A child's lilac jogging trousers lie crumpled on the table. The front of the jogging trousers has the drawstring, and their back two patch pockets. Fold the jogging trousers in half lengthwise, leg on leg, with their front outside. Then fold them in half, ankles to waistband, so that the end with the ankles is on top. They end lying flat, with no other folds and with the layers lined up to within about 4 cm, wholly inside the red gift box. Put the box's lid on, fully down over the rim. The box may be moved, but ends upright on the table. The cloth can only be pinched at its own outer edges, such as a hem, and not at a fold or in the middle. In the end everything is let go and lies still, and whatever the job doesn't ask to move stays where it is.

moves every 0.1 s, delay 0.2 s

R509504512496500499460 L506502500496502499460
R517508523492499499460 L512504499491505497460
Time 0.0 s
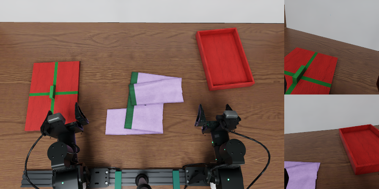C570 R567682308496511599600507503101 L430681305476508597595484526100

R522516530487497499465 L516502499489506496460
R518512531487494498484 L516494499491506496474
R515499534491492498492 L517493499491506496486
R516493536494492497500 L516495499490506496500
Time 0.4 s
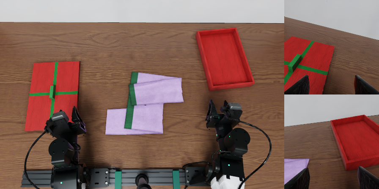C570 R575689315500523597600508498050 L434685305481521596596483522044

R519494537494493496500 L516495499490506496500
R521495537494493496500 L516496500490505496500
R523493538495494495500 L517496500490506496500
R524493539495494495500 L516496500490505496500
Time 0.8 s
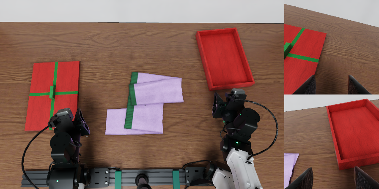C570 R582695327496540592600509501046 L440687304491537592597482516036

R525496539494495495500 L516496500490505497500
R526497539493495495500 L517496500489505497500
R527497539493496495500 L516496500489505498500
R529497539494496495500 L516496500489504498500
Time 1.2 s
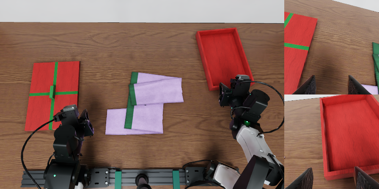C570 R588697337493549587600507504046 L445688304498550587597481513036

R529497539494496495500 L517496500489504498500
R530499539494496495500 L517496501489504498500
R530499540494496495500 L516496501489504498500
R531500540494497495500 L517496501489504498500
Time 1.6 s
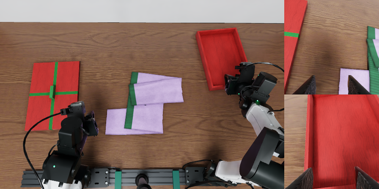C570 R596700348492561579600506506046 L451690303505563577598481509036

R532500539493497495500 L518497501489505498500
R534501539493498495500 L520497501489505499500
R535501539493498494500 L520497501489505499500
R536502539493498494500 L521497501489505499500
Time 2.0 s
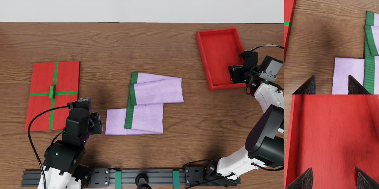C570 R604704359489570570599507509046 L456692302508575566598483508036

R535504539493498494500 L520497501489505499500
R536504539493498494500 L521498501488505499500
R536505539493498494500 L522499500488505500500
R537505539493498494500 L523497501488505500500
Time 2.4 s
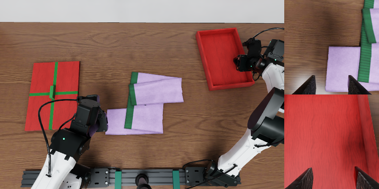C570 R612707371489579560599506510046 L461694301509585552599486505036

R537506538493498494500 L522498501488505500500
R528504526497499495500 L525500501486506501500
R520501515501500495500 L528501499484506502500
R512498505501500497500 L531502499483507504500
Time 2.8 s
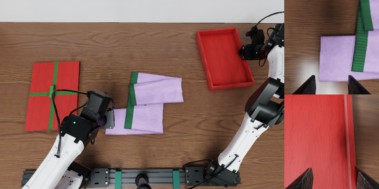C570 R620710382490586550599505512046 L467695301509593536599489502036

R510496504 L531502500482506505500
R509499503 L530505500483506505500
R508502502 L528507501485505505500
R507503501 L520505500490503503500
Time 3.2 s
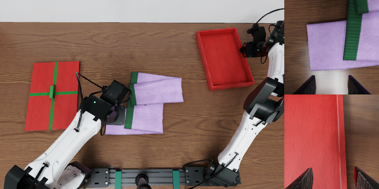C570 R622709384492586550599502513046 L476698300504599515600497495036

R504501501 L514507501494501501500
R502499501 L509509500497501499500
R500498501 L508511500
R500498501 L507511499498501500500
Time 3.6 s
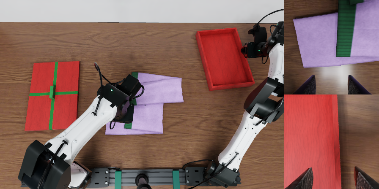C570 R624710384492586550599502512046 L481701300499600503600501492036

L506513497497501500500
L504514496496501501500
L503514496497501501500
L503515495497501501500
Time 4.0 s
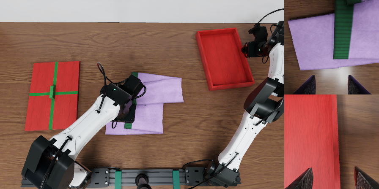C570 R624709385493586551599501512046 L482703301500600502600501492036

L503513495497501500500
L502510495497500501500
L502508495
L502506496
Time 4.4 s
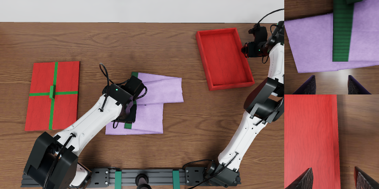C570 R624710385493586550599501512046 L483705301499600501600501491036

L501506496
L501506497
L501505497
L501503498
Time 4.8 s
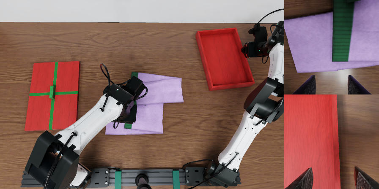C570 R624710385493586550599501512046 L483706300499600500600501491036

L501501498
L500501499
hold
hold
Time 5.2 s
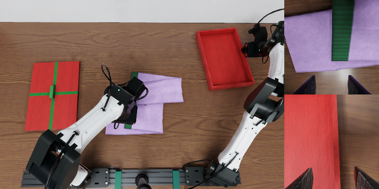C570 R624710385493586550599501512046 L483707300498600499600501491036

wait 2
R499508500 L501514502
R499515500 L502525503
R498521499 L500531501
R496522495 L499522499
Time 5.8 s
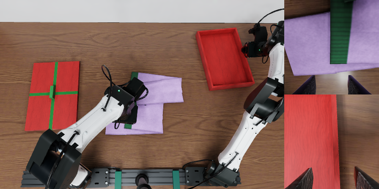C570 R625710385493585552599501512046 L484709301500600501600500491036

R496524495 L499516499
R497524496 L500513500
R496526495 L499513499
R496525494497500502500 L499512499
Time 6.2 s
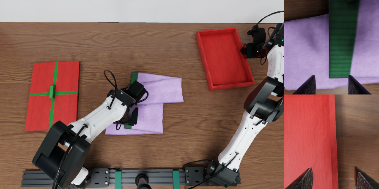C570 R625713386494585553599500512046 L484717301499600500600501491036

R496523494 L499510499
R496521495 L499508500
R496520495 L499508499
R496521495 L500508500
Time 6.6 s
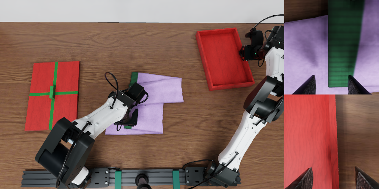C570 R625718386493585552599500512046 L484721301499600499600501491036

R496520494 L499507499
R496518494 L499504499
R496514494 L499502500
R496512495
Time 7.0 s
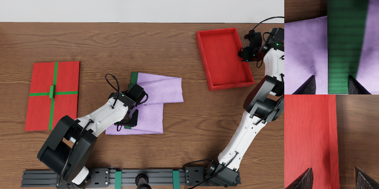C570 R625720386493585552599500512046 L484724301499600499600501491036

R496511495
R496511495
R496511495
R496508496
R498504498
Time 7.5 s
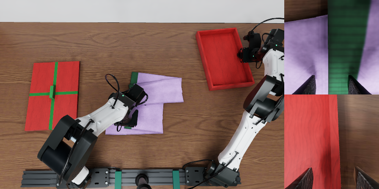C570 R625722385493586551599501512046 L484724301499600499600501491036

R498501500
hold
hold
R499499501501500500460 L500500500500500499464
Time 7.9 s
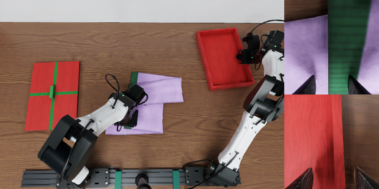C570 R624724384492586550599502512046 L484724301498600499600501491036

R499499500501500500460 L501500500500500499464
R499499500500500500477 L500500499500501500488
R497499499499500501493 L500500499500501500490
R497499499500500501493 L499500499500501500490
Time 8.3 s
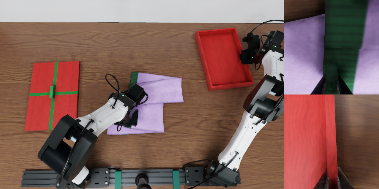C570 R625724385493586551599500512008 L484724301499600499600501491012

R497499499500500501493 L499500499500500500490
R497499499
R497499499
R498499499
R498499499
R498499499
R498499499
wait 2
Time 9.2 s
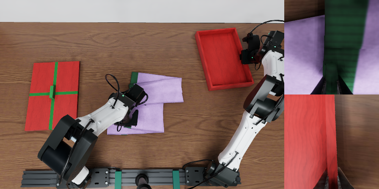C570 R625724385493586551599500512008 L484724301499600499600501491012

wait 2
L498485501
L496470502
L496456506
L503460515505501497490
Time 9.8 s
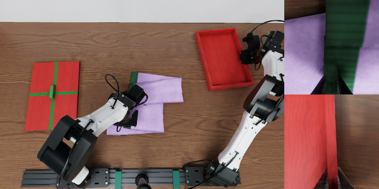C570 R625724385493586551599500512008 L482723298496600495599503490012

L504458519508502496490
L500455515508504498490
L499455515508504498490
L500452518513509497490
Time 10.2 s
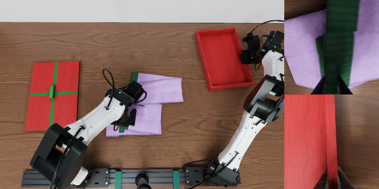C570 R625724385493586551599501512008 L482713298497600496599503489012

L497452517515513499490
L495449515518517501490
L496448516520519501490
L495448516520521502490
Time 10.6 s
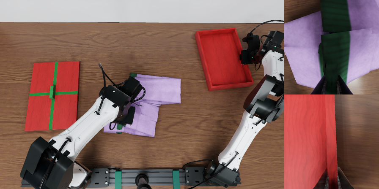C570 R625724385493586551599501512008 L481702299499600504598502480012

L495448514520522503490
L496448513520522503490
L496448512520522503490
L496447511520522504490
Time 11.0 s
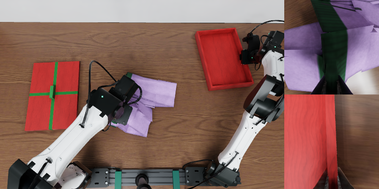C570 R625724385493586551599501512008 L479689302501598520592507462012

L495446510521522505490
L495445510521521506490
L494443509521520508490
L494442509522519510490
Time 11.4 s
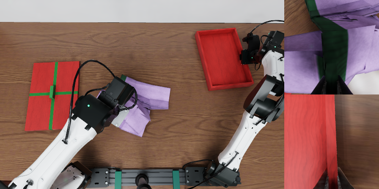C570 R625724385493586551599501512008 L477677303504593536582517446012

L493441509522518511490
L492441508523516511490
L491440508523516512490
R497494498 L490440507523515512490
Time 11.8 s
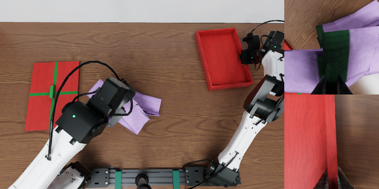C570 R625724385493586551599501512008 L476663305506586551568534435012

R494490496500501500493 L490439507523515512490
R484485489500503499493 L490441506522514512490
R476480485500505497493 L491441505522514512490
R478480490501505496493 L493451505518510509490
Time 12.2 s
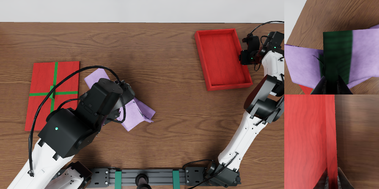C570 R623724382491586550599504510008 L473649307506575566552553434012

R476480492502505494493 L494454504516508508490
R475481492504507493493 L494454503516506508490
R472480487503508493493 L494450504517506508490
R482480495503507494493 L494459503514504506490
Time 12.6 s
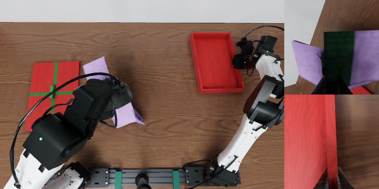C570 R613723375492587548600507505008 L472639308507566575538567437012

R483480496504507494493 L493459503514503506490
R482481494505508493493 L493457502515503507490
R476481489505509493493 L493450502517503508490
R482481496505507493493 L493458501514501506490
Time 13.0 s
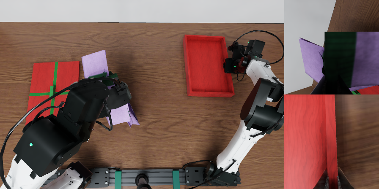C570 R603723369495588547600506499008 L471631309507559580529576442012

R482481497505508494493 L492459502514501507490
R482481495505509494493 L492458503514501508490
R476481491505510493493 L492453503516502509490
R483481498506508493493 L494461502513502507490
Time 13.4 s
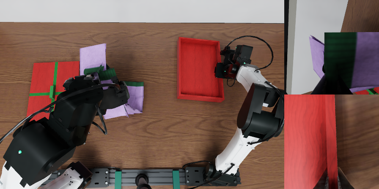C570 R593723363499589546600505492008 L470622309506550586520584450012

R483481498506508494493 L493462501512502507490
R482481497507510494493 L493460501513502508490
R476481492507511493493 L492453501515502509490
R483481499507508493493 L492462500512500507490
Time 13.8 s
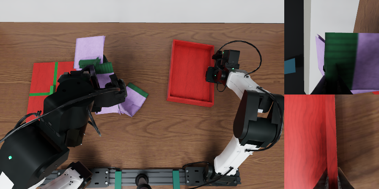C570 R583723356503589545599504485008 L469613310505541591511590459012

R484481500507509494493 L491462500512499508490
R482481498507510494493 L491459501512498508490
R477481494507512493493 L491452501514499509490
R483481500508509494493 L492460499512499507490
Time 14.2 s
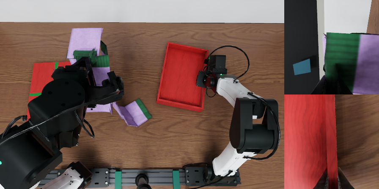C570 R573722350507590544598503479008 L467605311504532595501595468012

R484481500508510494493 L491460499511497508490
R482481497508511494493 L490457499512496509490
R476481493508512493493 L489451499513495510490
R483481500509510494493 L489462498510496508490
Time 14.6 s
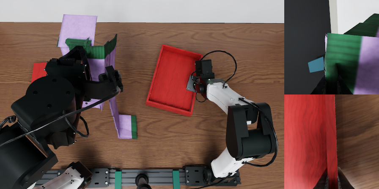C570 R563722344510590542596502472008 L466595312502523597492597478012

R483481501509510495493 L489461497511496508490
R481481499509511495493 L489458498512496509490
R475481495509512494493 L488452498513495510490
R482482501510510495493 L489463497510495508490
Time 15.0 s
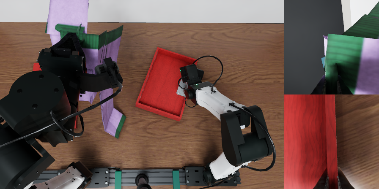C570 R554722338514590540594500466008 L465585313498513599483598487012

R482482502510510495493 L488463497510495509490
R479482501510511494493 L488459497510495509490
R473482498510511494493 L488454498512495510490
R479481506511508494493 L489465497510496507490
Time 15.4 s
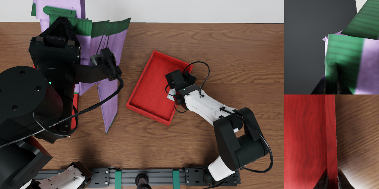C570 R545722332518590539591500458008 L464575314495503600473596495012

R482486510511506495493 L489479496506496505490
R484488513511506495493 L491487495503497502490
R483490514510506494493 L491487495503497499490
R484490515510505494493 L491489496503498498490
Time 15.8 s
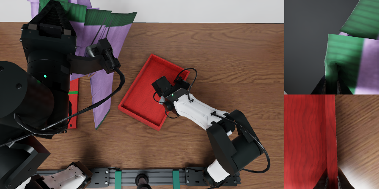C570 R538722325522590537587498451008 L463567314494496600465594502012

R489490517510503495493 L492491496503498498490
R492493518509501495493 L493493496502498498490
R493494519509500494493 L495494496
R493496518509500494493 L496495497
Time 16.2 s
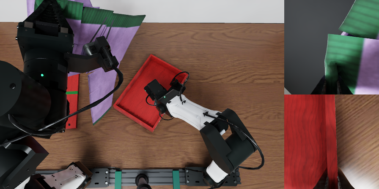C570 R534722323525590536584499446008 L462566314492494600464593502012

R493498518508499494493
R494499518508499494493
R494500517507498494493
R494499517507498494493
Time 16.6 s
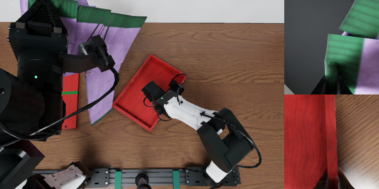C570 R532723323525589537583500444008 L461564313491493599466594504012

R495498517506498494493
R495497516506497494493
R496497516506497495493
R496497516506497495493
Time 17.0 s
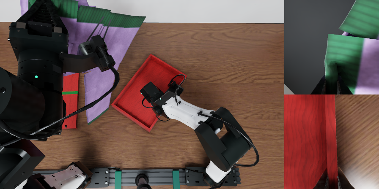C570 R531724323526589538582500443008 L461564313491493599466594503012

R496497516506497494493
R497497515505497495493
R498498514505498495493
R498498514505498495493
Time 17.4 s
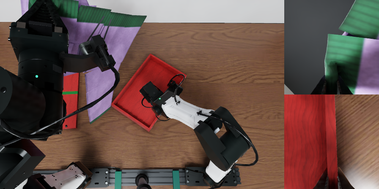C570 R531724323526589538583500444008 L461564313491493599466594503012

R498498514505498495493
R498497514505498495493
R499497513505498495493
R499497513505498495493
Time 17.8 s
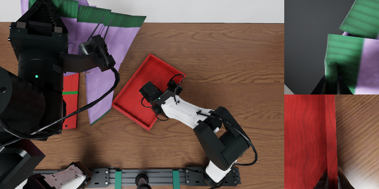C570 R531724324526588538583500444008 L461564313491493599466594503012

R499498513505498495493
R500498511505498495493
R501498511505498495493
R502498509504499495493
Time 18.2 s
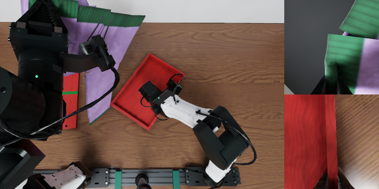C570 R530724325527588539583500444008 L461564313491493599466594503012

R504498506503500496493
R505498505503500496493
R505498505503500497493
R505498504502500497493
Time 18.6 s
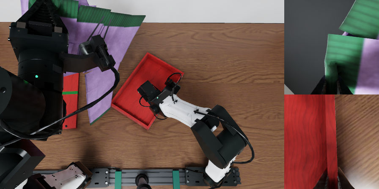C570 R529724326527587541584500446008 L461564313491493599466594503012

R505498504502501497493
R505498504502501497493
R505498504502501497493
R505498503502501497493
R505498503502501497493
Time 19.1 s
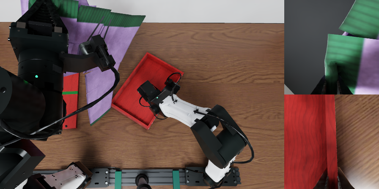C570 R529724326527587541584500446008 L461564313491493599466594503012

R505498503502501497493
R506498503502501497493
R506498502502501497493
R506498502502501497493
R505498502502501497493
R505498502
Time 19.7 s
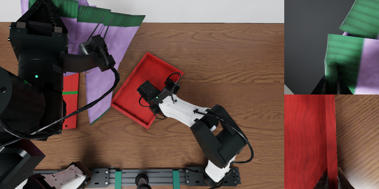C570 R529724327527587542584500446008 L461564313491493599466594503012

R505498501
R504498501
R503498500
R503498500
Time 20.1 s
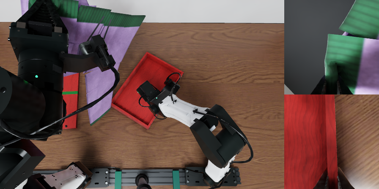C570 R529724327528586542584500446008 L461564313491493599466594503012

R503499500
R503499500
R503499500
R503500500
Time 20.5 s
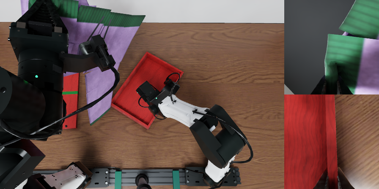C570 R529724327528586543584499446008 L461564313491493599466594503012

R502500500
hold
hold
hold
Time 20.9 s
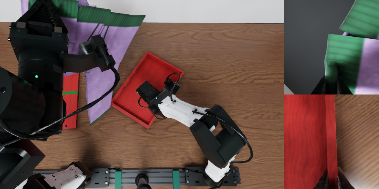C570 R529723327529585544584499446008 L461564313491493599466594503012

hold
hold
R500500499499500502538
R500499499499500501538
R498490497498499503525
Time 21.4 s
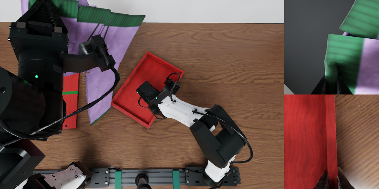C570 R530723327530584544584498446014 L461564313491493599466594503012

R493481496497498505500
R487461497499498509500
R481442502504498513500
R474433502510499519500
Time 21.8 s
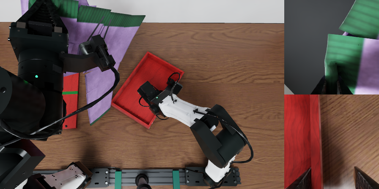C570 R534721326537583542583491445045 L461564313491493599466594503012

R471435499512499522500
R470441493513499524500
R468443490514499526500
R466444487515498527500
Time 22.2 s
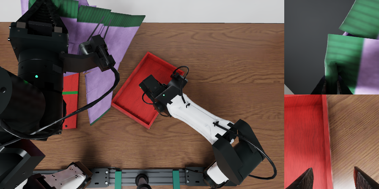C570 R532702327530581550582505443045 L461564313491493599466594503012

R466445486514498527500
R467446486513498527500
R468447486512498527500
R467444486512497529500
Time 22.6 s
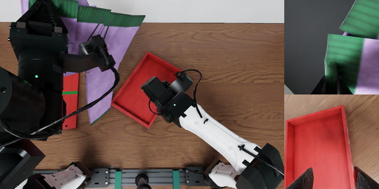C570 R527685325516575564577532444045 L461564313491493599466594503012

R467440487513496530500
R467439486512496530500
R468439485512495530500
R468440485511494530500
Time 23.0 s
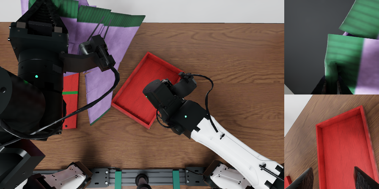C570 R522670323502566575566555449045 L461564313491493599466594503012

R469440484510494530500
R469439483509493530500
R470439482509492530500
R471439481508491530500
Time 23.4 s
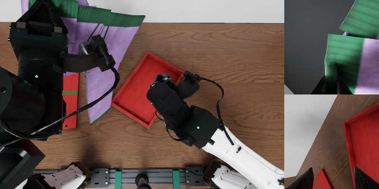C570 R516653321489553584549576458045 L461564313491493599466594503012

R472439480508490530500
R472439480508490530500
R472439479507490529500
R473439479507489529500
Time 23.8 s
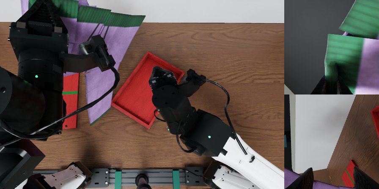C570 R511636319477539589527591468045 L461564313491493599466594503012

R474439479507488529500
R474441478506487529500
R474441477505487528500
R474441477505486528500
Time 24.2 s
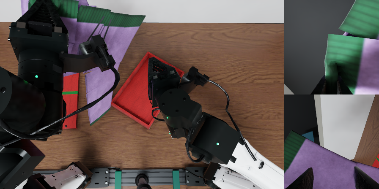C570 R506620317467522592502597477045 L461564313491493599466594503012

R473442478505486528500
R472446479505485526500
R471446479505485526500
R477462481504486518500
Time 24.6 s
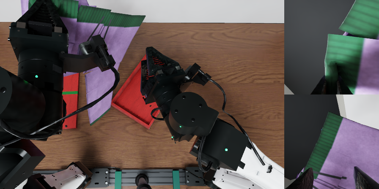C570 R501600313460503592471594484045 L461564313491493599466594503012

R482477483502487510500
R485487484502488504500
R485487484502488503500
R485488484502488502500
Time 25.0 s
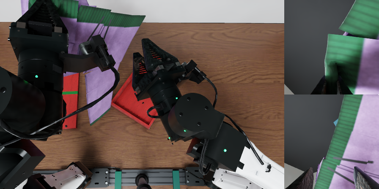C570 R499594313459496591459590486045 L461564313491493599466594503012

R485489485502488502500
R487491487502489501500
R489495490502491501500
R491496492501492501500
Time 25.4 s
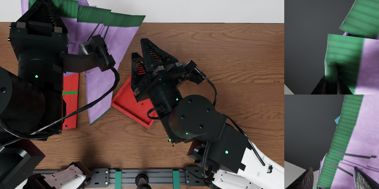C570 R498592311457495590458589485045 L461564313491493599466594503012

R495496494501494500500
R498497496501496500500
R500497498
R502498499
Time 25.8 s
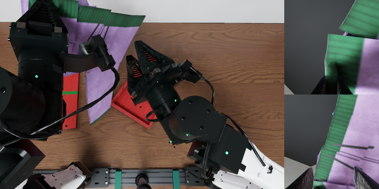C570 R495592309451494587459589483045 L461564313491493599466594503012

R503498500
R504498500
R503499500
R502500501
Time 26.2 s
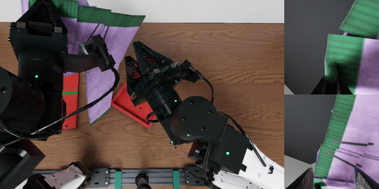C570 R494591309449494586459589482045 L461564313491493599466594503012

hold
R501501502
hold
R496502514504498503500
R492503526508494506500
R486512535508492505500
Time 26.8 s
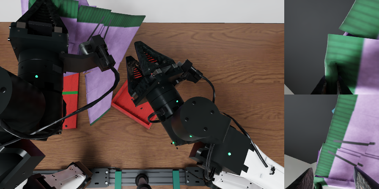C570 R495590308449491586457589483045 L461564313491493599466594503012

R479522534506489500500
R476524528504489498500
R475523524501491497500
R477519520499493497500
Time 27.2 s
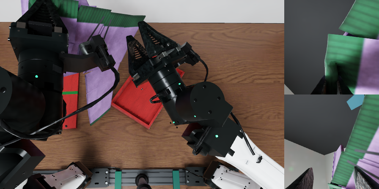C570 R494586319447474581448585493045 L461564313491493599466594503012

R481515518498495498500
R486509516499497499500
R491501513
R493497511
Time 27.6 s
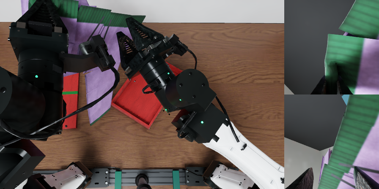C570 R489591323443477579451587490045 L461564313491493599466594503012

R493498512
R493500513500498502500
R494502513
R495503510
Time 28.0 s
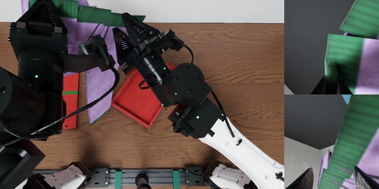C570 R487589325442475578451586490045 L461564313491493599466594503012

R496502507
R497502506
R498502506
R498502506
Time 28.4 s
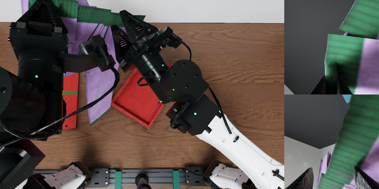C570 R486590327441475577451586490045 L461564313491493599466594503012

R498503506
R498502503
hold
hold
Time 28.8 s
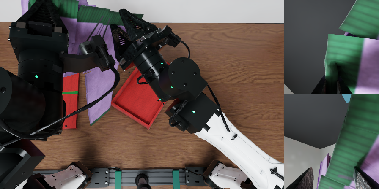C570 R486590328441475577450586489045 L461564313491493599466594503012

hold
hold
hold
R500499500500500500460
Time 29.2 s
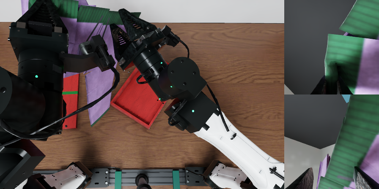C570 R486590328441475577450586489045 L461564313491493599466594503012

R500500500500500500460
R500500500500500500478
R500503501499501499488
R500503501499501499488
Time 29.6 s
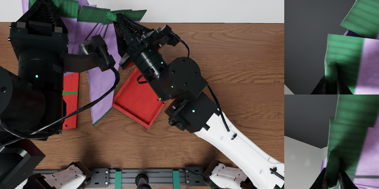C570 R486589328441474577449585489013 L461564313491493599466594503012

R500503501499501499488
R500503501
R500502501
hold
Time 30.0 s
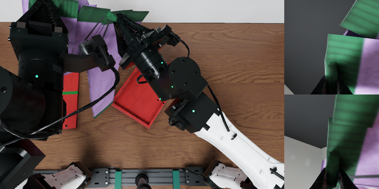C570 R486589328441475577449585489013 L461564313491493599466594503012

hold
hold
hold
hold
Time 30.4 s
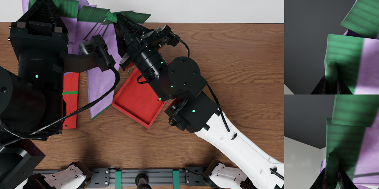C570 R486590328441475577450586489012 L461564313491493599466594503012

hold
hold
hold
hold
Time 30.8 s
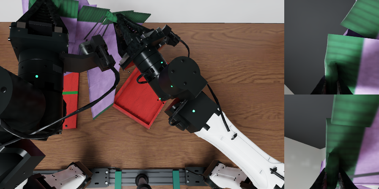C570 R486590328441475577450586489012 L461564313491493599466594503012

hold
hold
hold
hold
hold
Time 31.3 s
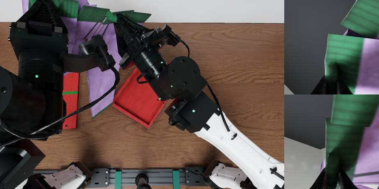C570 R486590328441475577450586489012 L461564313491493599466594503012

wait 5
R505499499499497494490 L501512506499502497490
R510497497497495487490 L503524513498504493490
R515490495497492484490 L504533517497505490490
R518480491500490486490 L507534517497508488490
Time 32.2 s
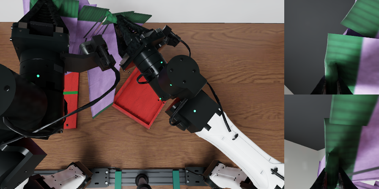C570 R486593329439485578458589484012 L461568315490495599467594502012

R517476489503487488490 L510531514497509486490
R515479488505485488490 L513528512497510486490
R514483489508483489490 L519522508498511484490
R514485488511481490490 L521518505499511483490
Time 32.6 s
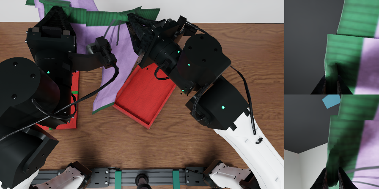C570 R493590328433498574473594478012 L461577320493498600477597500012

R513487487512480491490 L522513502499510483490
R511488485511480492490 L521511499499509485490
R508489484510481494490 L520508498499508487490
R503491485508485496490 L514507498499506491490
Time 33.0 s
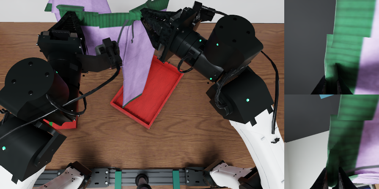C570 R500586328424501565486597482012 L466582322501500600492600500012

R502493487507487497490 L512505499499505493490
R503493489506489498490 L512505499499505494490
R507493491506490498490 L514506498500506494490
R508492490506490498490 L515506499500506494490
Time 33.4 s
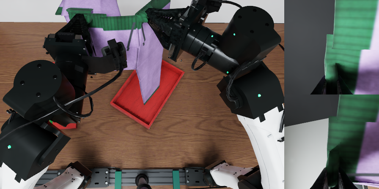C570 R502585326417501555493599487012 L470583321505500600501600500012

R508492490506490498490 L515508499499506494490
R506493490505491498490 L512506499499505495490
R503494491504493499490 L509505499499504497490
R501495492503495500490 L507504499499503498490
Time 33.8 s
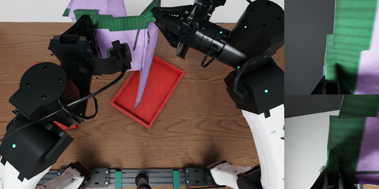C570 R504584326413501549496599491012 L473583321508499600507600500012

R501495494503497500490 L507504499499503499490
R502496495502498500490 L506504499499503499490
R502495496 L505503499
R502496496 L505504500
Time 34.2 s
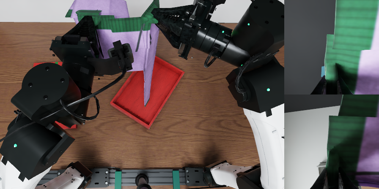C570 R504583324411501546497600492012 L473584321509500600509600500012

R502497497 L504503500
R501499499 L502503500
hold
hold
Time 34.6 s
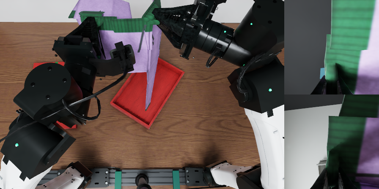C570 R504583324411500545497600493012 L475584321511500599509600499012

hold
hold
hold
hold
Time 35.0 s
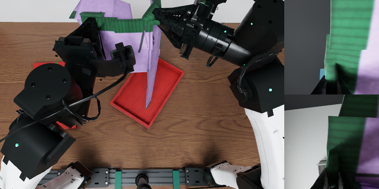C570 R505583324411500545497600493012 L475585321511500599509600499012

hold
hold
hold
hold
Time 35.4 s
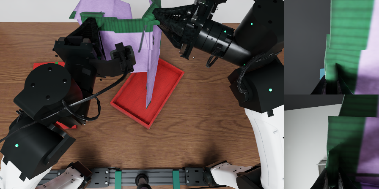C570 R505583324411500545497600493012 L475585321511500599509600499012

hold
hold
hold
hold
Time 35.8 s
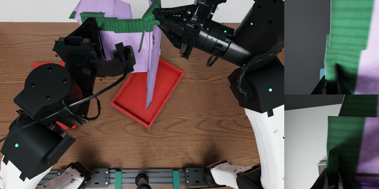C570 R505583324411500545497600493011 L475585321511500599509600499012

hold
hold
hold
hold
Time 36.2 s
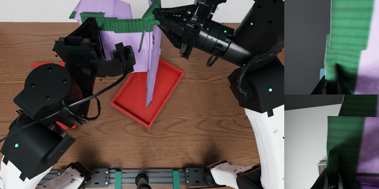C570 R505583324411500545497600493011 L475585321511500599509600499012

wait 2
L500499500501500500540
L500500500501500500540
L500499500500500501540
L500500500500500501536
L500499500500500501528
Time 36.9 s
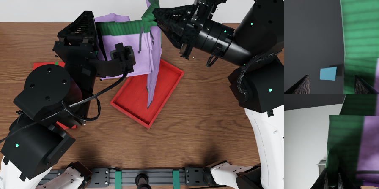C570 R505583324411500545497600493011 L475585321511500599510600499053

L500499500500500501511
hold
hold
hold
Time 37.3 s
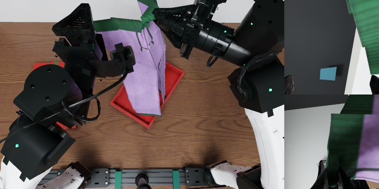C570 R505583324411500545497600493011 L475585321511500599510600499085

L499499495
L499498490
L498496485
L495494482
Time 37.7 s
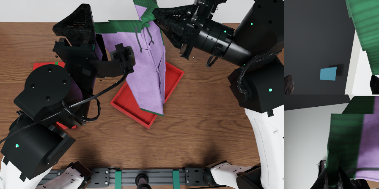C570 R505583324411500545497600493011 L475585321512500599509600498085

L492493482502498498500
L491493484502497498500
L492495487501497499500
L493498489
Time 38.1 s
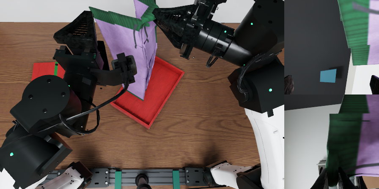C570 R505582324411500545497600493011 L476584316514500599509600499085

L494498490
L493496489
L492496491
L493496494
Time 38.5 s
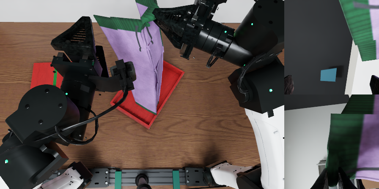C570 R505582324411500545497600493011 L476584313514500599508600498085

L494497496
L495497497
L496498497
L496497497
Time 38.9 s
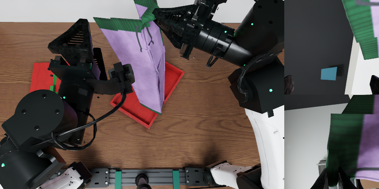C570 R505582324411500545497600493011 L475584312513500599508600499085

L496497497
L497497498
L499499499
hold
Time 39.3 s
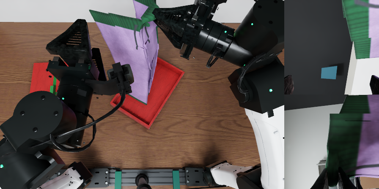C570 R505582324411500545497600493011 L474583311512499599509600499085

hold
hold
hold
hold
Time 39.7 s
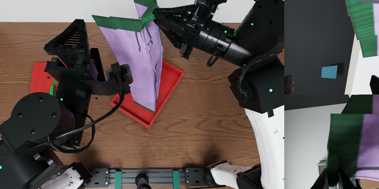C570 R505582324411500545497600493011 L474583311511499599509600500085

hold
hold
hold
hold
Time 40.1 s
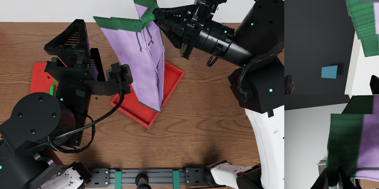C570 R505582324411500545497600493011 L474583311512499599509600500085

hold
hold
hold
hold
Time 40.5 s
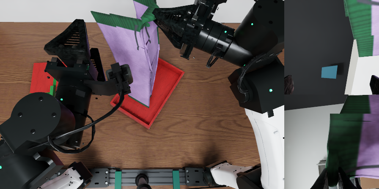C570 R505582324411500545497600493011 L474583311512499599509600500085

hold
hold
hold
hold
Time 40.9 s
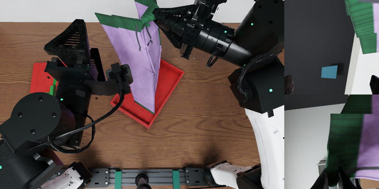C570 R505582324411500545497600493011 L474583311512499599509600500085

hold
hold
hold
hold
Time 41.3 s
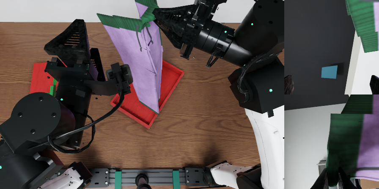C570 R505582324411500545497600493011 L474583311512499599509600500085

hold
hold
hold
hold
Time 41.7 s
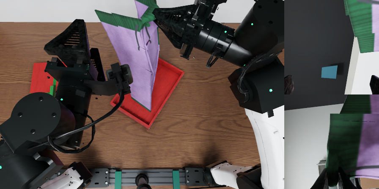C570 R505582324411500545497600493011 L474583311512499599509600500085

hold
hold
hold
hold
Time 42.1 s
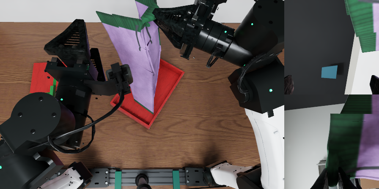C570 R505582324411500545497600493011 L474583311512499599509600500085

hold
hold
hold
hold
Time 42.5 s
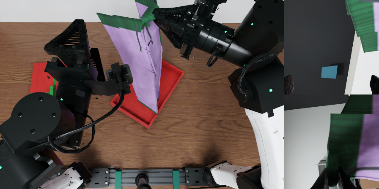C570 R505582324411500545497600493011 L474583311512499599509600500085

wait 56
R501500497495494502490 L500500500499502499500
R502500494490488503490 L500500501499504499500
R502499492485483504490 L501500503498509498500
R499499491483479504490 L502498504497515496500
R498501489482477504490 L506496504496521494500
R498502488481477504490 L511492502497527491500
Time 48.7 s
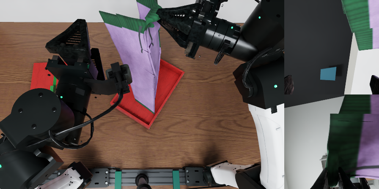C570 R506582323407501537495599485011 L473585312514502599508600497085

R499501486481477504490 L515492500496531490500
R500500486481476504490 L519494498495534491500
R500499489486482503490 L522494496495536491500
R499501492489488501490 L523494494495537491500
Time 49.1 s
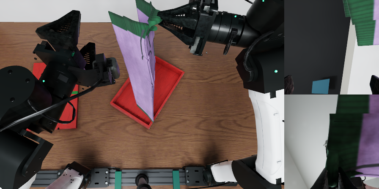C570 R506582320402501517495594468011 L471586317531506595512599490085

R499501495493494500490 L522493492495536491500
R500500499497497500490 L521492491495536491500
R500501502 L519492490496535492500
R500501503 L517491490496534492500
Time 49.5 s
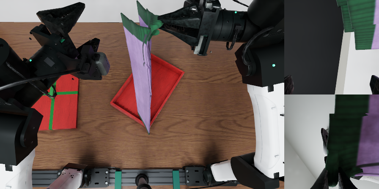C570 R506581318400500506498591459011 L474586321556509582516596479085

R500501503 L515490490497533492500
R500501503 L512490490497532492500
R500501502 L515491490496532493500
L518492491496531494500
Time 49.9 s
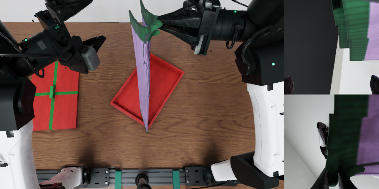C570 R506582318400500505498590457011 L477587323579508561516594468085

L520492490498526496500
L520492489499520497500
L519491487500514498500
L517491488501511498500
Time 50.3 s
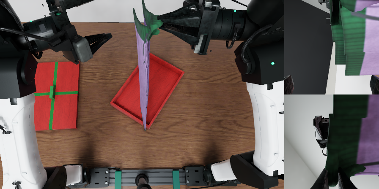C570 R506582318400500505498590457011 L482587325592505539512591460085

L513492491501509499500
L510494494500507499500
L510496496499506499500
L510496496500506499500
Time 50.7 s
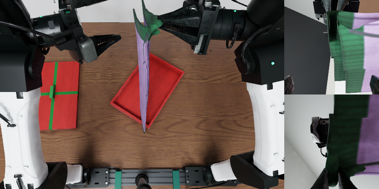C570 R506582318400500505498590457011 L487585323596504529508591460085

L509495496500506499500
L506495496500505499500
L503494495501504499500
L502494494
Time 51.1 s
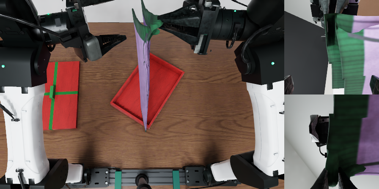C570 R506582318400500505498590457011 L490586324597504524507591458085

L501494494
L501495495
L501495495
L501495495
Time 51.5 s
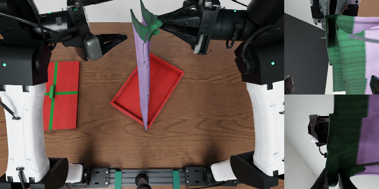C570 R506582318400500505498590457011 L490586324597503523507591459085

L501497497
L501499498
L500499500
hold
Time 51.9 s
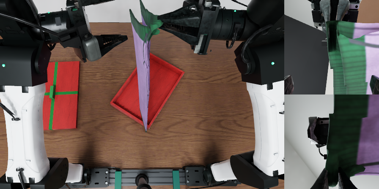C570 R506582318400500505498590457011 L491585323598503521506591459085

hold
hold
hold
hold
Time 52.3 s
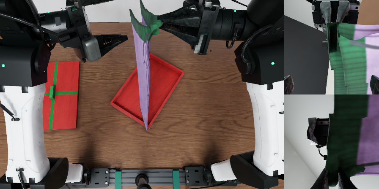C570 R506582318400500505498590457011 L491584322598503521506591459085

hold
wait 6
L506502502500503501500
L512503504500507502500
L512504504500507502500
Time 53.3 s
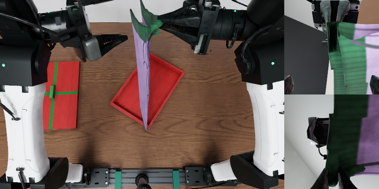C570 R506582318400500505498590457011 L491584323598503521506591459085

L511503503502505501500
L511501499503504500500
L511499496503503500500
L510500498
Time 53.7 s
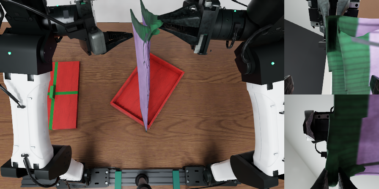C570 R506582318400500505498590457011 L494586325599504516503590456085

L509502501
L510502503
L509503504499500501500
L506504505
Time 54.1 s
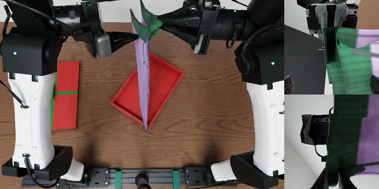C570 R506582318400500505498590457011 L498585323599504512502592460085

L503504505
L502503503
L502501501
hold
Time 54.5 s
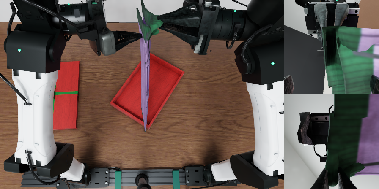C570 R506582318400500505498590457011 L499585324599504512501591458085

hold
hold
hold
hold
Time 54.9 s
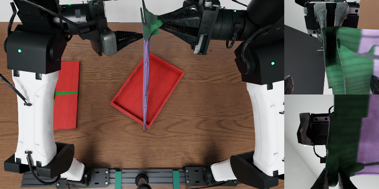C570 R506582318400500505498590457011 L500585324599505512501591458085

hold
hold
hold
L500501500500500500460
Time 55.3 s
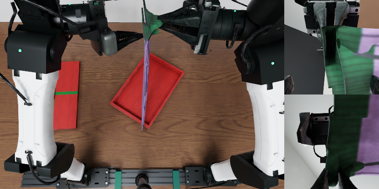C570 R506582318400500505498590457011 L500585324599505513501591458085

L500500500500500500460
L500501500500500500460
L500500500500500500477
L500501500500500500488
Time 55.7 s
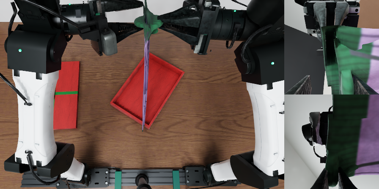C570 R506582318400500505498590457011 L500585324599505513501591458041

hold
hold
hold
hold
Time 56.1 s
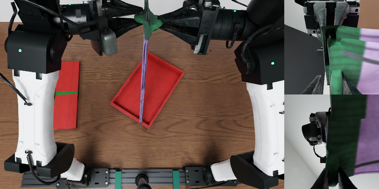C570 R506582318400500505498590457011 L500585324599505513501591458024

hold
hold
L500498499
L500498498
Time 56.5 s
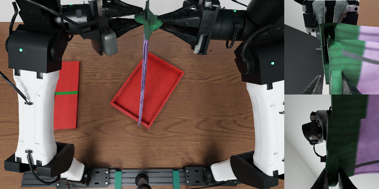C570 R506582318400500505498590457011 L500586325599505513501590457024

L502498499
L505498499
L506499500
L504499500
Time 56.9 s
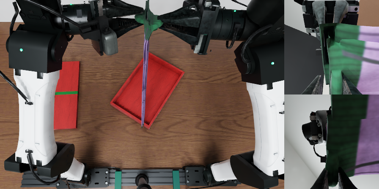C570 R506582318400500505498590457011 L500586325599505512501591458024

hold
hold
hold
hold
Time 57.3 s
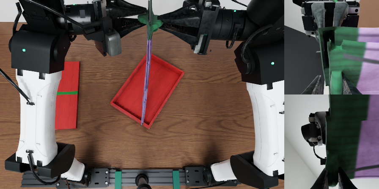C570 R506582318400500505498590457011 L501586325599505512501591459024

hold
hold
hold
L500500500499500500477
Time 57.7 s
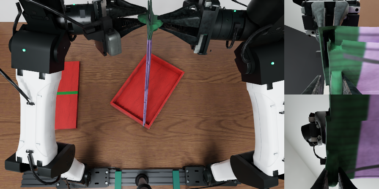C570 R506582318400500505498590457011 L501586325599505513501591459024

L500500500499500500477
L500500500500500500489
L500500500500500500490
L500500500500500500490
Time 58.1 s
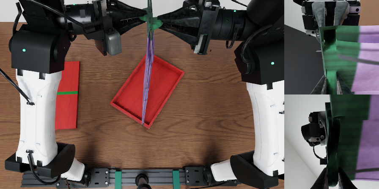C570 R506582318400500505498590457011 L501586325599505513501591458012

hold
hold
hold
hold
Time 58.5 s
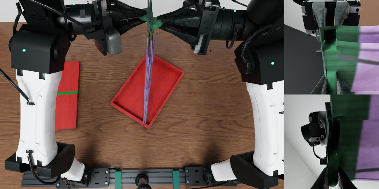C570 R506582318400500505498590457011 L501586325599505513501591458012

hold
hold
hold
hold
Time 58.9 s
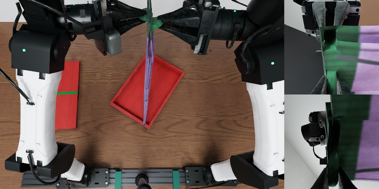C570 R506582318400500505498590457011 L501586325599505513501591458012

hold
hold
hold
hold
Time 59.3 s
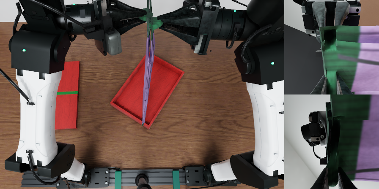C570 R506582318400500505498590457011 L501586325599505513501591458012

hold
hold
hold
hold
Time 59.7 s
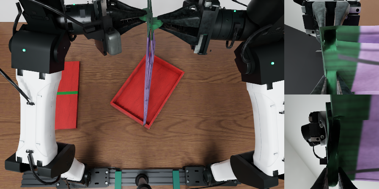C570 R506582318400500505498590457011 L501586325599505513501591458012

hold
hold
hold
hold
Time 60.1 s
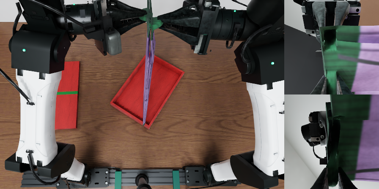C570 R506582318400500505498590457011 L501586325599505513501591458012

hold
hold
hold
hold
hold
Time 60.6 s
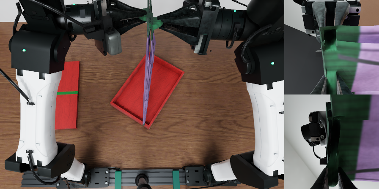C570 R506582318400500505498590457011 L501586325599505513501591458012

hold
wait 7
R503499500500500500520
R506499500500501500520
R511499500500502500514
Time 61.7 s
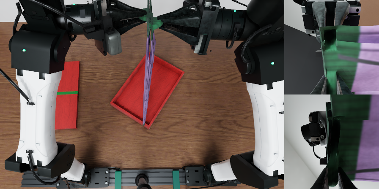C570 R506582318400500505498590457013 L501586325599505513501591458012

R512499498
R511500497500501500500
R509501497500501500500
R509502499
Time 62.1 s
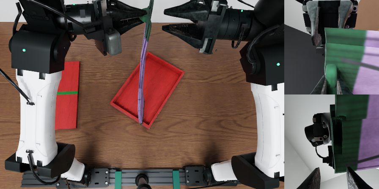C570 R510581319400500508497590457030 L501586325599505513501591458012

R509502499500501499500
R509502499
R506501499
R503499498503500500500
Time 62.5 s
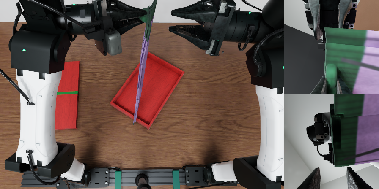C570 R513582318400500510496589455030 L501586325599505513501591458012

R501499497503500500500
R500499497
hold
hold
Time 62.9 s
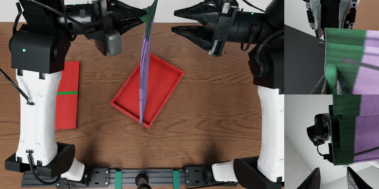C570 R514581318401500510496590456030 L501586325599505513501591458012

R500502501
hold
hold
hold
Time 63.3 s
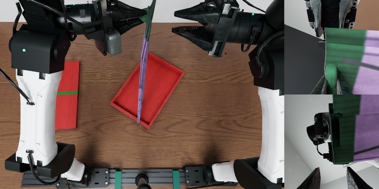C570 R514582318401501510496590456030 L501586325599505513501591458012

hold
hold
hold
hold
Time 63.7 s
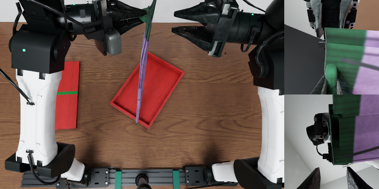C570 R514582318401501510496590457030 L501586325599505513501591458012

hold
hold
hold
hold
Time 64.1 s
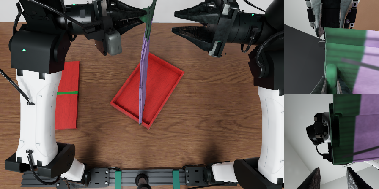C570 R514582318401500510496590457030 L501586325599505513501591458012

hold
hold
hold
hold
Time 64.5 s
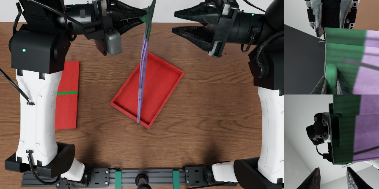C570 R514582318401500510496590457030 L501586325599505513501591458012

hold
hold
hold
hold
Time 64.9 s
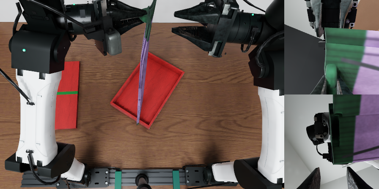C570 R514582318401500510496590457030 L501586325599505513501591458012

hold
hold
hold
hold
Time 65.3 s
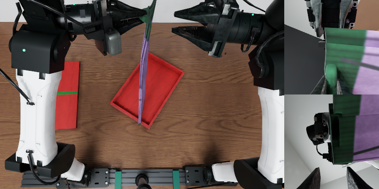C570 R514582318401500510496590457030 L501586325599505513501591458012

hold
hold
hold
hold
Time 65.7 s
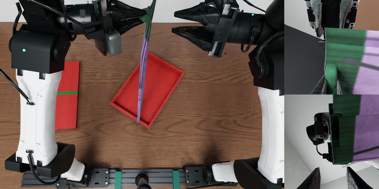C570 R514582318401500510496590457030 L501586325599505513501591458012

hold
hold
hold
hold
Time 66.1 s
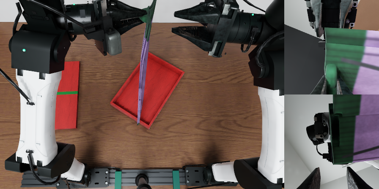C570 R514582318401500510496590457030 L501586325599505513501591458012

hold
hold
hold
hold
hold
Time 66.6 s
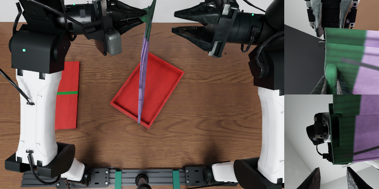C570 R514582318401500510496590457030 L501586325599505513501591458012

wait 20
R515499499501506499521
R530497498503512499521
R528496497504511499510
R521503493510509496500 L501500503501497500490
R516515495512509493500 L502499505503494501490
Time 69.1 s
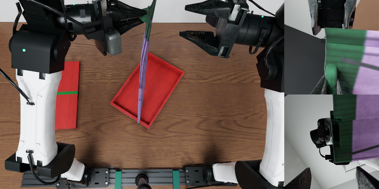C570 R520582319402501518493590457050 L501586325599505513501591458012

R514526501518509490500 L503499511505488502490
R512531503524508487500 L503497514508482502490
R510533504526508485500 L502496517511478503490
R510534504528508484500 L500494518512476504490
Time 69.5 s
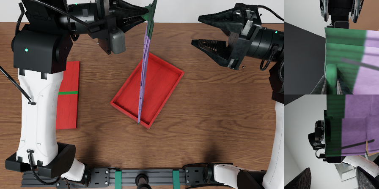C570 R526587316404505527495593464050 L503586327598505518502592460012

R510534503528507483500 L499493520513474504490
R510534502527506483500 L498494523514473504490
R510534503525504481500 L497495524513472504490
R510534503524503480500 L496495525513472505490
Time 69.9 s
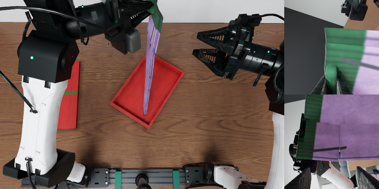C570 R529598316407511536507599485050 L505585331593506536506595470012

R509534504524502479500 L495494525513471505490
R510535504524501478500 L493493524514471505490
R510535502523500477500 L491493523514471504490
R510534502523500477500 L490492522513471504490
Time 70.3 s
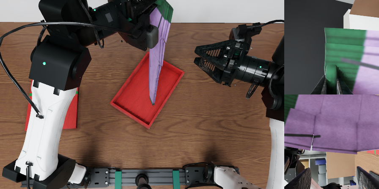C570 R532610316411520541524597503050 L508585337583504556507598482012

R510534502523498477500 L491496523512472505490
R510534502521497477500 L492499525511474505490
R510533502519496477500 L496511530507478505490
R509531502517494478500 L501522534503483505490
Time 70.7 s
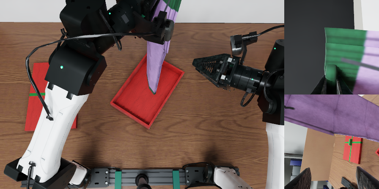C570 R534621316416530546543588521050 L510584343568499573506600496012

R507524501514495482500 L504527532500488505490
R507525501515493481500 L504525525498492505490
R508529500514493480500 L501515515499494504490
R509532500515492478500 L498505508501496502490
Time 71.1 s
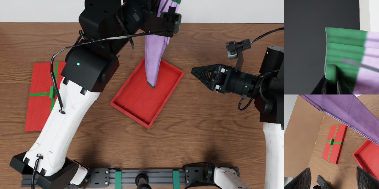C570 R537630316421539547557574535050 L511588350558497582503600501012

R510533500515491477500 L498502505501497502490
R510533499514490477500 L498502505501497502490
R510534499514488477500 L498502505501497501490
R510533499513486477500 L499502504
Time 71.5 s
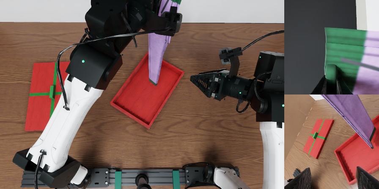C570 R539640316426549546567557548050 L511590352556499583502600500012

R509533499512485477500 L500503504
R509533500511483478500 L501505503
R509536501509483479500 L502504502
R508535501508483480500 L502503501
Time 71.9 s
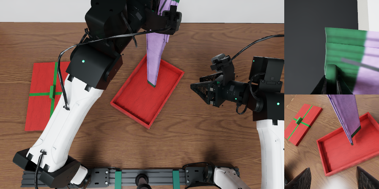C570 R542649315432558544570535562050 L510589353554498584501600502012

R507531501507484482500
R506526500506486485500
R503519499503490490500
R502516499502491491500
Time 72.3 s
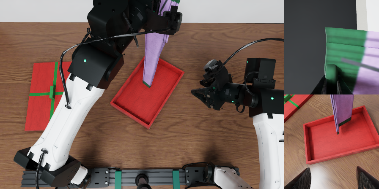C570 R545658315438567540566517574050 L511590353554499584501600501012

R501515499501492493500
R500516499500492493500
R499516498500492493500
R499515499500493494500
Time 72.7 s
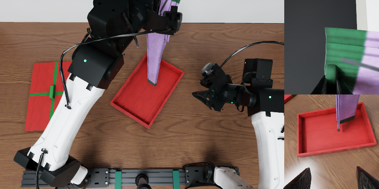C570 R546662315441571539561507579050 L511590353554499584501600501012

R500515499500493494500
R499513499500494495500
R498510500500495497500
R496507500499496498500
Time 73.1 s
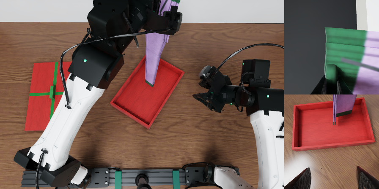C570 R548665315444574538558503581050 L511590353554499584501600501012

R496505500499496499500
R495505500499497500500
R495504500498497500500
R495504499498497500500
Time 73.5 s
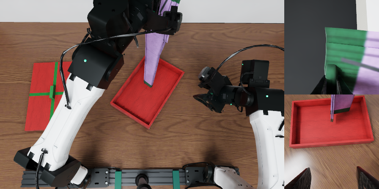C570 R548666315445575538557501582050 L511590353554499584501600501012

R497502500
R498500499
hold
R499498499
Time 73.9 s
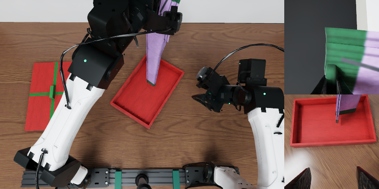C570 R547667315444575535555501583050 L511590353554499584501600501012

R500498500
R500498500
R500498501
R500498501
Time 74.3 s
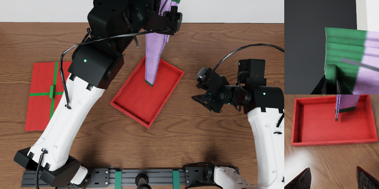C570 R547668314444576534555502584050 L511590353554499584501600501012

R500498501
R500498501
R500498501
R500498501
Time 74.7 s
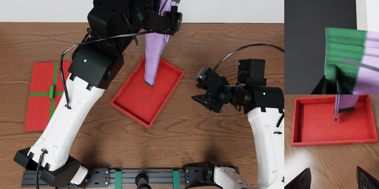C570 R547668314444576534555502584050 L511590353554499584501600501012

R500497501
R500497501
R500498501
hold
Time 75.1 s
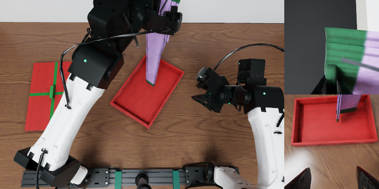C570 R547667314444576535555502584050 L511590353554499584501600501012

hold
hold
hold
hold
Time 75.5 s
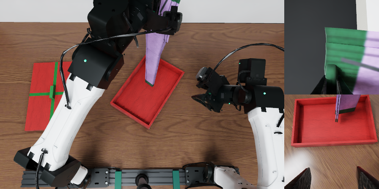C570 R547667315444575535554502584050 L511590353554499584501600501012

hold
hold
hold
hold
hold
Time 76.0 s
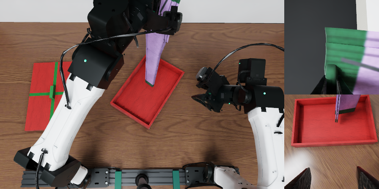C570 R547667315444575535554502584050 L511590353554499584501600501012

hold
hold
hold
hold
hold
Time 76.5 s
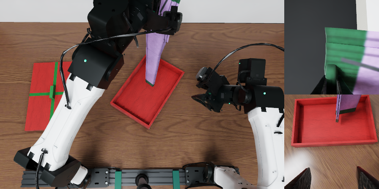C570 R547667315444575535554502584050 L511590353554499584501600501012

hold
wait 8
L500500500497497496490
L500500500495495491490
L499500500493492487490
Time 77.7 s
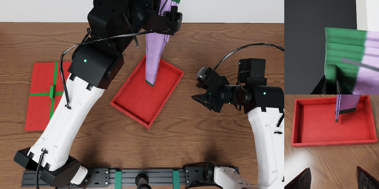C570 R547667315444575535554502584050 L511590353554499584501600501012

L497500501491491484490
L495499501490490483490
L494498502490489482490
L494498502493491487490
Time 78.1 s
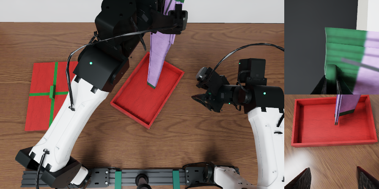C570 R547667315444575535554502584050 L512591353549498587511599495012

L494498502496494492490
L495498503497496495490
L496498502498497497490
L498498501499498498490
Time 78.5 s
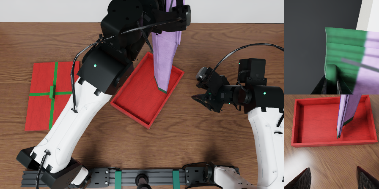C570 R547667315444575535554502584050 L512591353543498590523597491012

L498497501
L499497500
L500497501
hold
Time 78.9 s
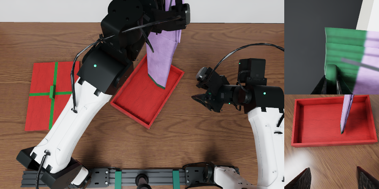C570 R547667315444575535554502584050 L511591353541499591524597490012

L501501502
L502504502
L502504502
L501503501
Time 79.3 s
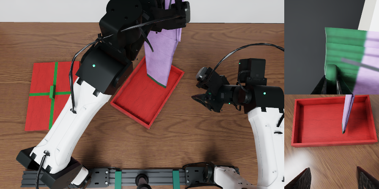C570 R547667315444575535554502584050 L510589353541498591525596491012

hold
hold
hold
hold
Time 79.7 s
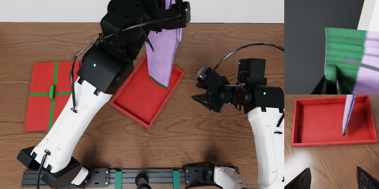C570 R547667315444575535554502584050 L511590353541498591525596491012

hold
hold
hold
hold
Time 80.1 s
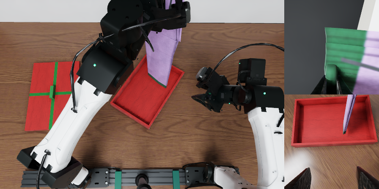C570 R547667315444575535554502584050 L511590353541498591525596491012

hold
hold
hold
hold
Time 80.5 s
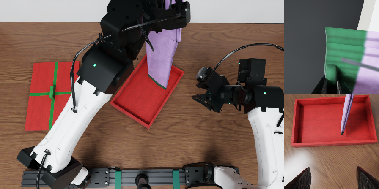C570 R547667315444575535554502584050 L511590353541498591525596490012

hold
hold
hold
hold
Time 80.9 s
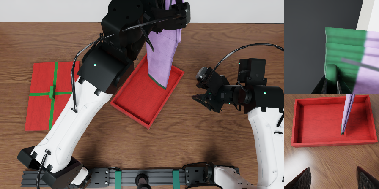C570 R547667315444575535554502584050 L511591353541499591525596490012

hold
hold
hold
hold
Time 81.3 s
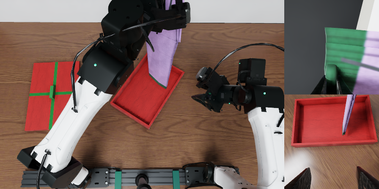C570 R547667315444575535554502584050 L511591353541499591525596490012

hold
hold
hold
hold
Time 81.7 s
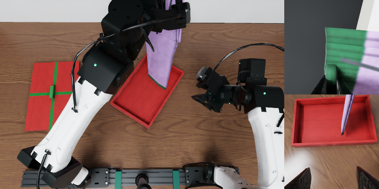C570 R547667315444575535554502584050 L511591353541499591525596490012

hold
hold
hold
hold
hold
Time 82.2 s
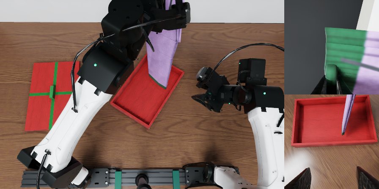C570 R547667315444575535554502584050 L511591353541499591525596490012

hold
hold
hold
hold
hold
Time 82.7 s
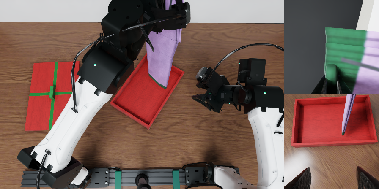C570 R547667315444575535554502584050 L511591353541499591525596490012

hold
hold
hold
hold
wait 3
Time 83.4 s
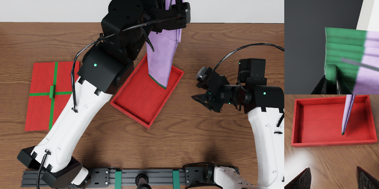C570 R547667315444575535554502584050 L511591353541499591525596490012

hold
L494509490499501502490
L487519481499503505490
L481524472499504507490
L484508476501503505490
L484505474501504505490
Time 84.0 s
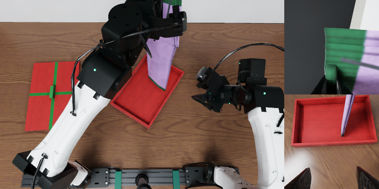C570 R547667315444575535554502584050 L509598351542503591521597487012

L482511473500504506490
L480520469498505508490
L484512479499504506490
L483510477499504506490
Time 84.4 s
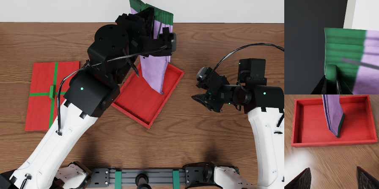C570 R547667315444575535554502584050 L505602341545506589516598485012

L482514474497504508490
L479519467495504509490
L484509476498503506490
R498501500 L483508476499503506490
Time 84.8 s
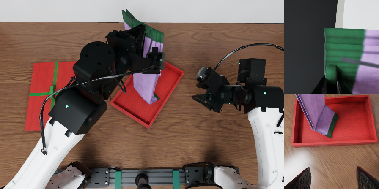C570 R547667315444575535554502584050 L499607331548514587507598481012

R497503501 L482516475497503507490
R496504501499500499500 L480523470495504509490
R496505500 L485513478497503506490
R491511502496501496500 L486513478497503506490
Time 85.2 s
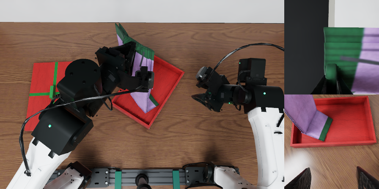C570 R547667315444575535554501584050 L494610322549518585501598478012

R486518506495502493500 L485520476496502507490
R483523507493502491500 L482526471494503509490
R491520504493504493500 L487516479497502506490
R489524506492505491500 L488514478497502506490
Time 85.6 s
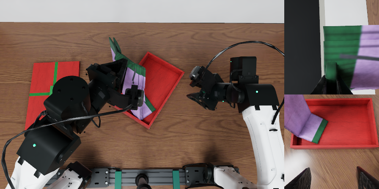C570 R542669316445577533551500586050 L489616313550525583494597474012

R483528509492505489500 L487522476495502507490
R476534511490504487500 L483527470494503509490
R486525509493505489500 L488517478496502506490
R487521512494506488500 L489517478497503506490
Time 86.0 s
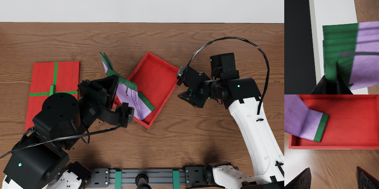C570 R535676318452583527551502586050 L483621305549532581488595470012

R484520514495505488500 L489521475495503507490
R476526516494504486500 L486528470493503509490
R486522511495505489500 L490518480496502506490
R486521512496505489500 L494509491499501504490
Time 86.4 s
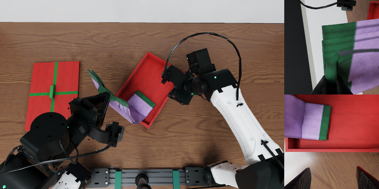C570 R527684321461590519551503586050 L478626295550537578482593467012

R483520514497505488500 L498508500498500503490
R475526515495503486500 L499508501498500503490
R485522509495504488500 L499507501498500503490
R486522510495504488500 L499507501498499503490
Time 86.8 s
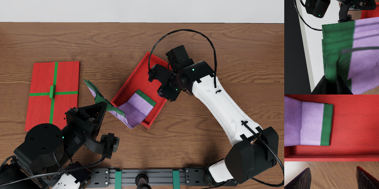C570 R520691325471595514552503586050 L476628291551538577480592467012

R484521512495504487500 L499506501498499503490
R477525514495503487500 L499505501
R484523509496503489500 L500503501
R489519508497503490500 L501502501
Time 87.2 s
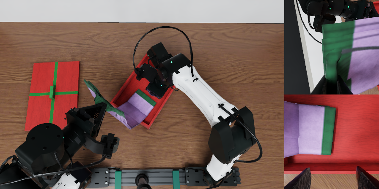C570 R512698328482598507552503585050 L476629290550540577479592467012

R491513509498503491500
R489514508499502491500
R491515505498502491500
R494513503498502492500
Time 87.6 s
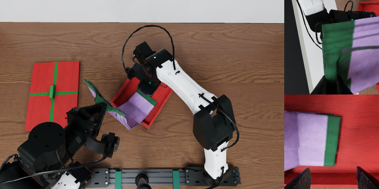C570 R506704331490599503553503585050 L476630291549541577478591466012

R496511504499502493500
R497509504500502494500
R497509503500501494500
R497510502499501494500
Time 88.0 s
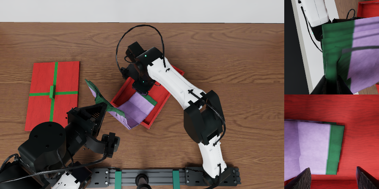C570 R503707332494600500554503584050 L476630291549541577478591465012

R497510502499501494500
R499509502499501495500
R501507501500501496500
R502505500500501496500
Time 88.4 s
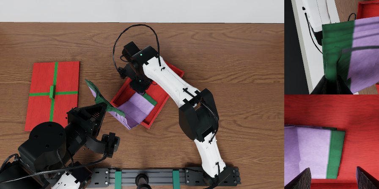C570 R501708333497600498554503584050 L476630291549541577478591465012

R503504499500501496500
R503504499500501496500
R503505499500501496500
R502504499500500497500
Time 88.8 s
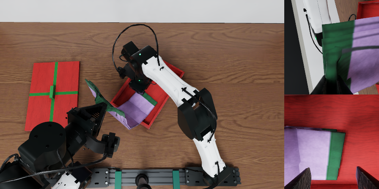C570 R501709334497600498554503584050 L476630291549541577478591465012

R501503500
hold
hold
hold
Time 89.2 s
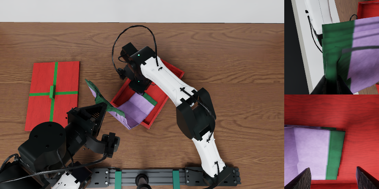C570 R501710333500600498554501584050 L476630291549541577478591465012

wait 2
R505514496500506500500
R509525493500511500500
R514529489499513499500
R512521490499510499500
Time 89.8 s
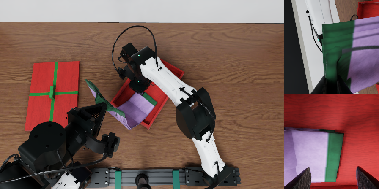C570 R501713334500600499556501583050 L476630291549541577478591465012

R507511496501507501500
R505507498502504501500
R505507498501503501500
R506506498
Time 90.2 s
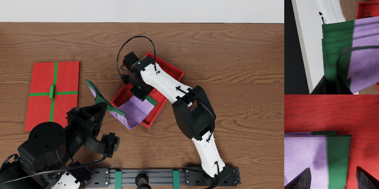C570 R503723331502600497563501577050 L476630291549541577478591466012

R505505498
R505507497
R505510497500502500500
R506513497
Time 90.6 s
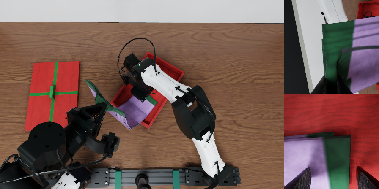C570 R503724331501600498564501577050 L476630291549541577478591466012

R507514496
R507514496
R508514495
R508514495
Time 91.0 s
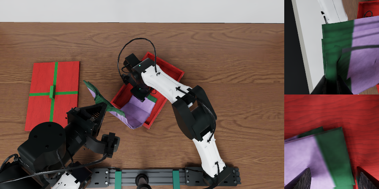C570 R503725332500600499564501577050 L476630291549541577478591466012

R508514495
R508514495
R509514495
R509514495
R509514495
R509514495499502498460
R509514495499502498460
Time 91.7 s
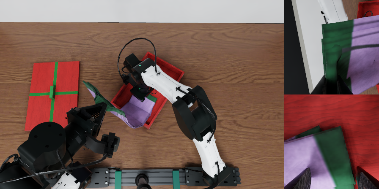C570 R503725332499600499564501577050 L476630291549541577478591466012

R509515494498502498468
R508515491496501498485
R508514492496501498486
R508514492496501498486
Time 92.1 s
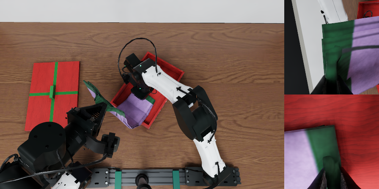C570 R503724333500600502565499576015 L476630291549541577478591466012

R507514492497501499490
R507514493497501499490
R507514493497501499490
R507514493497501499490
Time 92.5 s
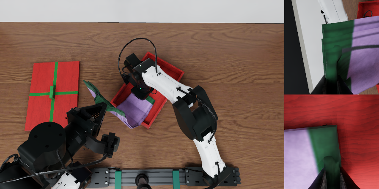C570 R503724333500600501565499576015 L476630291549541577478591466012

R507514493497501499490
R507514493497501499490
R507514493497501499490
R507514493497501499490
R507514493497501499490
R510502502501500495490 L502508502
R514490511506499491490 L504516504
R514483517509498490490 L506521505499500501490
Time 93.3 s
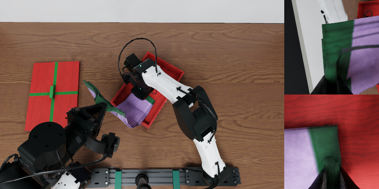C570 R503724333500600501565499576014 L476630291549541577478591466012

R513473526514496490489 L505527505497500501490
R512467529515495489489 L505527506
R512466527514494489489 L505526505498499501490
R512462529516494489490 L505527505
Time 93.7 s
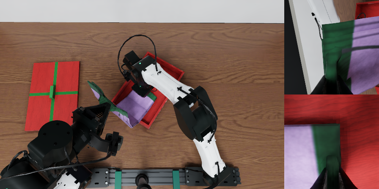C570 R506720337509599509564487576012 L478634292550542576476591465012

R513462529516494488490 L505527506
R512463526515494489490 L503526505498498500490
R512460528516494488490 L504527505497499500490
R513459528516494487490 L505527505497499500490
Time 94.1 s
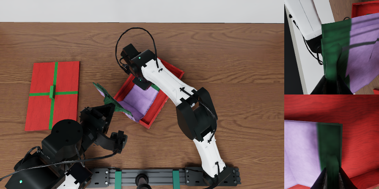C570 R509710345518596523558471576012 L480642294549543576475590465012

R513461527515494488490 L505527505497499500490
R515462528516496488490 L507528506497499500490
R519463529516497486490 L508530507497499500490
R518466528515498488490 L507529507497499500490
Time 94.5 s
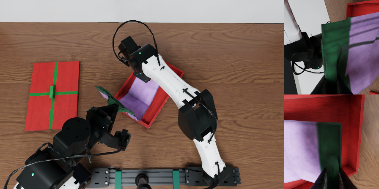C570 R511700353526589538550454573012 L482648296549545575473589463012

R519465530517498487490 L508531508496498501490
R522465532517499487490 L510532509496498501490
R523467529515500487490 L508531508495498501490
R526463531516501487490 L507533508495498501490
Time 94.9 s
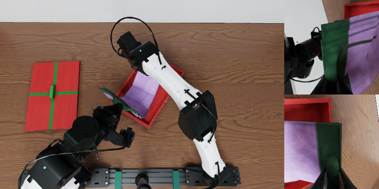C570 R513691361533579552542439567012 L485655298549546574473589463012

R529462533518502487490 L508533509496499501490
R528466529516502487490 L508531507496499501490
R531464527515502486490 L508533507495499502490
R532463527515502485490 L509533507496499501490
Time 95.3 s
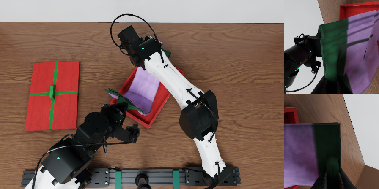C570 R516683371538566565536425555012 L488662302548549573472587460012

R531466522512503485490 L507531506496499501490
R532466517510503485490 L509536509496499501490
R530463516511503486490 L512540514496499501490
R526469511508503488490 L509538510495499501490
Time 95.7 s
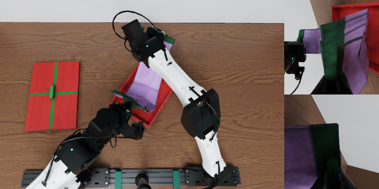C570 R520674380543550575529414542012 L492670305547551572470586458012

R524471502504503490490 L508539512495499502490
R520470499503503493490 L510536516
R517466499505503495490 L512542520497499501490
R516466499506503497490 L506538511496499502490
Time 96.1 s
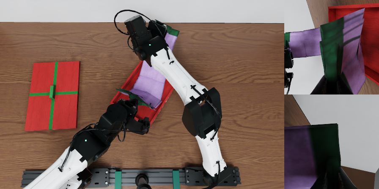C570 R523670385547541578520409536012 L497678311546552572470585458012

R514462499507503498490 L505537512496499501490
R513457499508503499490 L507535516
R513454499508503500490 L508541519497499501490
R513458498507503500490 L503538511496500502490
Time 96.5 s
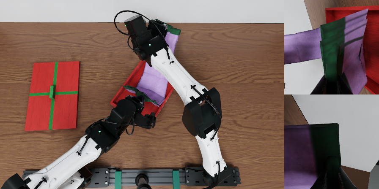C570 R524668385549539578516408536012 L502687317546551572471586458012

R511465495506503500490 L500534507499500499490
R510470493506503499490 L500529506503500496490
R508471492506502499490 L498531503503500498490
R505474488506502500490 L493532497504500498490
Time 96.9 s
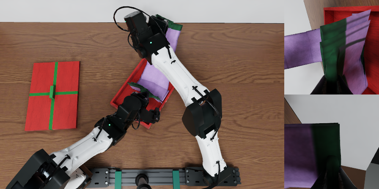C570 R524663385550536579516407533012 L507694324547548574473588460012

R505478486505502500490 L491526495507500496490
R504480484504502500490 L490525493507500496490
R503480486505502501490 L489524492
R504480487505502502490 L489522492502499500490
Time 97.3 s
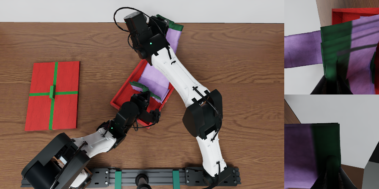C570 R524662384551535579514406532012 L508698325551534579482594471012

R505481486505502502490 L491515494505499498490
R505481486505502502490 L491519494505499498490
R503481485505502502490 L490523492504499499490
R503480487506502502490 L490520493502499500490
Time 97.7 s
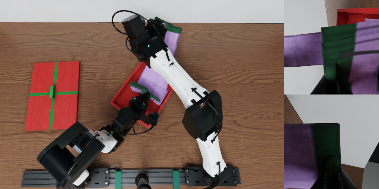C570 R523664382551535579514407533012 L508700325553524581487597480012

R505479489506502502490 L490518494
R507478491505502502490 L491512494
R509478492505503502490 L492507495
R509477493505502502490 L491507495
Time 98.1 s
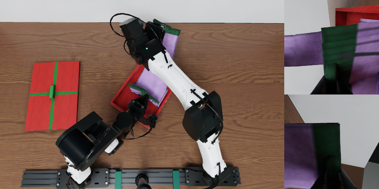C570 R521664380551535579513406533012 L507704325554519582489598484012

R508477493505502502490 L492507495
R507480494504502502490 L494506496
R505487496503502501490 L497503498
R503497499 L498502499
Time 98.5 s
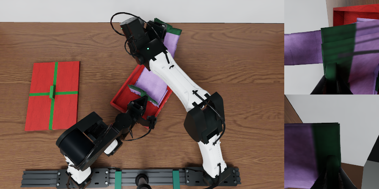C570 R522661379551533579515406530012 L506705323553521582489598483012

R502503500
R501504501
R500504501
R500503500
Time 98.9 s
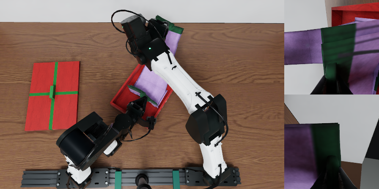C570 R523658378552532579516405527012 L505706323553521582488598482012

R500503501
R500503501
R499503500
R499503500
R499503501
R500503501
R500502501
R499502501
R499502501
R499502501
R499502501
R499502501
R499502501
R497502497 L497501496
R495502495 L495501493499500501490
R495501493 L494502492
R495501494 L496499495
R495500493 L497496496
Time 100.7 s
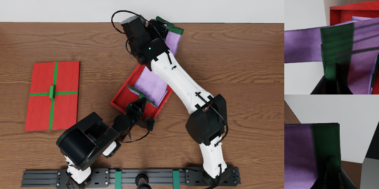C570 R523658378552533579516405528012 L504707321553523582487597481012

R496499492 L497494495500500499490
R496499491 L496494494
R496498491 L497493493500500499490
R497497493 L499494495
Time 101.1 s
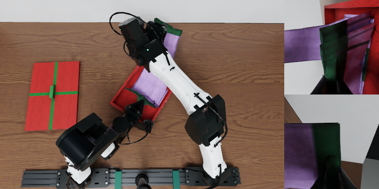C570 R522659376552533579516406529012 L502708320552525582486597480012

R499496494 L501492498
R500495495 L502493499
R501495496 L502494499
R500495496 L502494499
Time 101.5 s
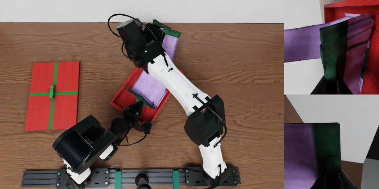C570 R521660375552533579516406529012 L501708318552525582485597479012

R500495496 L502494499
R500494496 L502495499
R501494497 L501498499
R502494498
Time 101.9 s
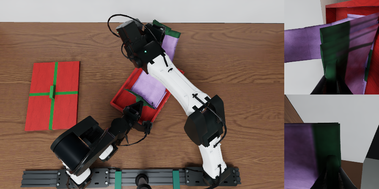C570 R521660375552533579515406529012 L501707318552525582486597480012

R502493498
R501493499
R501494499
R500497500
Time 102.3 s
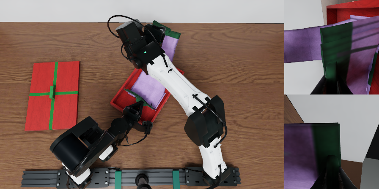C570 R521660374552532579515405529012 L502707318552524582486597480012

hold
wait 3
R505497509 L500502501499500501490
R510495517 L500503502497500502490
R512493523 L500503503497500502490
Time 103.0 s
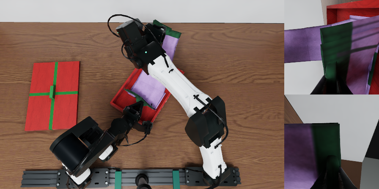C570 R521659374552532579516405528012 L502707318552525582486597479012

R515494527 L500500505498500501490
R514502526 L501498507
R508511521497499498490 L502496507
R503517520496498498490 L503495507500500499490
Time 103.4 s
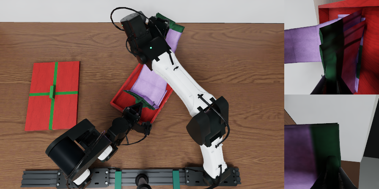C570 R524652378552530580518405524012 L501709317551531580482595475012

R503518520495498498490 L503496507
R505517521496498499490 L503494508
R506515520496499499490 L504493509501500498490
R506515520496499499490 L503494508
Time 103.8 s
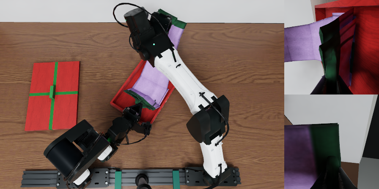C570 R525651381552530580517405525012 L500710317551533580481594473012

R505515520496499498490 L503494509500500499490
R505517518496499498490 L503494509
R504519515496499498490 L503492509
R503518513496499498490 L502494506
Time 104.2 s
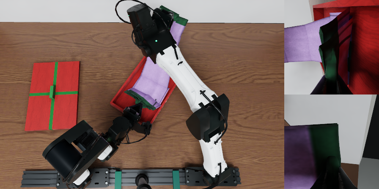C570 R527650383551530580518405524012 L501711317550534579480594472012

R502518512496499499490 L501498502
R502518512496499499490
R502518512496499499490
R502516510497499499490
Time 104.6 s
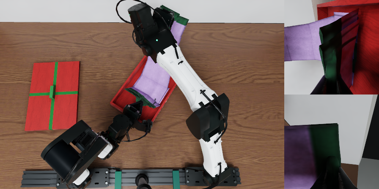C570 R527650384551530580517405525012 L501709319551533580482594473012

R500510506
R499502503
hold
hold
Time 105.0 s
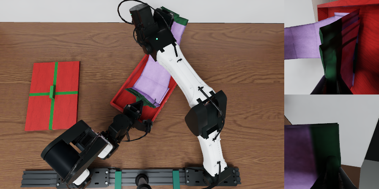C570 R528655387551532580516405528012 L501709319551533580482594473012

hold
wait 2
L499499500500500500530
L499499499500500500530
L494492491500500500520
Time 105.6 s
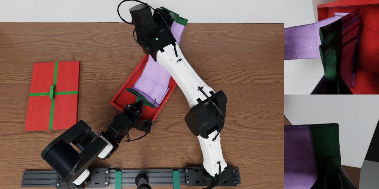C570 R528655387551532580516405528012 L501709319551533580482594473016

L488487482
L478482476499498500500
L470485474497496501500
L472489478498495501500
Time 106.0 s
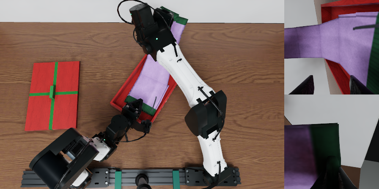C570 R528655387551532580516405528012 L499705317551533580482594473040

L466490487497491501500
L458498494493486503500
L459498497493485502500
L460495501494485501500
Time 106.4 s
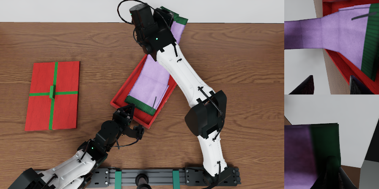C570 R528655387551532580516405528012 L490700310547538580481593467040

L459493504494484502500
L463488506496485501500
L464485507496485500500
L461487506494484501500
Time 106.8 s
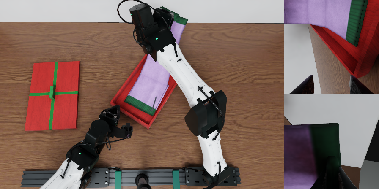C570 R528655387551532580516405528012 L476700309531548582484588455040

L464489506494486502500
R499501497 L464489507494485500500
R497503494499501500490 L463491507493484499500
R497503494 L474494505494489499500
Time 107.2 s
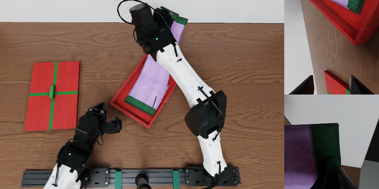C570 R528655387551532580516405528012 L462696310514555582491584446040

R490508482498501501490 L481497507494489496500
R482511472498500502490 L482501508492487494500
R483510473 L485503506493489494500
R479508466499499502490 L487503506494489494500
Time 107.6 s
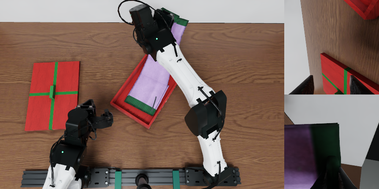C570 R528657385552534579517406529012 L451693312502559581501581441040

R480500461500500504490 L489504506494489493500
R481499454500501504490 L487503508493487493500
R484493464502501505490 L491503506495490494500
R484494464503501505490 L490503505495490494500
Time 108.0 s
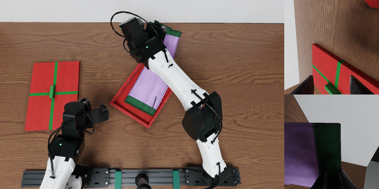C570 R521665377551539577515408536012 L446695314495566575514575436040

R485498462502502505490 L487503506494489494500
R483501456501502504490 L485504507493487493500
R485497465503501505490 L491504506495490495500
R484497466503501506490 L491504506495490494500
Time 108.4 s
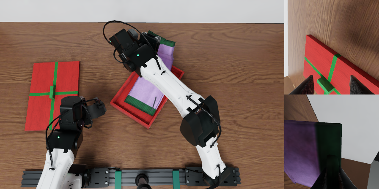C570 R516668367551542575517409539012 L442695315490570570526570434040

R486499463502501505490 L488504506494489494500
R484501459501502505490 L485504507493487493500
R485498466502501505490 L490504506495490495500
R483501468503501506490 L491504506495490494500
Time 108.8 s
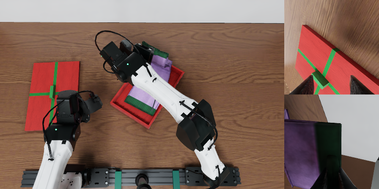C570 R510672358551544574518411541012 L438696317487575565538564433040

R483505467502501506490 L489505506494489494500
R481511463501501505490 L486505508493487493500
R483509471501501504490 L490505506495490495500
R483517472500501504490 L490505506495490494500
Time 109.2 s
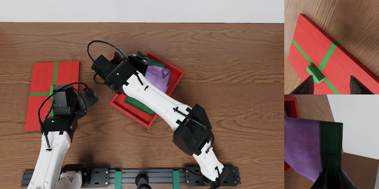C570 R505673348550546573521412542012 L434696318484579559549558435040

R483525472499501504490 L489506506494489494500
R481531469498501503490 L486506508493487493500
R485526473497500502490 L491506506495490494500
R487532473497501501490 L491505506495490494500
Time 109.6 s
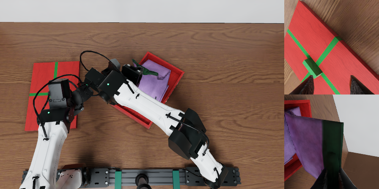C570 R499677340548548574525412541012 L430697320481583552560552438040

R489535473496501501490 L490506506494489494500
R489541469496501500490 L486506508493487493500
R491535473496500499490 L490507506495490494500
R492536474496500498490 L490507506495490494500
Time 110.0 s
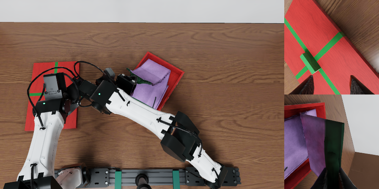C570 R494684334546551573529414542012 L426697321480587545569545443040

R493538476497500498490 L490507506494489493500
R492544473497500498490 L487507508493487493500
R494536476497500498490 L491507507495491495500
R495537478498500498490 L491507506495490494500
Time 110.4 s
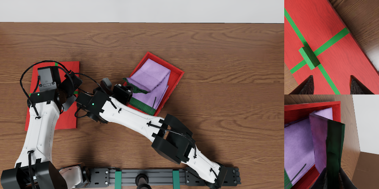C570 R490694328546552572529415543012 L422698323481591538578537450040

R495538479 L489508505493489493500
R495545477 L486508508493487493500
R497538479498500497490 L491508507495491495500
R501524483498500497490 L488509507493488493500
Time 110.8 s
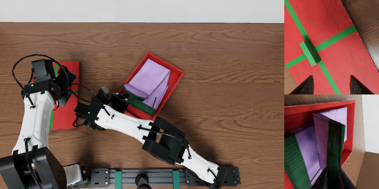C570 R487704324546553571530415544012 L418698324482594530585530458040

R503511488 L484510508491484491500
R504510489497500498490 L478511512490480490500
R504510489497500498490 L478511512490479489500
R504510489497499498490 L480511511491480490500
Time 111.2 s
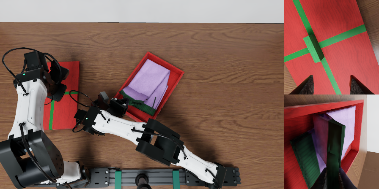C570 R486710321546552572530415543012 L413699326485597520593521469040

R504510489497499498490 L483511510492482491500
R504509490496500498490 L487511509493485492500
R505507493496501499490 L493510507495490494500
R503506495496501500490 L494510506496492495500
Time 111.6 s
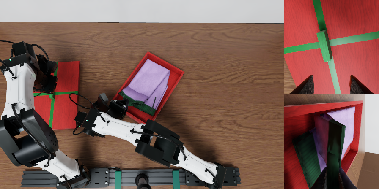C570 R486710321546550573527413542012 L406699329491599509599510487040

R503506495496501500490 L495511504495493495500
R503505496496501500490 L494512504495492495500
R503505496496501500490 L493513503494492495500
R503505497496501500490 L493512504494492495500
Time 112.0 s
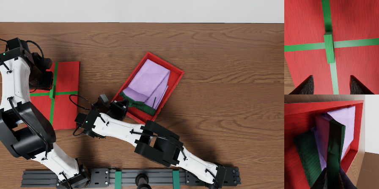C570 R486711320546550573527413542012 L403699331495600505600505496040

R503504497496501500490 L494512504495493495500
R502504496496501500490 L497512503496496497500
R502504496496501501490 L499511501497498497500
R502504497496501501490 L501511501497499498500
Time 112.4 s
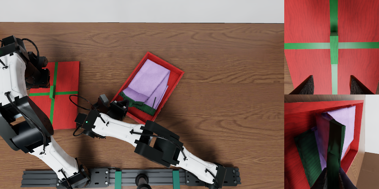C570 R486711320546550573527413542012 L400700332498600502600502505040

R502504497496501500490 L501511500497500498500
R502504496496501501490 L501512500497500498500
R501504496496501501490 L501512500497500498500
R501504496496501501490 L501510500497500498500
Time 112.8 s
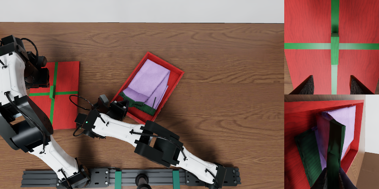C570 R486711320546550573527413542012 L400700332499600502600501506040

R501504497496501501490 L501505500
R501504497496501501490
R501504497497501501490
R501504497497501501490
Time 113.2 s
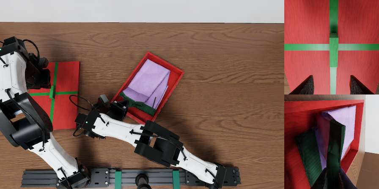C570 R486711320546550573527413542012 L401703332500600499600500506040

R501504497496501501490
R501504497497501501490
R501503496497501501530 L500515501
R501502496497501501530 L501530501
R500501497497501500520 L502536499
R498485500 L505544493496500499500
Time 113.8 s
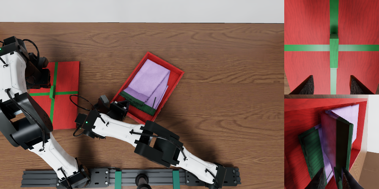C570 R487713318546554571528416545029 L400703333500600500600500506040

R496477498503500500500 L504546494497500499500
R493475500504500502500 L505540494
R497464503504501507500 L505527493497501499500
R504454505503503509500 L505515494
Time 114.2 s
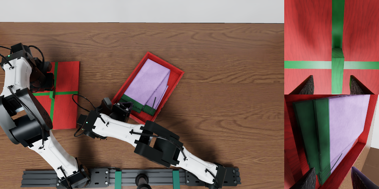C570 R490714315551557565527418551040 L400715334500600501600500506040

R507450507503503509500 L504508496
R515448511503505510500 L504507496
R526453516501507510500 L504507495
R536455519498509509500 L504506495
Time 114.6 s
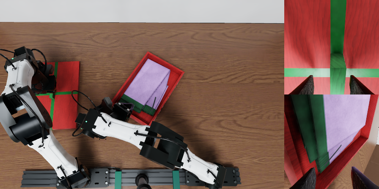C570 R490707312549563560534423554040 L400719333500600500600500506040

R526462517500506506500 L504504496
R527464514501504505500 L502502499
R532468511500504505500
R539466512499505506500
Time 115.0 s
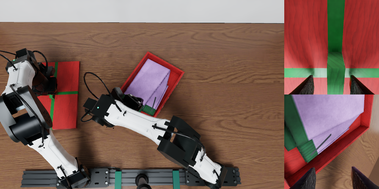C570 R500699315549572549547431555040 L401721332501600498600499506040

R542465513501506507500
R543470510503505507500
R544475507503504505500
R532479508503502503500
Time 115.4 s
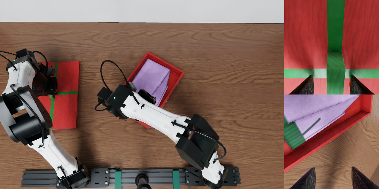C570 R512695314549578538556438555040 L401721332501600498600499506040

R533479508504502503500
R537481508504502503500
R546480506504504503500
R535479509505502502500
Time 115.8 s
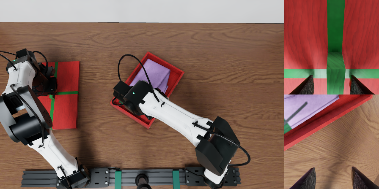C570 R523693313546583532563444554040 L401721332501600498600499506040

R535480508505502501500
R538483507504502501500
R547482506503504502500
R536481507504502501500
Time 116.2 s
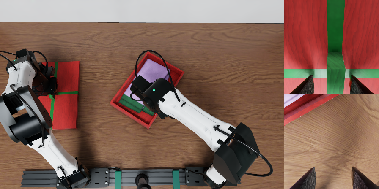C570 R535692312544586527569449551040 L401721332501600498600499506040

R536482507504502501500
R539484506503502501500
R546484505503503500500
R537483506504501499500
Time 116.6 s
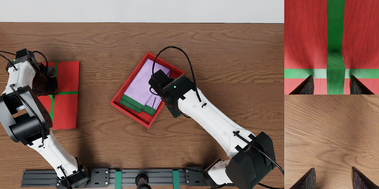C570 R546690311541589521575454547040 L401721332501600498600499506040

R532484505504500499500
R529486506503500499500
R530486505504501498500
R526486506504500497500
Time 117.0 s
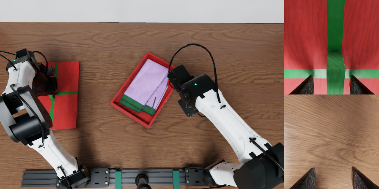C570 R556689310538591517580459544040 L401721332501600498600499506040

R523486506504499497500
R521486506504499497500
R520487506505500496500
R519487506505500496500
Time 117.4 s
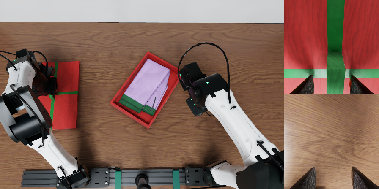C570 R562689310536592514582462543040 L401721332501600498600499506040

R519487506505500496500
R520486506505500496500
R517486506505499495500
R514487506506499495500
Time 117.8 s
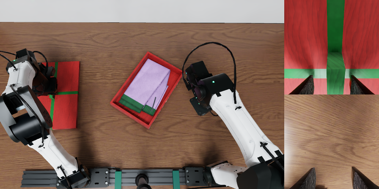C570 R564689309534593512583464542040 L401721332501600498600499506040

R512488506506499495500
R512487506506499495500
R512487507506500494500
R512487507506500494500
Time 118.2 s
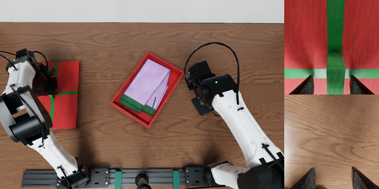C570 R565689309533593512583465542040 L401721332501600498600499506040

R511488507505500494500
R509490506504500495500
R506493505503500496500
R503494504502500498500
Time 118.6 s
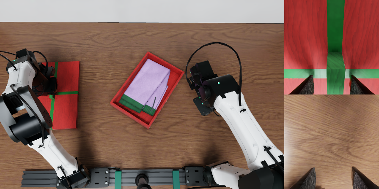C570 R568687310536592515582461541040 L401721332501600498600499506040

R501495504
R499496503
R499498502
hold
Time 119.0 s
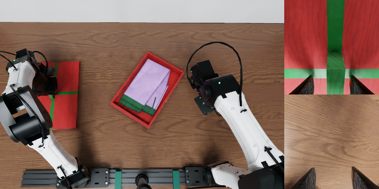C570 R569686311538591516581458541040 L401721332501600498600499506040

hold
hold
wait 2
L500499500500500500460
L500499500500500500460
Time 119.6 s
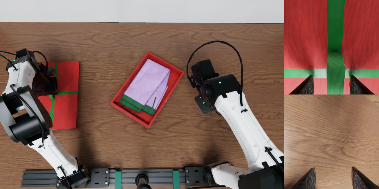C570 R568685311538591517581458540040 L401721332501600499600499506040

L499500500500500500485
L499500500499500500487
L500500500499500500487
L500500500500500500487
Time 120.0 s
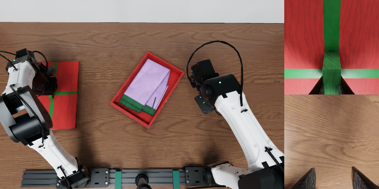C570 R568685311538591517581458540040 L401721332501600499600500506014

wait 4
L502477500
L505453500
L509437505
L511430514506501503490
L521446515507503503490
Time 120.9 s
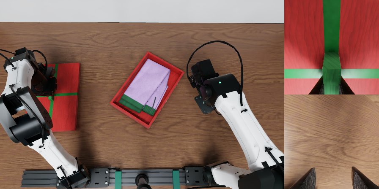C570 R568685311538591517581459541040 L403712329503600493600497505014

L531465512505505502490
L532480508503504501490
L535487507502504501490
L536490506503504501490
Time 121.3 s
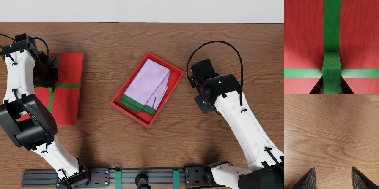C570 R568685311538591517581459541040 L411700333501600497600499499014

L541492504502505500490
L530495501
L529497500500503500490
L533498500500503500490
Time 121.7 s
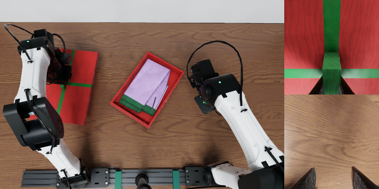C570 R568685311538591517581459541040 L423697335500600498599500489014

L540497501501505500490
L532497501501503500490
L531497500501503499490
L533497501500503499490
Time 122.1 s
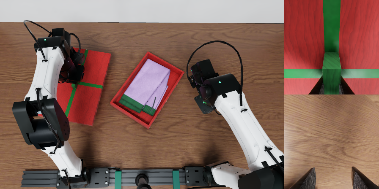C570 R568685311538591517581459541040 L435697336499600498598500481014

L539497501500504499490
L532497503501503499490
L531497504501503499490
L534497506501503499490
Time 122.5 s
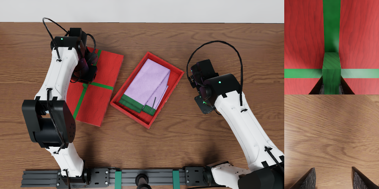C570 R568685311538591517581459541040 L447697336499600498596500474014

L540497508501504499490
L532499507501503499490
L532504506499503500490
L534506506498503500490
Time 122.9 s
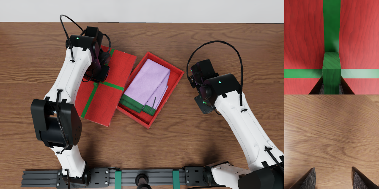C570 R568685311538591517581459541040 L458695337499600500594501466014

L541506508498504500490
L532505507498503500490
L531505507499503500490
L534505507499503500490
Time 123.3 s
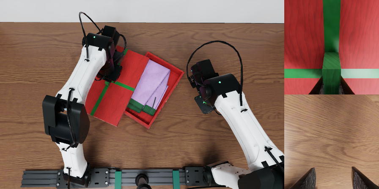C570 R568685311538591517581459541040 L470695338499600500591501459014

L540505508499504500490
L533506505498503500490
L532509505498503500490
L533510504498503500490
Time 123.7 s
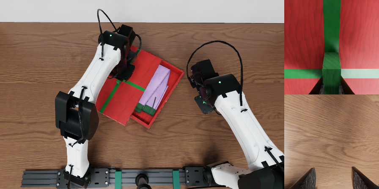C570 R568685311538591517581459541040 L481695340499600501588501453014

L535512506499503500490
L529511502499503500490
L522515500
L516516500
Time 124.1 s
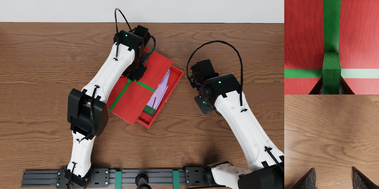C570 R568685311538591517581459541040 L492696340499600501585501447014

L514518500498498500490
L514520499
L512520499
L510520498
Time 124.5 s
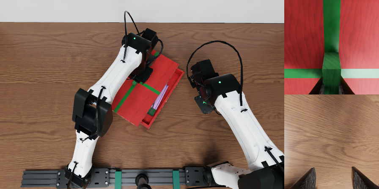C570 R568685311538591517581459541040 L497698339499600501584501445014

L508521497497499501490
L508522497496499501490
L508522496496499501490
L507521497496498501490
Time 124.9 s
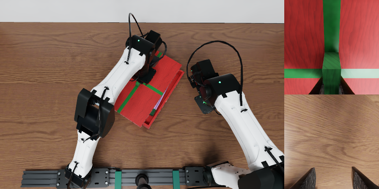C570 R568685311538591517581459541040 L500699339500600502583501445014

L505519498497498501490
L503517498497498501490
L501516499497498501490
L501515498497498501490
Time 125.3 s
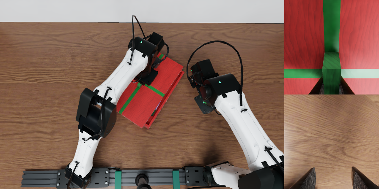C570 R568685311538591517581459541040 L501701339500600502583501444014

L501515499497498501490
L501513498497499501490
L501509498
L501503499
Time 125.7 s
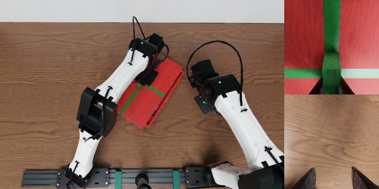C570 R568685311538591517581459541040 L501704338499600500584501446014

hold
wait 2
L501506502500499496490
L501512503500499493490
L501513501499499492490
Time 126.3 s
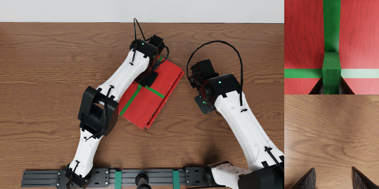C570 R568685311538591517581459541040 L502705338499600499584500446014

L502507500499500493490
L504498503501499494490
L508496504501500495490
L512497504501500496490
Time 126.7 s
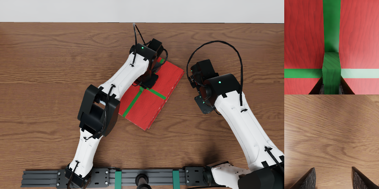C570 R568685311538591517581459541040 L504711338504600498584495446014

L516497506501499496490
L517497507501499497490
L518498506
L513503504500499501490
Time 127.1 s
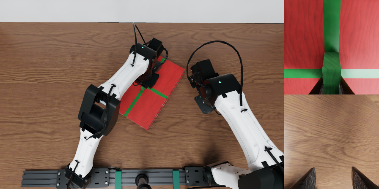C570 R568685311538591517581459541040 L506711339507600499584494446014

L507506504500499503490
L503505504501499504490
L502505503501499504490
L501506503501499504490
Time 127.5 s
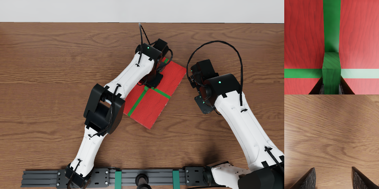C570 R568685311538591517581459541040 L509713340505600498584495446014

L501507503500499503490
L501507503500499503490
L501505503
L501504502
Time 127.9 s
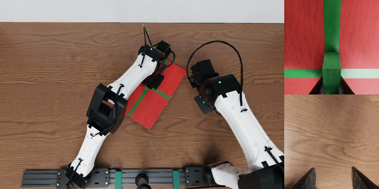C570 R568685311538591517581459541040 L509715340500600499584499446014

L500504502
L500504502
L500504502
L500504502
L500504502
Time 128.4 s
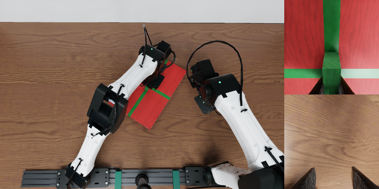C570 R568685311538591517581459541040 L509715340500600499584500446014

L500504501
L499504501
L499504501
L499502500500500501532
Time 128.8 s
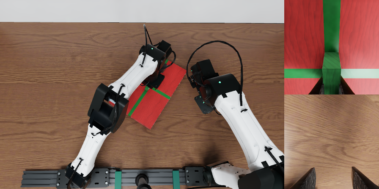C570 R568685311538591517581459541040 L509715340500600499584500446014

L499499500500500501532
L499487500500500501523
L499472500
L492458497
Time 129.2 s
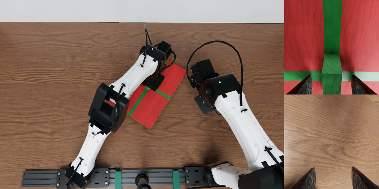C570 R568685311538591517581459541040 L509716340499600498585500447044

L486449494
L475452488503501499500
L469448487506501496500
L464451485506502496500
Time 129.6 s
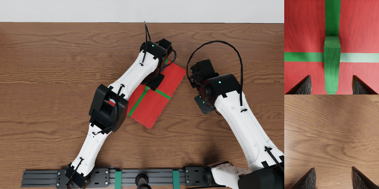C570 R568685311538591517581459541040 L508710337496600494585500447045

L469463491505502497500
L472473492504502498500
L475479490503502499500
L474478490503502499500
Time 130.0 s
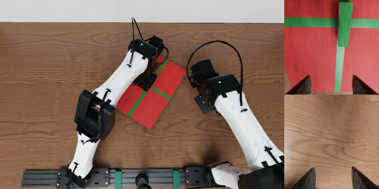C570 R568685311538591517581459541040 L499700332498600496585500448045

L477475493505502498500
L480476494505502498500
L482479495504502498500
L483481495504502498500
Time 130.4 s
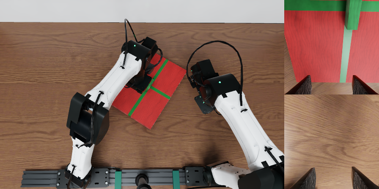C570 R568685311538591517581459541040 L494698329497600495585499447045

L483482495504502498500
L484481495504501498500
L484481496504501498500
L487482497504501499500
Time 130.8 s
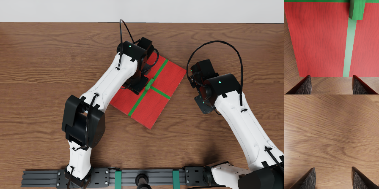C570 R568685311538591517581459541040 L491697328498600495585499447045

L489484497504502499500
L490485497504502499500
L491485497504502499500
L491484498504501498500
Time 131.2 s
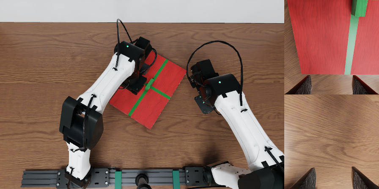C570 R568685311538591517581459541040 L490696328498600495585499447045

L491484498504501498500
L493486499503501498500
L496491500
L498498499
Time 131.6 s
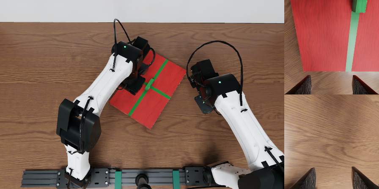C570 R568685311538591517581459541040 L489693327499600497585499447045

hold
L499501499
hold
hold
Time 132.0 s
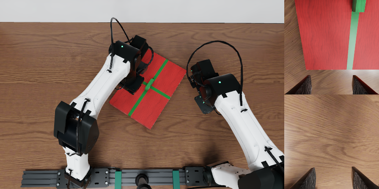C570 R568685311538591517581459541040 L488692327500600499584500446045

hold
hold
hold
hold
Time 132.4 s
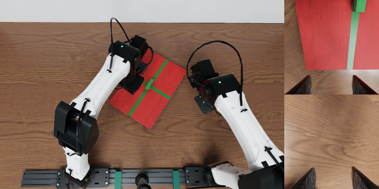C570 R568685311538591517581459541040 L488692327500600499584500446045

hold
hold
hold
hold
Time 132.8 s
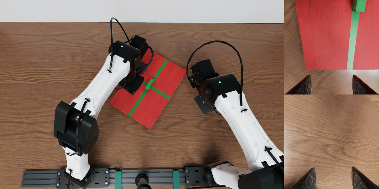C570 R568685311538591517581459541040 L488692327500600499584500446046

hold
hold
hold
hold
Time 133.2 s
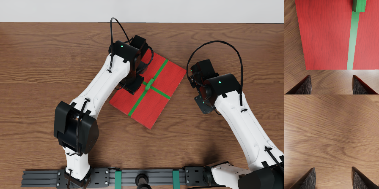C570 R568685311538591517581459541040 L488692327500600499584500446046

done
